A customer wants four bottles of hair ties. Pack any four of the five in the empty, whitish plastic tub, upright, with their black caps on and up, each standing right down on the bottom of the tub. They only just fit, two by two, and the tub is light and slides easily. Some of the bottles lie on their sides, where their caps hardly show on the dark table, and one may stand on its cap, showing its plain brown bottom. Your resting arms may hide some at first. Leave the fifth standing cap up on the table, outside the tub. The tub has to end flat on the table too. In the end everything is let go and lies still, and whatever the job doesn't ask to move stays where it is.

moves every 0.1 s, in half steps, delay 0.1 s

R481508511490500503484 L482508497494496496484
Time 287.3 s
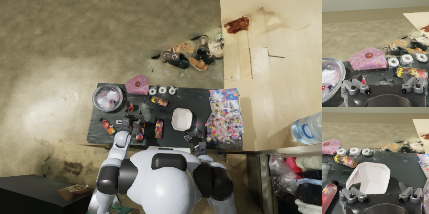C573 R559818307490560580599503510090e585742166 L457813343514558580599499484090e427760195

R463516520482500505484 L466518496486494493484
R446508537480500507489 L450520499482492491489e471500522
R440514539476500507500e492572569 L442522499480490491500e461498526
R444508539480500509500e500564572 L444520499482490495500
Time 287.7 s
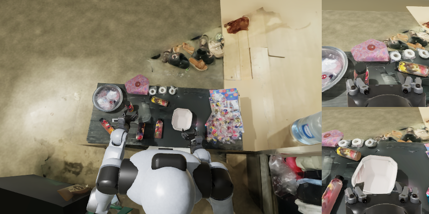C573 R551822310488571570599508509075e584749173 L451817342515566574599491489075e423760197

R444510537478498507500 L448520499484490493500
R442520535474500505500 L444524497480488493500e388460546
R448516535478496501500e612526662 L444524495482490497500e394456547
R446518533478496501500e568522655 L450524497482492497500
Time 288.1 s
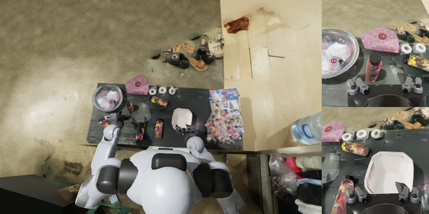C573 R540825317485581556599515505075e596759197 L440821341513575565599484499075e410756204

R444522535474498503500 L448530493478490493500
R450518537478498503500 L448522499482490495500e436462543
R452522537478500503500e494516620 L446524497482490497500e440460543
R448528533474500501500e482512623 L444528493480488497500
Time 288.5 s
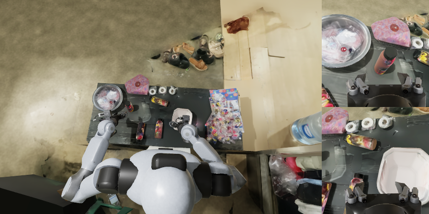C573 R527830323481591538598520501075e602765227 L429827339513584553597478510075e395748214

R454524534478500501500 L446524497482488497500
R452528533476502501500 L450524495482488497500e456464544
R451538529472502501500e461500602 L442526495480486497500e455458550
R455532530478502501500e469492596 L444524495480488499500
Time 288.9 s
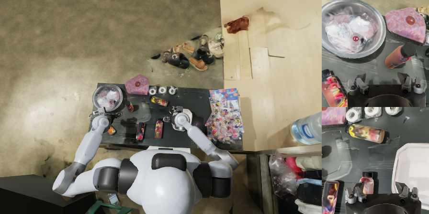C573 R515836329478596520597523497075e595766248 L419832338512590541595477523075e387741222

R467542526476502499500 L444524497480488499500
R461552518472502499500 L444526495480486497500e469464552
R467548520476504499500 L442522497482486501500
R481546511480502499500e476476569 L440526493480484501500
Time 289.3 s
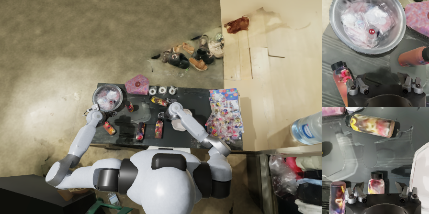C573 R507844333478597503597522491074e587765264 L408837337510595529591480535075e381735232

R486548505480500499500e483472567 L440532493476482499500e477460565
R496536504488500497500 L444522497482488503500e479462555
R500516502 L440522497482488503500
R502506498e515478525 L441530489478484499500
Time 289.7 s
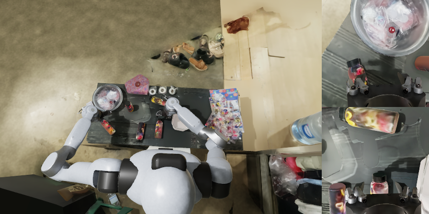C573 R505851334478597494597521488074e584761274 L399843335510598516587484547075e378729243

Re522472533 L442522495482486503500
R510502503 L448518497484488505500
L458518496486490503500
Re513478525 L454516496486490505500
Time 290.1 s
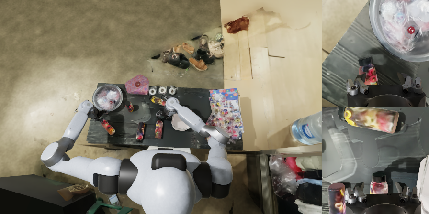C573 R505851334478597494597521489074e586758277 L391847334508599506582490556075e377725252

Re518468535 L462512496488492505500
R508500506 L472508497492496502500
L482510497494496500500
Re514470529 L480508497494496502500
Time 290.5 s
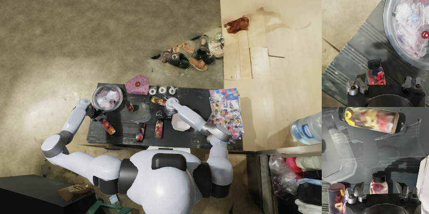C573 R505851334479598494597521489074e588755281 L384849333507600499579495561075e378721261

Re516464535 L484508499494496502500
R508500506 L490510501494496502500
R502502500 L488510499494496502500
L486508497496496500500
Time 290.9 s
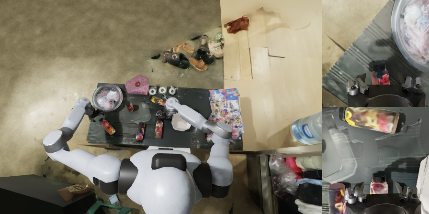C573 R505851334479598494597521489074e590751284 L382851332506600495577499564075e379719266

Re509474526 L490504499
Re509476524 L494502500
R506500504
hold
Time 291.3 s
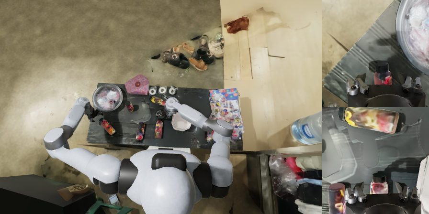C573 R505851334479598494597521489074e590749286 L380851332505600494577500564075e379718268

hold
hold
hold
hold
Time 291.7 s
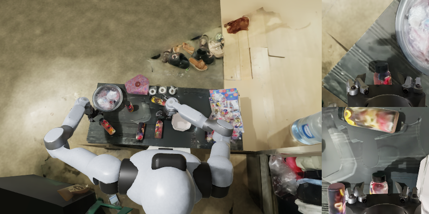C573 R505851334479597494597521489074e590749286 L380852332506600494577500564075e379719268

hold
hold
R496518498
R492536498
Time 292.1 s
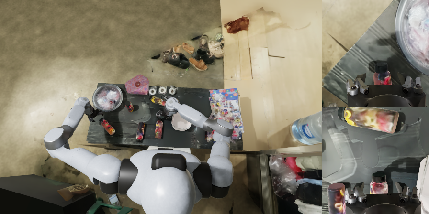C573 R505851334478597495597521489074e590749287 L380852333506600494577499564075e379719268

R488552493
R488558491e469504512
R491552490e473498515
R496542496
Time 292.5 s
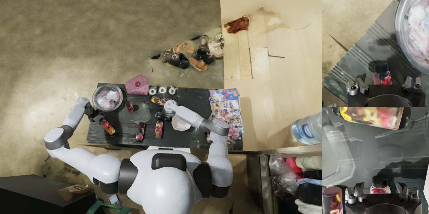C573 R503863333478597494597521488074e585751287 L380852333506600494577499564075e379719268

R496528498
R494520496
R496510496498500500460e493494510
R496504496498500500460e497492510
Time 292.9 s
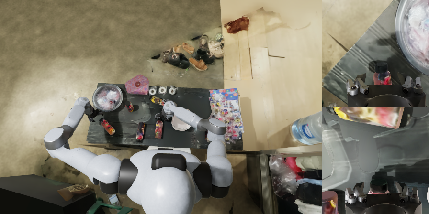C573 R502867332478597494597521488063e582751289 L380852333506600494577499564075e379719268

R500500502500500500460
R498500498500500500460
R498500498500500500460
R498500498500498500460
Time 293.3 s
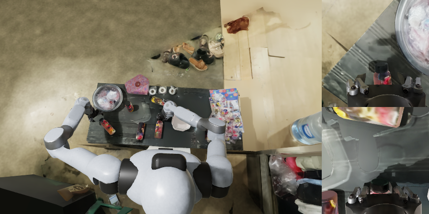C573 R502867333478597494597521488041e583750289 L380852333506600494577499564075e379719268

R498500498500498500460
R498478498504496504490
R496458498507492510490
R498442502513486517490
R496434504519480521490
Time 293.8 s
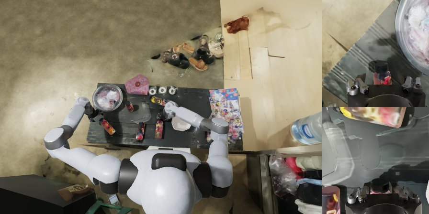C573 R502862333474597496596526493041e588748289 L380852333506600494577499564075e379719268

R498432500521480521490e574456498
R494432498521480523490e568452499
R500434498521478521490
R504436498521480519490
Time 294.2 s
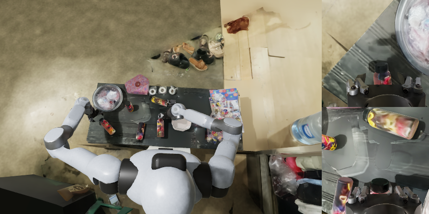C573 R502847334457590507590541514041e604739286 L380852333506600494577499564075e379719268

R502434498523482519490
R502434498525484519490
R506434498525484519490e553458479
R508434498525482519490e549458479
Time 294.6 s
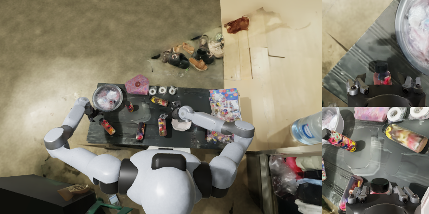C573 R503836334446582516582548531041e614734282 L380852333506600494577499564075e379719268

R512436499527484517490
R514438499527486517490
R516438497527486517490
R520440501529486515490
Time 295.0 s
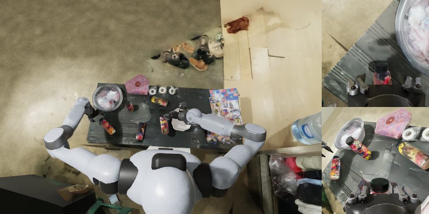C573 R506821335432569526570549552041e625725275 L380852333506600494577499564075e379719268

R524442501529488515490
R526444503529490515490
R526458501525492511490
R522468499520492509490
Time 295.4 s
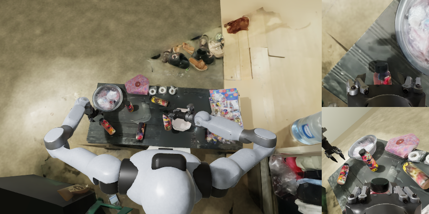C573 R512810336424556533561543567041e631721268 L380852333506600494577499564075e379719268

R512482497510496505490
R506496500e503504488
Re502508492
hold
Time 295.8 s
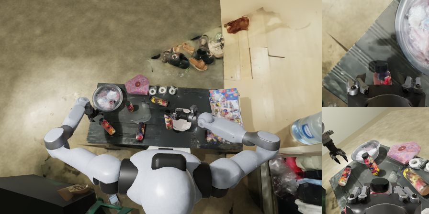C573 R513808335422553534558541570041e633720265 L380852333506600494577499564075e379719268

hold
hold
hold
hold
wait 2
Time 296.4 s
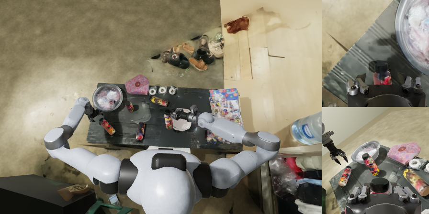C573 R513808335422552534558541570041e634720264 L380852333506600494577499564075e379719268

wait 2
R512492501508498504490
R524482503514496505490
R544478508524496507490
R555470509533494510490
R563476509533496510490
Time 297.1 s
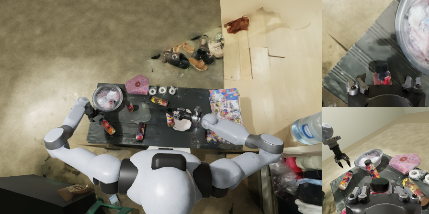C573 R518802336418542538553533578041e636718260 L380852333506600494577499564075e379719268

R565478511535496510490
R567486511535498510490
R571494514534500508490
R557524511534500506490
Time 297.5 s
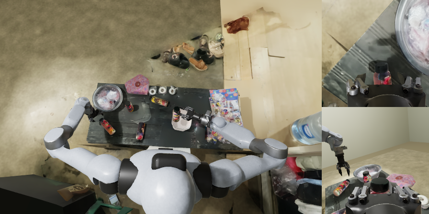C573 R532796337413521544547513587041e637719255 L380852333506600494577499564075e379719268

R545548510534502508490e476568491
R522568503518502505490e469578490
R514574505506504500490
R506562508
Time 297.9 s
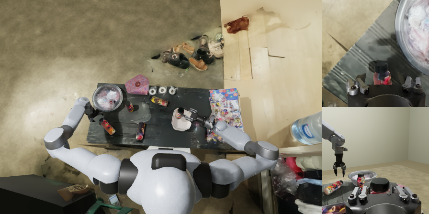C573 R537806338412510547548501588041e633729253 L380852333506600494577499564075e379719268

R504560504
R504556504e471554483
R504552504e469556478
R506546506
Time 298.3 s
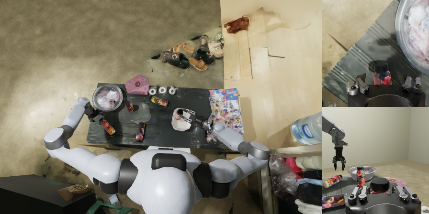C573 R537817338412510547547500588041e627739253 L380852333506600494577499564075e379719268

R506544506
R504540504
R504536504
R504522504
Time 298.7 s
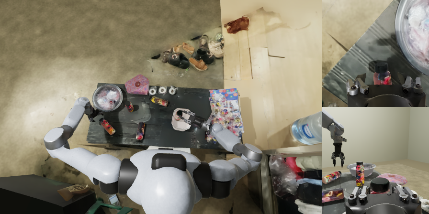C573 R537824338412510547547500588041e622745251 L380852333506600494577499564075e379719268

R504518506
R502518504e479526485
R500518502e477528483
R502512504
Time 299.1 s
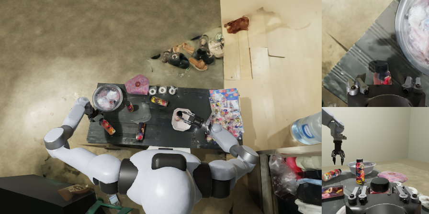C573 R537829338412510547547500588041e618750249 L380852333506600494577499564075e379719268

R504512504
R502516502
R500516502e475526487
R500512504e475526481
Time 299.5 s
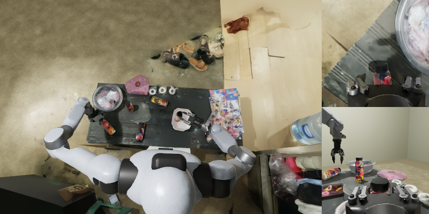C573 R537831338412511546547500588041e616753248 L380852333506600494577499564075e379719268

R504506506
R504502504
hold
hold
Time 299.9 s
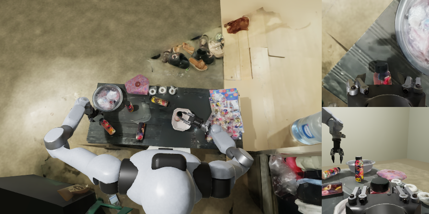C573 R538832339413510548548500588041e613756246 L380852333506600494577499564075e379719268

hold
R500502502498500500515 L500510498504498496500
R498500502498500500515 L498520498508496492500
R498500502500500500513 L492538492513492485500
Re487514485 L488548493519490479500
R510482495e500506470 L485550485511492487500
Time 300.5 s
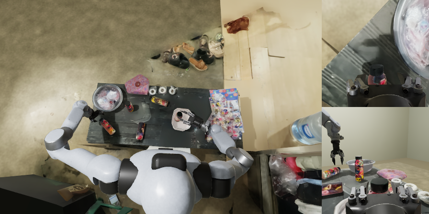C573 R537832339412511547547500588055e614755245 L382858334519598506572482567075e380721267

R525466489 L489546487504496496500
R536456498 L506538500
R535450512 L502532498
R533450528502498500518e509494489 L498520500
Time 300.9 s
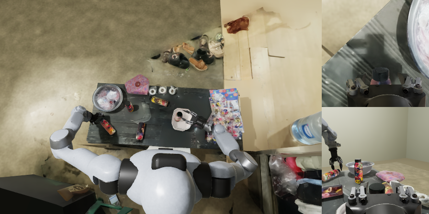C573 R543824339413511548548501587055e617753241 L381866333521597509571479568075e382725268

R534452540502498500518e500502498 L500512498e507498518
R532458544502502500512 L498508498e505494516
R534460544 L496504498500502502460
R538456546 L498502500500500500460
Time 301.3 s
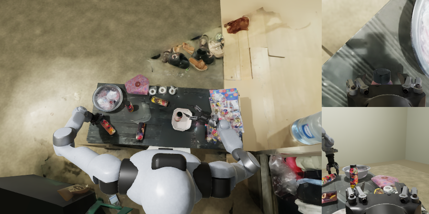C573 R549817346413510548548501588072e619752241 L382868333521597508571479568069e383725270

R536458544 L498500500500500500460
R534468536e495502510 L498498500500500500460
R532472532e493506510 L500498500500500500460
R519480523 L500500500500500500460e501490510
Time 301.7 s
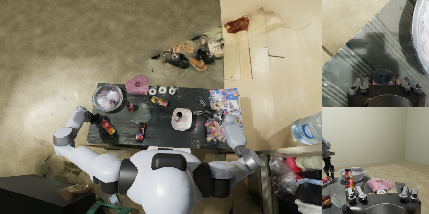C573 R556808355413510548548500588073e620750245 L382868333521597508571479568041e384725271

R508494508 L498500500500500500460e501490510
L494500498
hold
L506478500504504498490
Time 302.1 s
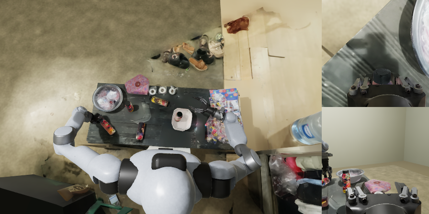C573 R557807356413510548548500588073e619750245 L381868333521597508571479567041e382723270

L508456500510510493490
L522452501512514493490
L538464496510512493490
L550474497510512491490
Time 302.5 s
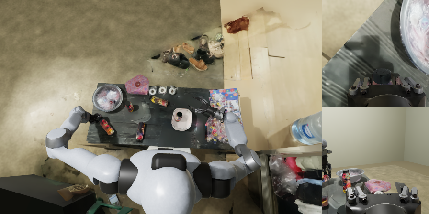C573 R557807356413510548548500588073e619750245 L385860333525596513575472560041e378718267

L536480496508510494490
L518488497
Re490510497 L516492497502502498490e496482506
Re490510497 L516492497504504498490e496480508
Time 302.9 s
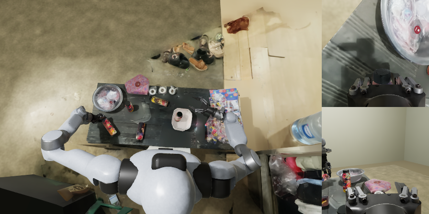C573 R557807356413511548548500588073e619751245 L390857333528595516577468555041e377715265

L516492495504504498490
L514494493502504498490
L514494495
L514494497502502498490
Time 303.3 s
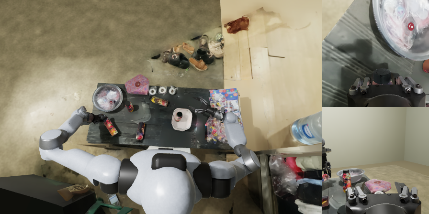C573 R557807356413510548548500588073e618752245 L394855333530594517578465552041e376712265

L514494497504504498490
L508496496
L502500496
L500502496
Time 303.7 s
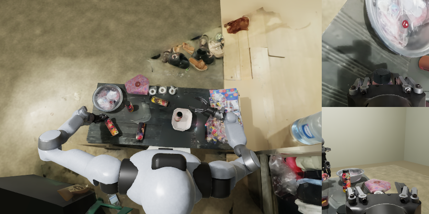C573 R557807356413510548548500588073e618752245 L396854333531593518579464550041e375711264

L500502496
L498502496
L500502496
hold
hold
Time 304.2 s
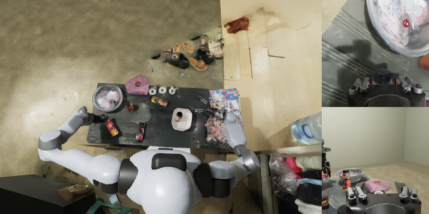C573 R557807356413510548548500588073e618752245 L395854332531593518579464550041e375711264

hold
hold
L528488501506506498490
L554474503514512495490
L544482500508510496490
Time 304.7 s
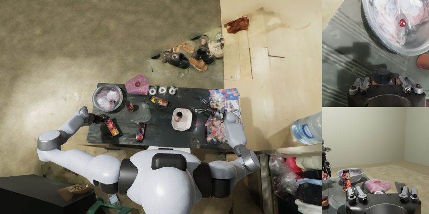C573 R557807356413510548548500588073e618752245 L400852333533592521580461545041e375710263

L546482498508510496490
L558474501514514495490
L574470500516516491490
L552480499510510493490
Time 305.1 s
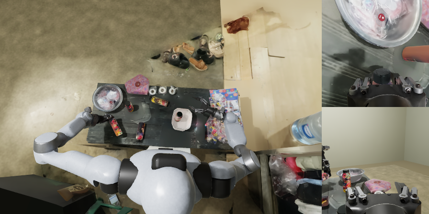C573 R557807356413510548548500588073e618752245 L411847333539588526582454534041e373707261

L548480498510510495490
L558474499516514495490
L572472498518516493490
L550482495510510495490
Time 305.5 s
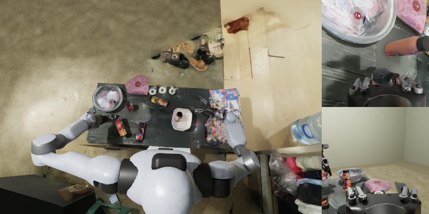C573 R557807356413510548548500588073e618752245 L422842334544584532583449521041e372706259

L548482494510510497490
L558476497516512497490
L572472494516514495490
L550482493510510495490
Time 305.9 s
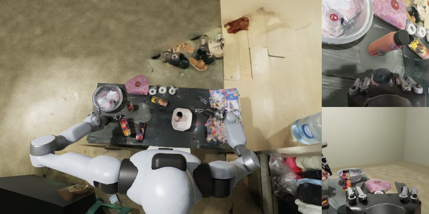C573 R557807356413510548548500588073e618752245 L432838334548580536583446511041e372705258

L548482494512510495490
L558478495516512497490
L574474490518514497490
L550482493512508497490
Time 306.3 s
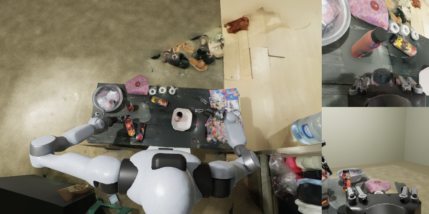C573 R557807356413510548548500588073e618752245 L444833335553574541582444495041e372705258

L550484491510508497490
L560478495516512497490
L576474490518514495490e502518496
L552484491512508497490e502516494
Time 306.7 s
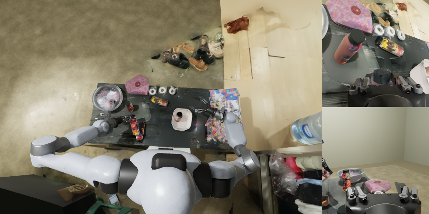C573 R557807356413510548548500588073e618752245 L454829334557569544581443485041e372706258

L552482495512506497490
L562476497518510499490
L576472492520512497490
L552484491512508497490
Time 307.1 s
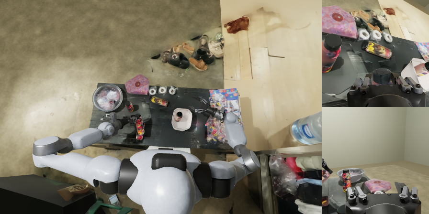C573 R557807356413510548548500588073e618752245 L467823334561562549579446471041e373709258

L550486489512508497490
L560480493518508499490
L575476488518510499490
L554482489512508497490
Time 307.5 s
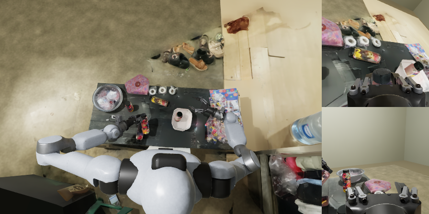C573 R557807356413510548548500588073e618752244 L478819332564556553577449460041e374713260

L550482491514506497490e508524500
L558480491518506499490e512532499
L575474488520508497490
L552482493514506499490
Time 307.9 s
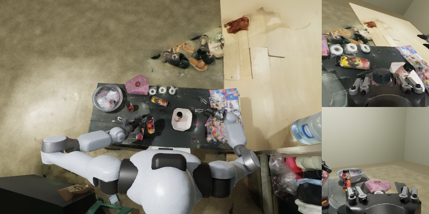C573 R557807356413510548548500588073e618752244 L488816331567550555574454452041e376718261

L550484491512506499490
L560480491518506499490
L575474486520508499490
L549486487512506499490
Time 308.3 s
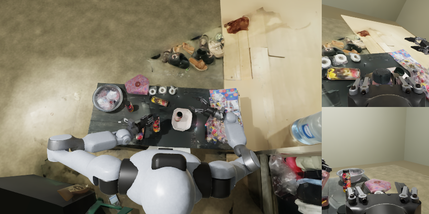C573 R557807356413510548548500588073e618752244 L499811330569542558572461443041e380723263

L548484490514504499490
L558480491520504501490
L575476486520506499490e530550504
L550484491514504499490e520536497
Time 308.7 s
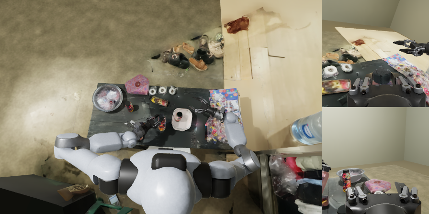C573 R557807356413510548548500588073e618752244 L511807329571535561570469435041e384729266

L546486494514502499490
L556480495520502501490
L573474488520504499490
L546486492512504499490
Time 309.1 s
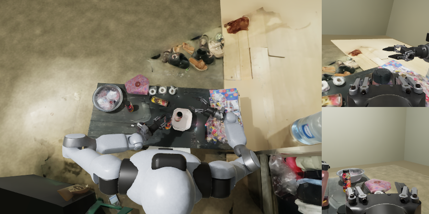C573 R557807356413510548548500588073e618752244 L524802327573525563568480430041e391738268

L546490492514502501490
L558488493520502503490
L575484484520504499490
L566508491524502501490e556556493
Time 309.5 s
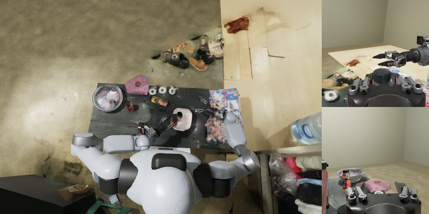C573 R557807356413510548548500588073e618752244 L536798325574517565567490426041e399746269

L564530491526502503490e565562487
L532530496512498501490
L506540504504498502490
L496554508506498502490
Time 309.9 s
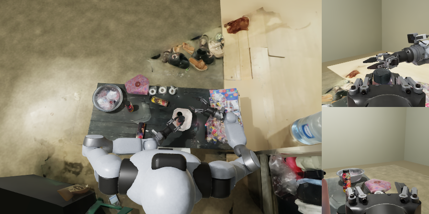C573 R557807356413510548548500588073e618752244 L544803324575510566566499425041e408754268

L498564504
L496564500
L496556502
L496552502e519520477
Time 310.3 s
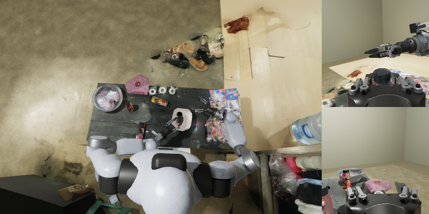C573 R557807356413510548548500588073e618752244 L543815325574509566566501425041e413758266

L498548500e517522473
L496546504
L496540504
L496534504
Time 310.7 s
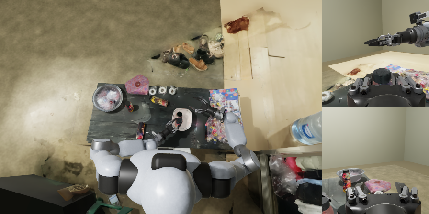C573 R557807356413510548548500588073e618752244 L543824325575509566566501425041e416761263

L498522502
L500518502e507512480
L500518500e509512476
L496518502
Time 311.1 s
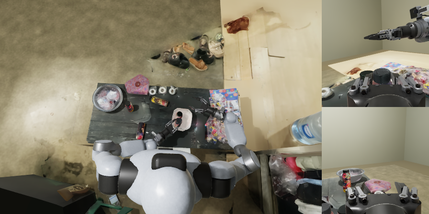C573 R557807356413510548548500588073e618752244 L542829325575510566566501425041e418763262

L500510502
L502510502
L502512500
L500514500e507510478
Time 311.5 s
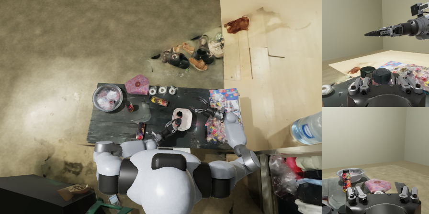C573 R557807356413510548548500588073e618752244 L542831325575509566566501425041e420764260

L500512500e507510476
L498508502
hold
hold
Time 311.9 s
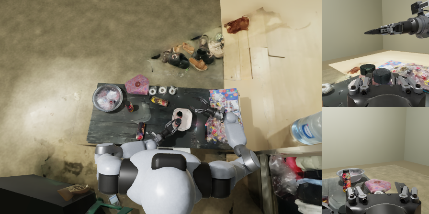C573 R557807356413510548548500588073e618752244 L542832326575509566566501425041e421766257

hold
R484506503498500492517 L498502500498500500516
R468512506497500484517 L498502500498500500516
R448516507497498476511 L500502500500500500514
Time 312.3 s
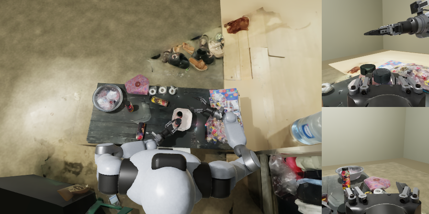C573 R555809357414515548549499587082e619751244 L542832326574509566566501425047e421766257

R436524509494498470500
R456508504499498482500
R456504506499498482500 L498474496e483498479
R450528511494500470500 L494452492e467490474
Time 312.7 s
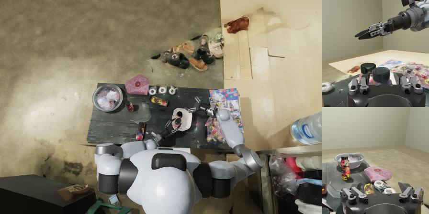C573 R546814358418531548548494587089e620750244 L542832325575510566566501425056e420765257

R454508506499496482500 L492464496
R456508504499496484500 L476466499500500498518
R456530510495498472500 L454460498500500500518
R452514508497496482500 L456470500500500502512
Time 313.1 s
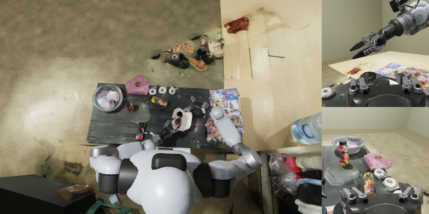C573 R537821360426550545546488588089e620749248 L536824324575510566566501425072e412762253

R458510508499496486500 L458470500e459478478
R470528508497498478500 L446468501e453474474
R456524508497498478500 L430470504
R470510506497498488500 L462480502
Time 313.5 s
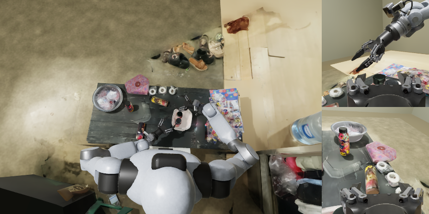C573 R531825362432560543543484589089e617751252 L527819324575510566566501425074e403757250

R474514503497496490500 L464478500
R478532507495498480500 L448470499
R468538508495496478500 L430470502e451458476
R480520505499498488500 L462478500e475480475
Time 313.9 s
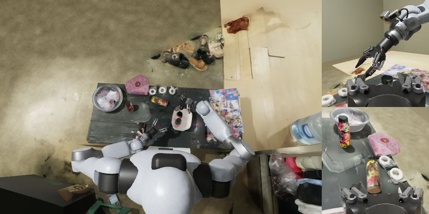C573 R524831363440570539538482591089e612752258 L515813324575510566566501425074e394750248

R488526505497498488500e479510517 L462478502
R490542505495496480500 L448470501
R476544507493496478500 L430470504
R490528505495498486500 L462480500
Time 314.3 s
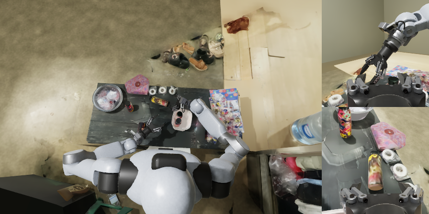C573 R522838364449578536534480592089e607754264 L505808325575510566566501425074e387743245

R486534507 L462480500e479476479
R486556509500500496500 L448472499e471464475
R478568507 L428470504
R490542505 L460480502
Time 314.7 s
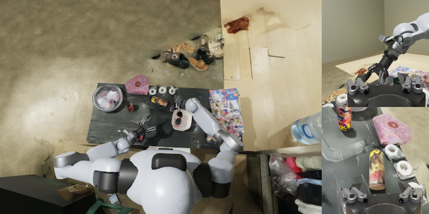C573 R517847366450579535533479592089e601756268 L495803325574510566566501425074e381735242

R498528506 L466480500
R495522510 L458476498
R488522509 L450478503e481466481
R494520506 L464482500e487476479
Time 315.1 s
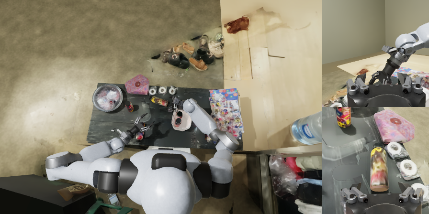C573 R516851367450579535533480592089e597758269 L488800325575510566566501425074e377729241

R498516506 L472486501
R500508504 L478488501
R502502504 L482490501
L484492501
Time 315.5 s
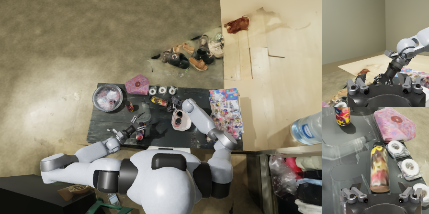C573 R515854367451580535533480592089e595758270 L482797325575510566566501425074e375724238

L484492501e497494484
L486492501e497496480
L484494501
L484494501
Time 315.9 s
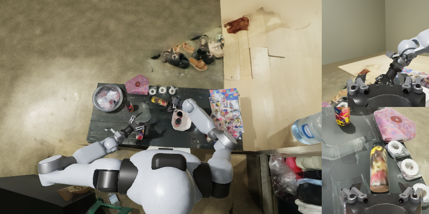C573 R515854367451580535533480592089e595758270 L479796325575510566566501425074e374722237

L490494501
L496496500
Le502504492
Le502506492
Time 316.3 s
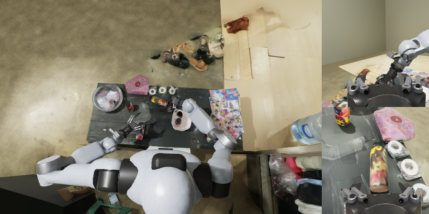C573 R515854367451580535533480592089e595758270 L478795325575510566566501425074e374721236

hold
hold
hold
R492508504498500492500
R484518509495502486500
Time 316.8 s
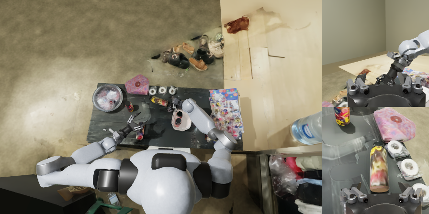C573 R516855368453581535533479592089e592758272 L478795325575510566566501425074e374721236

R469524514493504482500
R473536515491506476500
R477536515493504484500
R485536513498502494500
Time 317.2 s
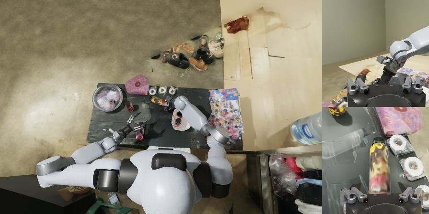C573 R509860371464588532533480592089e583759278 L478795325575510566566501425074e374721235

R501536510
R496530506
R494518506
R498514502
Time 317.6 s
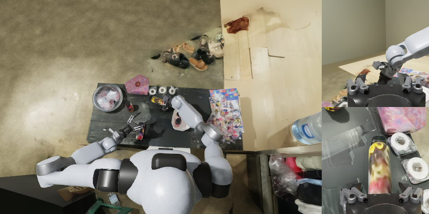C573 R508866373466588532533479592089e577759281 L478795325575510566566501425074e374721235

R500506502500500500460
R500502500500500500460e501494510
R498500500500500500460e502494508
R504500500500498498460
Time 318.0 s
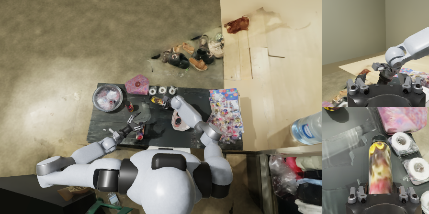C573 R508867373466588532533480592056e575758282 L478795325575510566566501425074e374721235

R504502500498500498460
R504502500498500500460
R502502500500500500460
R501480488502500504490
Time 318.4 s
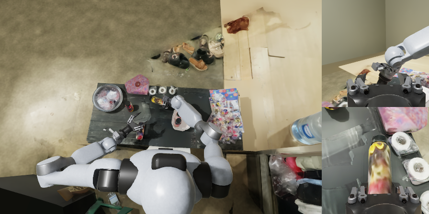C573 R508867373466589532532480592053e578758281 L478795325575510566566501425074e374721235

R501460476504500508490
R496430462511500521490
R486408455518498531490
R495404450520498533490
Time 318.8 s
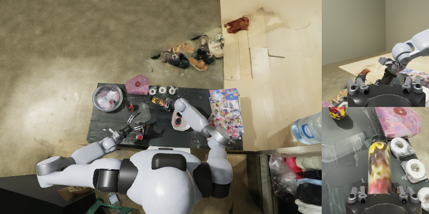C573 R510856366456581538536477590053e591759271 L478795325575510566566501425074e374721235

R495400450520498535490
R502398452520498535490
R508402454518498533490
R510402457518498533490
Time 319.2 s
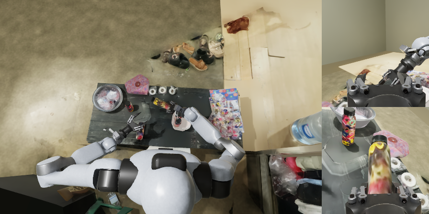C573 R511836357438562547541474587053e607758254 L478795325575510566566501425074e374721235

R514402459518498533490
R514422467513500525490
R513442475511500519490
R501466488507498512490
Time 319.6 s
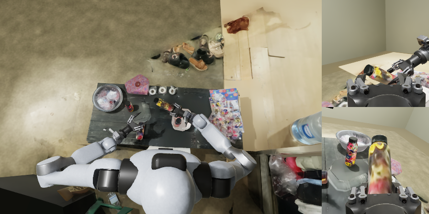C573 R514822350428546552545474585053e616754243 L478795325575510566566501425074e374721235

R502492496
R496494502e494506494
R496494502e494506494
R494496500
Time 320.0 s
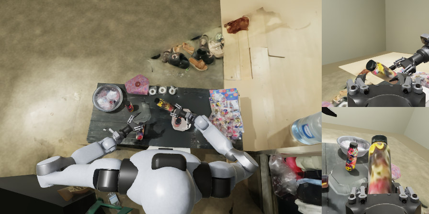C573 R515819350427543553546473585053e617754240 L478795325575510566566501425074e374721235

R496496498
R496498498
R496498500
hold
hold
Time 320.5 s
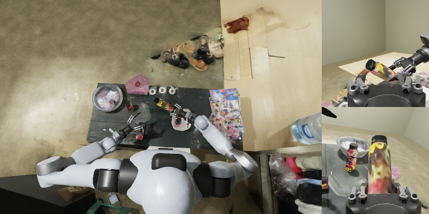C573 R515819349426542553546474585053e617754240 L478795325575510566566501425074e374722236

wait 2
R494484500500496502490 L501494514498508496500
R488468501500494504490 L501490526494516494500
R488464505498482508490 L494480548494524494500
R492474502499472512490 L491478555492528494500
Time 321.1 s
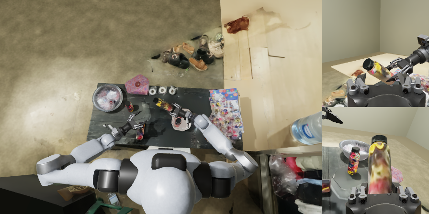C573 R512815348422541548542476588053e617754242 L479793327581509558559495419074e374722238

R505492512500484508490 L486484545496518498500e507512510
R500502506498486506490 L494486538498514500500e510522505
R490498497496482508490 L500488532494516496500
R494496506498486506490 L496484540496514496500
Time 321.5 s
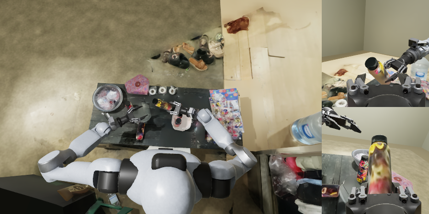C573 R511812348413535535529479593053e616753248 L479790334589510544545489411074e375724242

R496500504498488504490 L496490534496512498500
R498502502498492502490 L497494520498506500500
R496502504498490504490 L501496518500504500500
R492500500498486508490 L507498512498508498500
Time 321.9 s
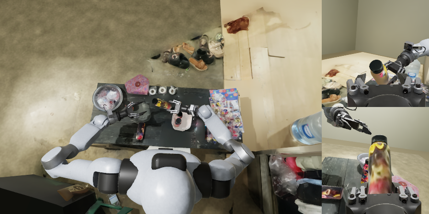C573 R509811348409532526520481596053e612754254 L479788339593510536537486408074e377728246

R492502504498486508490 L509496516496508498500
R494506502498486506490 L507498516496506500500
R496504504498492504490 L505498510
R496504504498492504490 L500500504
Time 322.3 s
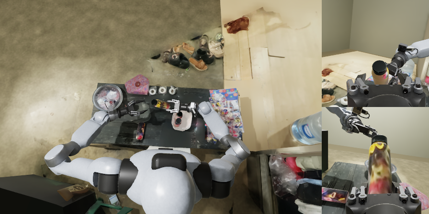C573 R507811348405527517513483598053e609755259 L481788342594510532533483407074e379730248

R494504500498486506490 Le504508496
R496504504500490504490 Le504508496
R502506506
R502504502
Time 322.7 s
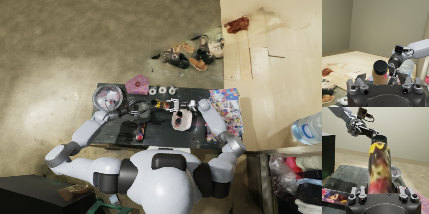C573 R507811349404524510506483598053e605755264 L481788342594510531533483407074e379731248

R500502500
hold
L516502507
L535504512
L545502516
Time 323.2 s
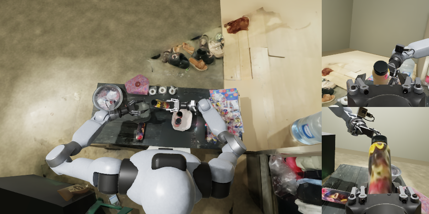C573 R507812349404524510506483598053e605755264 L483788343594510532533483407074e380732249

L543502512
L537502510
L522500505
L518500505
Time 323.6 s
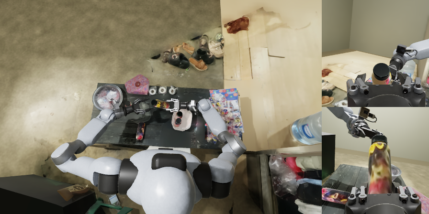C573 R507811349404524510506483598053e605755264 L490789345594510532533483407074e383736251

L518502505
L518500505
L514500505
L512500503
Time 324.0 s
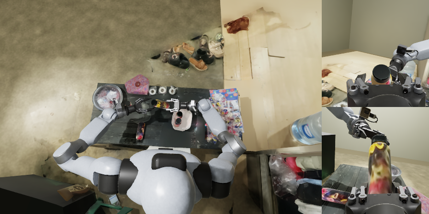C573 R507811349404524510506483598053e605755264 L493789346594510531533483407074e385738252

L514502503
L514502503
L510500503
L504502502502502500460
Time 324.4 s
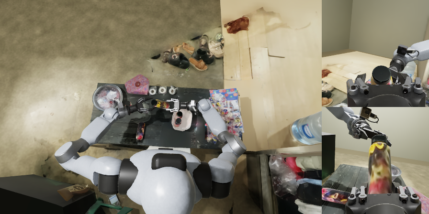C573 R507811349404524510506483598053e605755264 L496789347594510531533483407074e385739253

L502502500502502500460
L502500500500500500460
L502500500500500500460
L500500500500500500460
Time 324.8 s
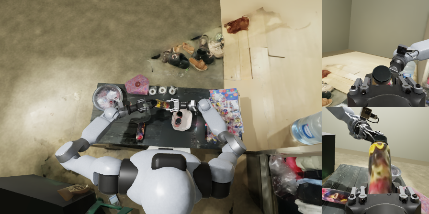C573 R507811349404524510506483598053e605755264 L496789347595509531532484407042e386739253

L500500500500500500460
L500500500500500500460
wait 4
R500500500500500500538
R500500500500500500538
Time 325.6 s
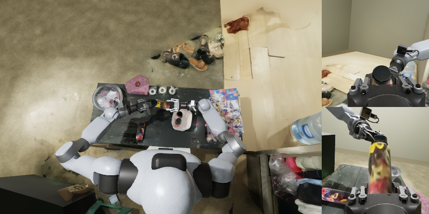C573 R507811349404524510506483598057e605755264 L496790347595509531532484407042e386739253

R500500500500500500532
R500500500500500500513
hold
hold
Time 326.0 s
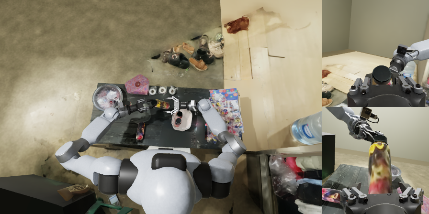C573 R507811349404524510506483598089e605755264 L496790347595509531532484407042e386739253

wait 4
R522494497
R544488494
R566486499500504498485
R570484498500506500485
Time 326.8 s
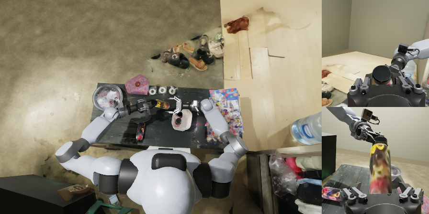C573 R512810348404524510506483598087e608754263 L496790347595509531532484407042e386739253

R568482497500504500489
R568484502500508500500 L516498493500504506490
R571480512500512500500 L531498486503506510490
R571484510500514498500 L535490486505508510490
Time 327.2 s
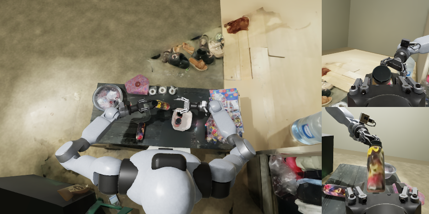C573 R526806348404524515511484598074e615750258 L498790346595512530531485406042e386739254

R571482512500514498500 L547490480503512514490
R571482510500514500500e522490467 L559488475505514518490
R569482512500514500500e520490467 L565484473505514518490
R569484510500514500500 L567486471505516518490
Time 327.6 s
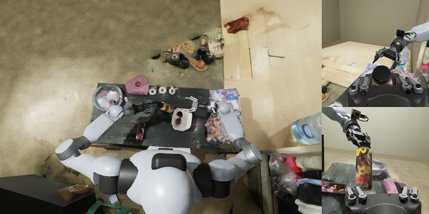C573 R541802350406525525521484596074e621746251 L509790341594525521524491403042e387738258

R573482512500516500500 L571486470505518518490
R571482512500516500500 L569486474505516516490
R571482512500514500500 L569486472507516516490
R571482512500514500500 L569488470505518516490
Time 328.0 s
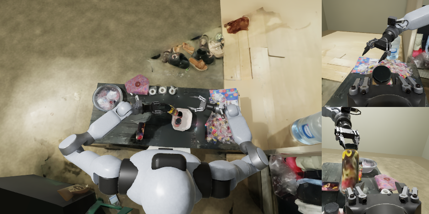C573 R554799352409524533530484594074e625743247 L521789336592536512515496401042e390739264

R571484512500514498500 L567486473505518516490
R559490509500512498500 L567490475505518516490e540518544
R546490508500510500500e503498484 L569492470505520516490e549520548
R538492506500508500500e501502486 L567490473505518514490
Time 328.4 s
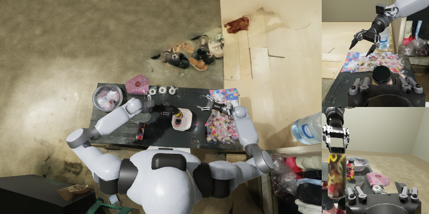C573 R566796354412524541538484591074e629740243 L536789329587549500500500400042e398742274

R524496505 L565498475505518514490
R510500501 L567508473503520516490
R506500502 L563512475503520516490
R506500502 L549530481503520516490
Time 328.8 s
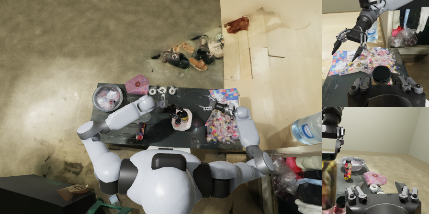C573 R568795355413524543540484590074e629740242 L548789324581558491488501401042e408744284

R506500502 L539550486503520516490
R506500502 L532552490503516514490
R504500502 L518558495501516514490
L506568498501518514490
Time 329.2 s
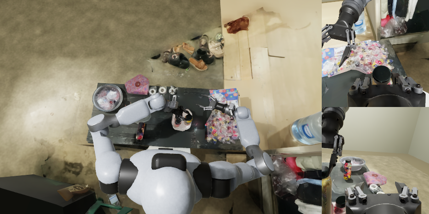C573 R569795355413524543540484590074e629740242 L556800320572567480472501404042e420743294

L500546504501510510490
L496540502
L496550498
L494560492
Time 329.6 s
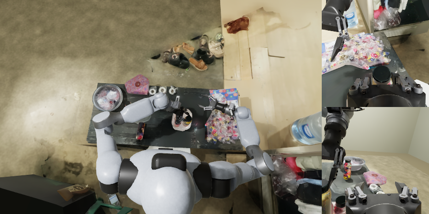C573 R569795355413524543540484590074e629740242 L556810320568570477468500405042e425744296

L494556492
L496550496
L496548496
L496542496
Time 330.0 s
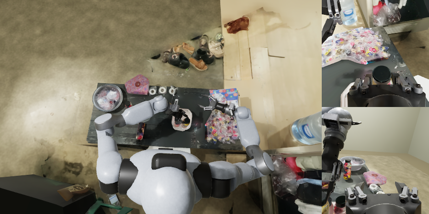C573 R569795355413525543540484590074e629740242 L555820319568570477468500405042e426747294

Re494508496 L496540496
Re494508496 L496538496
L496534496
L498522498
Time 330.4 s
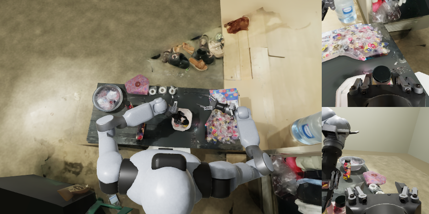C573 R570795355413525543540484590074e628741241 L554828318568570477468500405042e427748292

L500516498
L500516498
L498518498
L500512500
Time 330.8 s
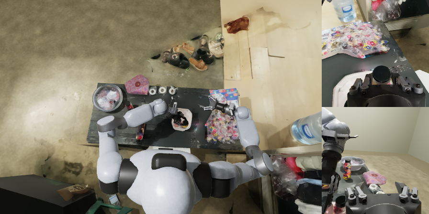C573 R569795355413524543540484590074e628741241 L554831318568570477468500405042e428749292

L500512500
L500514500
L498516498
L500512498
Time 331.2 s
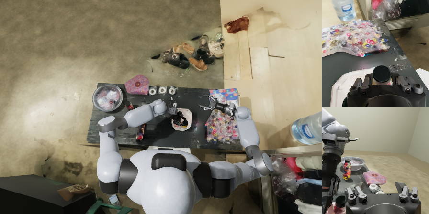C573 R569795355413525543540484590074e628741241 L554833318568570477468500405042e429750291

L500506498
hold
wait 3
L500502500500500500515
L500502500500500500515
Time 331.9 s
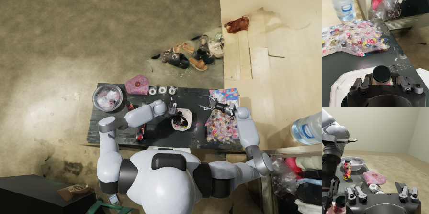C573 R569795355413525543540484590074e628741241 L554834318568570477468500405042e429750291

L500502500500500500513
hold
hold
hold
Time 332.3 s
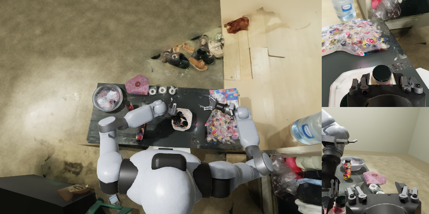C573 R569795355413525543540484590074e628741241 L554834317568570477468500405056e428750291

hold
L488476505500496502500
L474452509500494504500
L456436510500482508500
L444436503499470512500
L439456481499470510519
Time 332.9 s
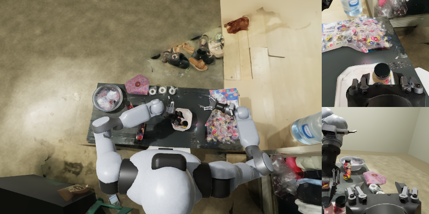C573 R569795355413525543540484590074e628741241 L547826320566574484479498402056e420748289

L440478467499472510519
L456492470498480506512
L458498470500480504500
L444506471498472508500
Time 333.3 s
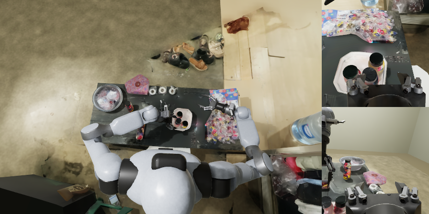C573 R569795355413525543540484590074e628741241 L534822316562578498501497400074e407747279

L454508468496480506500e462494460
L460508470500480504500e459476480
L444516471500472508500
L452516466498482508500
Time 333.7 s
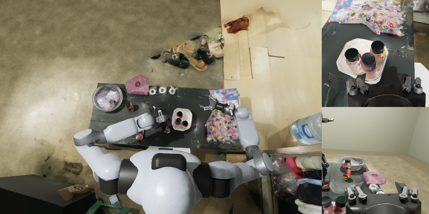C573 R569795355413525543540484590074e628741241 L524825311558581510521496402074e398745271

L456514470500482506500
L446518471500472504500
L454520464498480504500
L456518468500478502500
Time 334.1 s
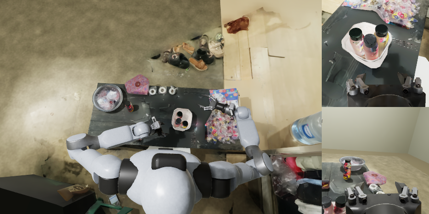C573 R569795355413525543540484590074e628741241 L514829305552583518536498407074e392741264

L447518473502470502500e472486457
L454520466498478504500e477482477
L458518468500480502500
L448522471502472500500
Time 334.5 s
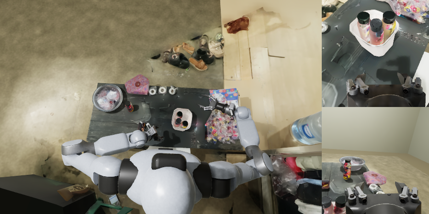C573 R569795355413525543540484590074e628741241 L505832303547583530553501415074e387740256

L452524466498478502500
L456520470500478502500
L449522475504470500500e484488471
L456524468500478500500e487488481
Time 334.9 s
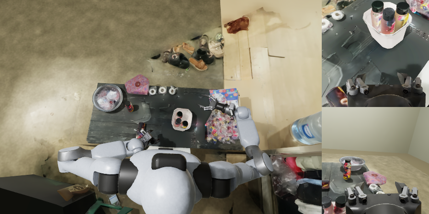C573 R569795355413525543540484590074e628741241 L496836298541583539567502426074e384739249

L454526468502480500500
L442526471506472500500
L450528467500478502500
L454526468502478498500
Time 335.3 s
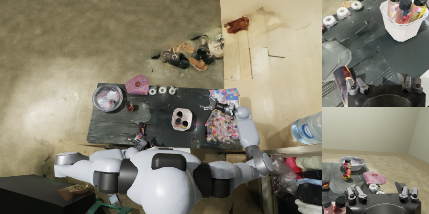C573 R569795355413525543540484590074e628741241 L485841292533581548580503440074e382737242

L445526473506472496500
L450528469502480500500
L452526470504480500500
L445526473508472498500
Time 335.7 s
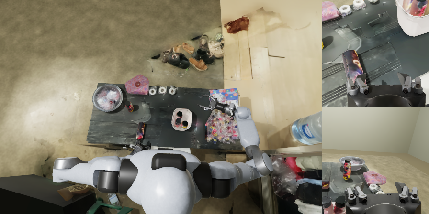C573 R569795355413525543540484590074e628741241 L476845289526577558590503456074e382737237

L454526468504480498500
L463524474502484498500
L461520480504482498500
L465518480504484498500e504504468
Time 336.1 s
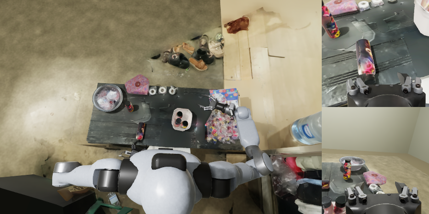C573 R569795355413525543540484590074e628741241 L467849283518575564595502470074e382737232

L471514483504486498500e504504470
L479512489504490498500
L484512493502492498500
L486510495502492498500
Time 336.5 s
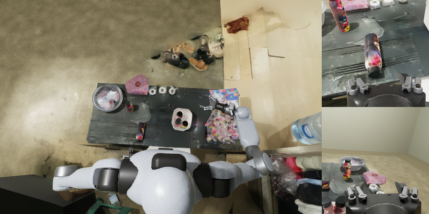C573 R569795355413525543540484590074e628741241 L462852281515573567597501478074e383738227

L486510497502494500500
L488510497502494500500
L486510497504494498500
L488510495502494498500
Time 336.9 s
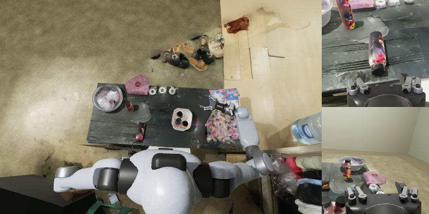C573 R569795355413525543540484590074e628741241 L460853281512571570598500482074e384739226

L490508497
hold
hold
hold
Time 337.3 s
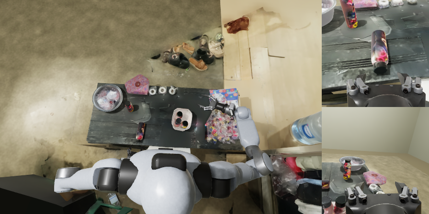C573 R569795355413525543540484590074e628741241 L459854280511571570599500484074e385740226

hold
L503514512
L503526526
L504534540
L504540544
L504536538
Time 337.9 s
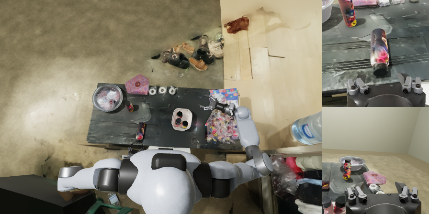C573 R569795355413525543540484590074e628741241 L460861286512571569599499484074e387743227

L502528532
L501520522
L501514516
L500508508502500500460
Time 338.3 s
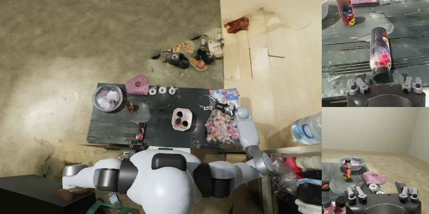C573 R569795355413525543540484590074e628741241 L460865291511571570599500484074e390747228

L500502504502500500460
L500500500500500500460
L502500500500500500460
L502500500500500500460
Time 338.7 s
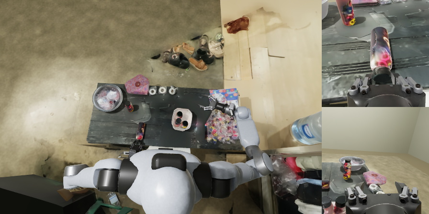C573 R569795355413525543540484590074e628741241 L460866291511570570599500484042e390747229

L502500500500500500460
L500500500500500500460
L500472500496496492490
L502446500491492484490
L506418506489490477490
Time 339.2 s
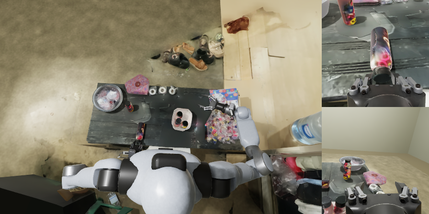C573 R569795355413525543540484590074e628741241 L460861291513572568599494487042e387743229

L512404505484488471490
L518396507484488469490e450422499
L526396509484488469490e458426498
L533398510482486471490
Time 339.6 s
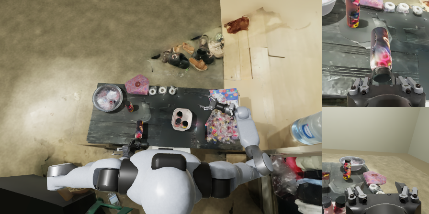C573 R569795355413525543540484590074e628741241 L462845291521577561597475498042e378730230

L537398516483486473490
L547402518483486473490
L551406521483486473490
L551420519487488477490
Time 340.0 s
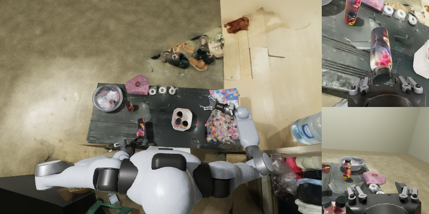C573 R569795355413525543540484590074e628741241 L470825293531581550588456517042e373719233

L545434520489490483490
L525464511493496490490
L509484510
hold
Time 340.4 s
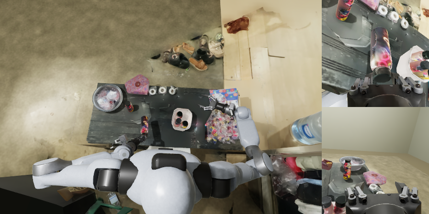C573 R569795355413525543540484590074e628741241 L476817295536580548583450522042e372717235

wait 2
L506488506504512506490
L513478511507524512490
L517470517511530513490
L517468521513532513490
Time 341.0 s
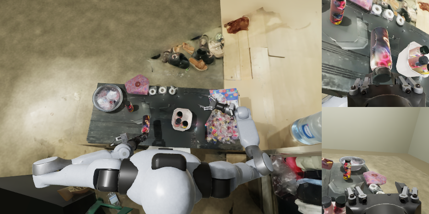C573 R569795355413525543540484590074e628741241 L478813297537581546589455507042e372717236

L517468517511532513490
L517468519511534513490
L517468521513534513490
L517466521515532513490
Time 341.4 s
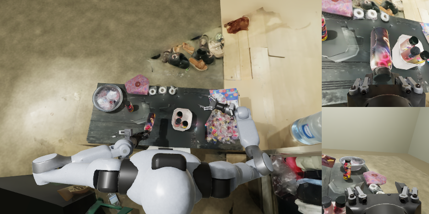C573 R569795355413525543540484590074e628741241 L482808300540581543592464484042e372716239

L519466519513532513490
L519466519513534511490
L519466523515534511490
L517468521515534511490
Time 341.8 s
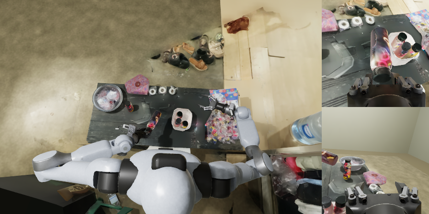C573 R569795355413525543540484590074e628741241 L485802303542582540587475458042e372717243

L521466521515534511490
L519466521515532511490
L523464521514532509490
L521466519514534509490
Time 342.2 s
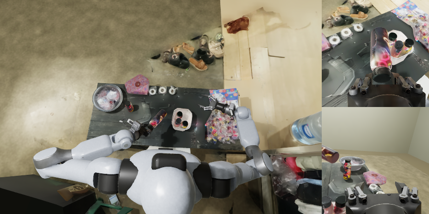C573 R569795355413525543540484590074e628741241 L489796306544582537576488435042e373717247

L521466519514534509490e501472550
L519468519514534509490e498446574
L515470519517534511490
L513472519517534513490
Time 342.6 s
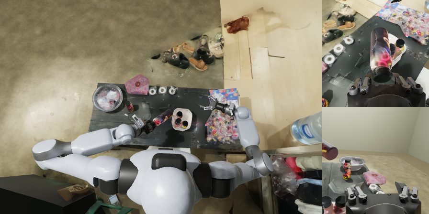C573 R569795355413525543540484590074e628741241 L494789310548581534557501418042e373711257

L515472519515534511490e507434566
L515470521517534511490
L515470521516534509490
L517470517516534509490
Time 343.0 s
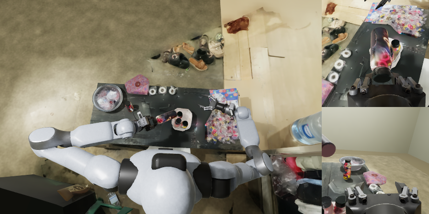C573 R569795355413525543540484590074e628741241 L498782313550581530530515406042e375698270

L515472521516534509490
L519472519516534509490
L519472523516532509490e516460533
L521472519516534507490e516454533
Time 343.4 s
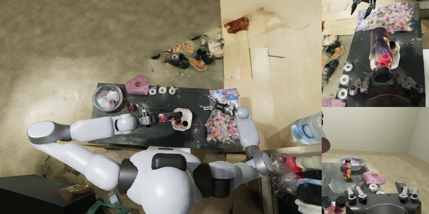C573 R569795355413525543540484590074e628741241 L501777316552581527508527404042e377692275

L519472521518534507490
L517474519518532507490
L521472519518534507490
L521474519516534507490
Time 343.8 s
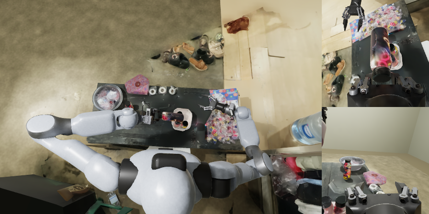C573 R569795355413525543540484590074e628741241 L505772319554581524482539410042e380685281

L521474521516532505490
L521474521518532505490e519462523
L523476521518534505490e521462525
L523478519518534507490
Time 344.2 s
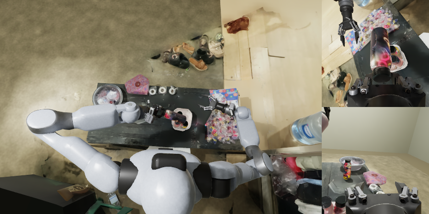C573 R569795355413525543540484590074e628741241 L511766322557580519456549425042e384678286

L523478521518532505490
L525476519518532505490
L525480521518532505490
L529480519520534503490
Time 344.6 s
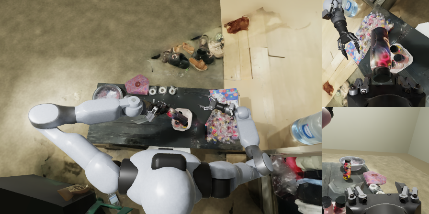C573 R569795355413525543540484590074e628741241 L516761325558580516438556446042e389673291

L525484519518530503490
L521488515514524503490
L519490513512518501490e513502513
L512492507506510502490e504508508
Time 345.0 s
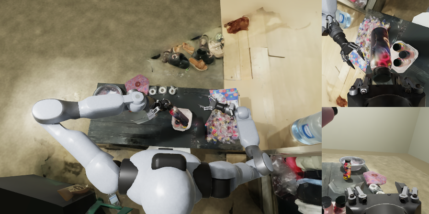C573 R569795355413525543540484590074e628741241 L520759328559579514429560464042e392670294

L510496503504510500490
L514496505506512500490
L514496507508512500490
L516494505508514500490
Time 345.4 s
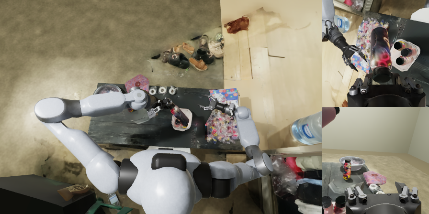C573 R569795355413525543540484590074e628741241 L523758329560579513425561474042e394671296

L514496507506512502490
L510496507506508502490
L504496504
hold
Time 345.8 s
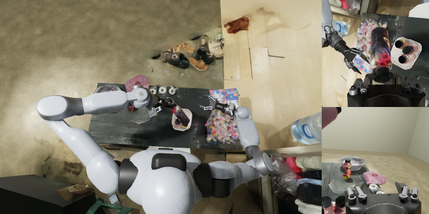C573 R569795355413525543540484590074e628741241 L525758330560579512423561480042e396670298

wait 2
L516498503508514500490
L530498508516528501490
L537502512518532501490
L537504512520532501490
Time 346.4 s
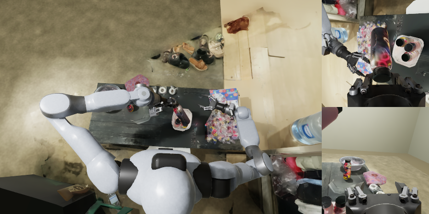C573 R569795355413525543540484590074e628741241 L530757331561578510421562500042e400669301

L534510508520532501490
L534514506518532501490
L532520504518530499490e525522523
L530524502520530499490e523526521
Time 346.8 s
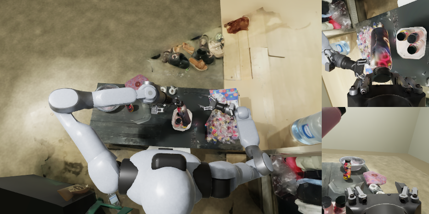C573 R569795355413525543540484590074e628741241 L537760332563577507425559529042e406670306

L530526498518532499490
L530524498518532499490
L526526503520530499490
L524530501520530499490
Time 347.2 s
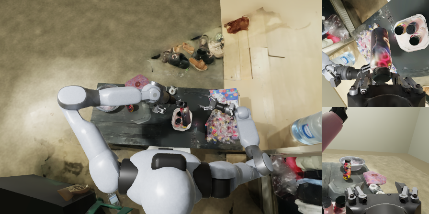C573 R569795355413525543540484590074e628741241 L542764332565576503434554552042e411674310

L524532499520530499490
L524534499520530499490
L522534499520530499490
L520534499520530499490
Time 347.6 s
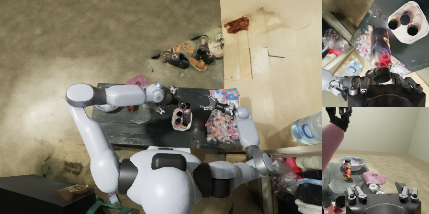C573 R569795355413525543540484590074e628741241 L548771332566575500452543576042e417677313

L518536499520530497490
L518536501520530497490
L516538501520530497490
L516536501520530497490
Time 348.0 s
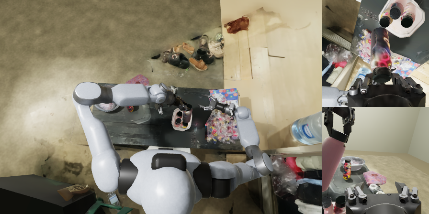C573 R569795355413525543540484590074e628741241 L552777332568574496473530592042e423680316

L512540501520528497490
L512538501522528495490
L510542499522530495490
L510544499522530495490
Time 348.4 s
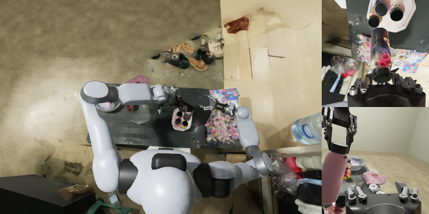C573 R569795355413525543540484590074e628741241 L554784332569572493493516598042e428682318

L510556501520528495490e526536509
L510568501520528495490e528548509
L508576502512516497490
L504576502504506500490
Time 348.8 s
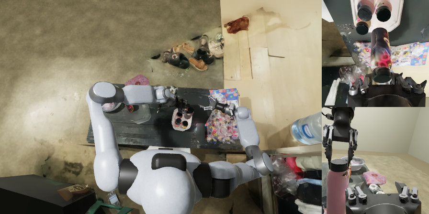C573 R569795355413525543540484590074e628741241 L557795332570571490514501599042e433688320

L502558500
L498554502
L500560502e504554496
L496566502e504560492
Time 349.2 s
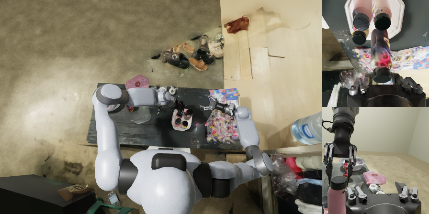C573 R569795355413525543540484590074e628741241 L557807332570571489516499599042e437697321

L498560500
L500552504
L498550500
L496548500
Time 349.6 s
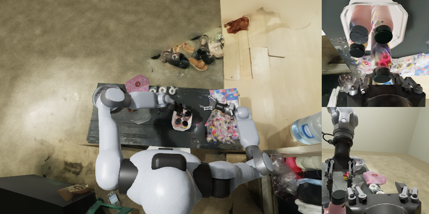C573 R569795355413525543540484590074e628741241 L557820333570571489515500599042e439708319

L496546502e501546488
L498542500e499546486
L500534502
L498520504
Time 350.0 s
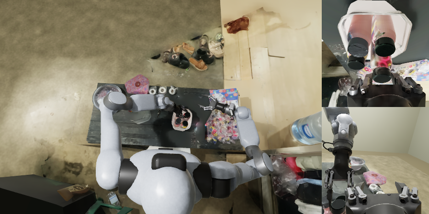C573 R569795355413525543540484590074e628741241 L556828333570571489515500599042e440714317

L500516500
L500518500
L500520498e497526490
L500514498e493524490
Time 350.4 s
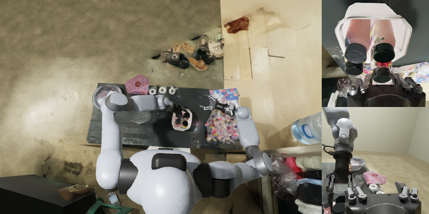C573 R569795355413525543540484590074e628741241 L557831333570571489516500599042e441717317

L500512502
L498514502
L500516500
L502512498
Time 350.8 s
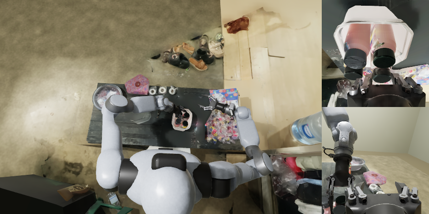C573 R569795355413525543540484590074e628741241 L556834333570571489515500599042e441721315

L500506500e496514492
Le494512494
hold
hold
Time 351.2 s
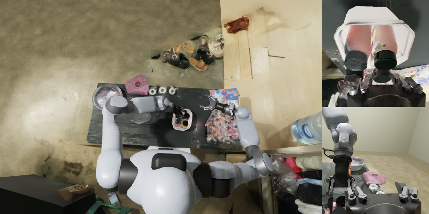C573 R569795355413525543540484590074e628741241 L557835333570571489516500599042e441722315

hold
L498502500500500500516
L498502500500500500516
L498502500500500500513
hold
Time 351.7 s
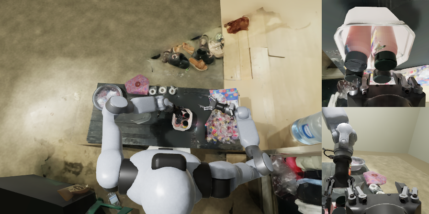C573 R569795355413525543540484590074e628741241 L556835333570571489515500599054e441722315

hold
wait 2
L488476501
L474454503
L460426510500500500518
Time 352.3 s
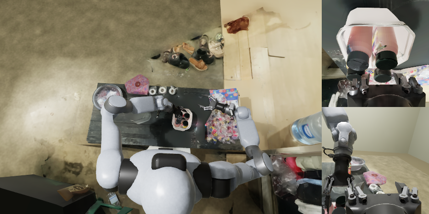C573 R569795355413525543540484590074e628741241 L554833333570571489515500599056e438720315

L456412506500500500518
L454404506502500500512
L454404502
L462418502e441454487
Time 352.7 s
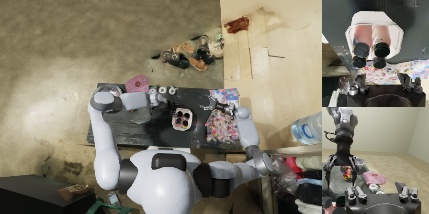C573 R569795355413525543540484590074e628741241 L543813335569571490515500599074e424708315

L468434502e453466486
L486464497
L498488500
L502500496
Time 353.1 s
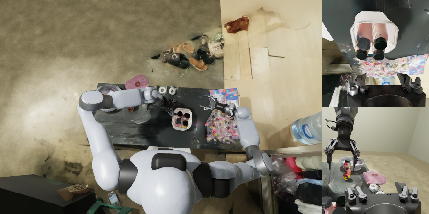C573 R569795355413525543540484590074e628741241 L539805336570571490515499599074e417702313

hold
hold
hold
hold
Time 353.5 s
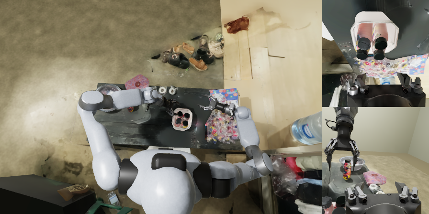C573 R569795355413525543540484590074e628741241 L539805336570571490515499599074e417702313

hold
hold
hold
hold
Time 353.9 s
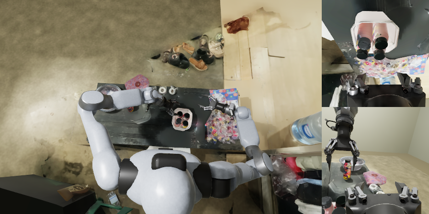C573 R569795355413525543540484590074e628741241 L539805336570571490515499599074e417702313

hold
hold
hold
hold
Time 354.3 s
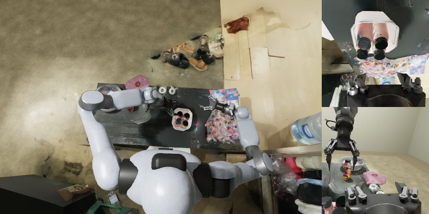C573 R569795355413525543540484590074e628741241 L539805336570571490515499599074e417702313

done
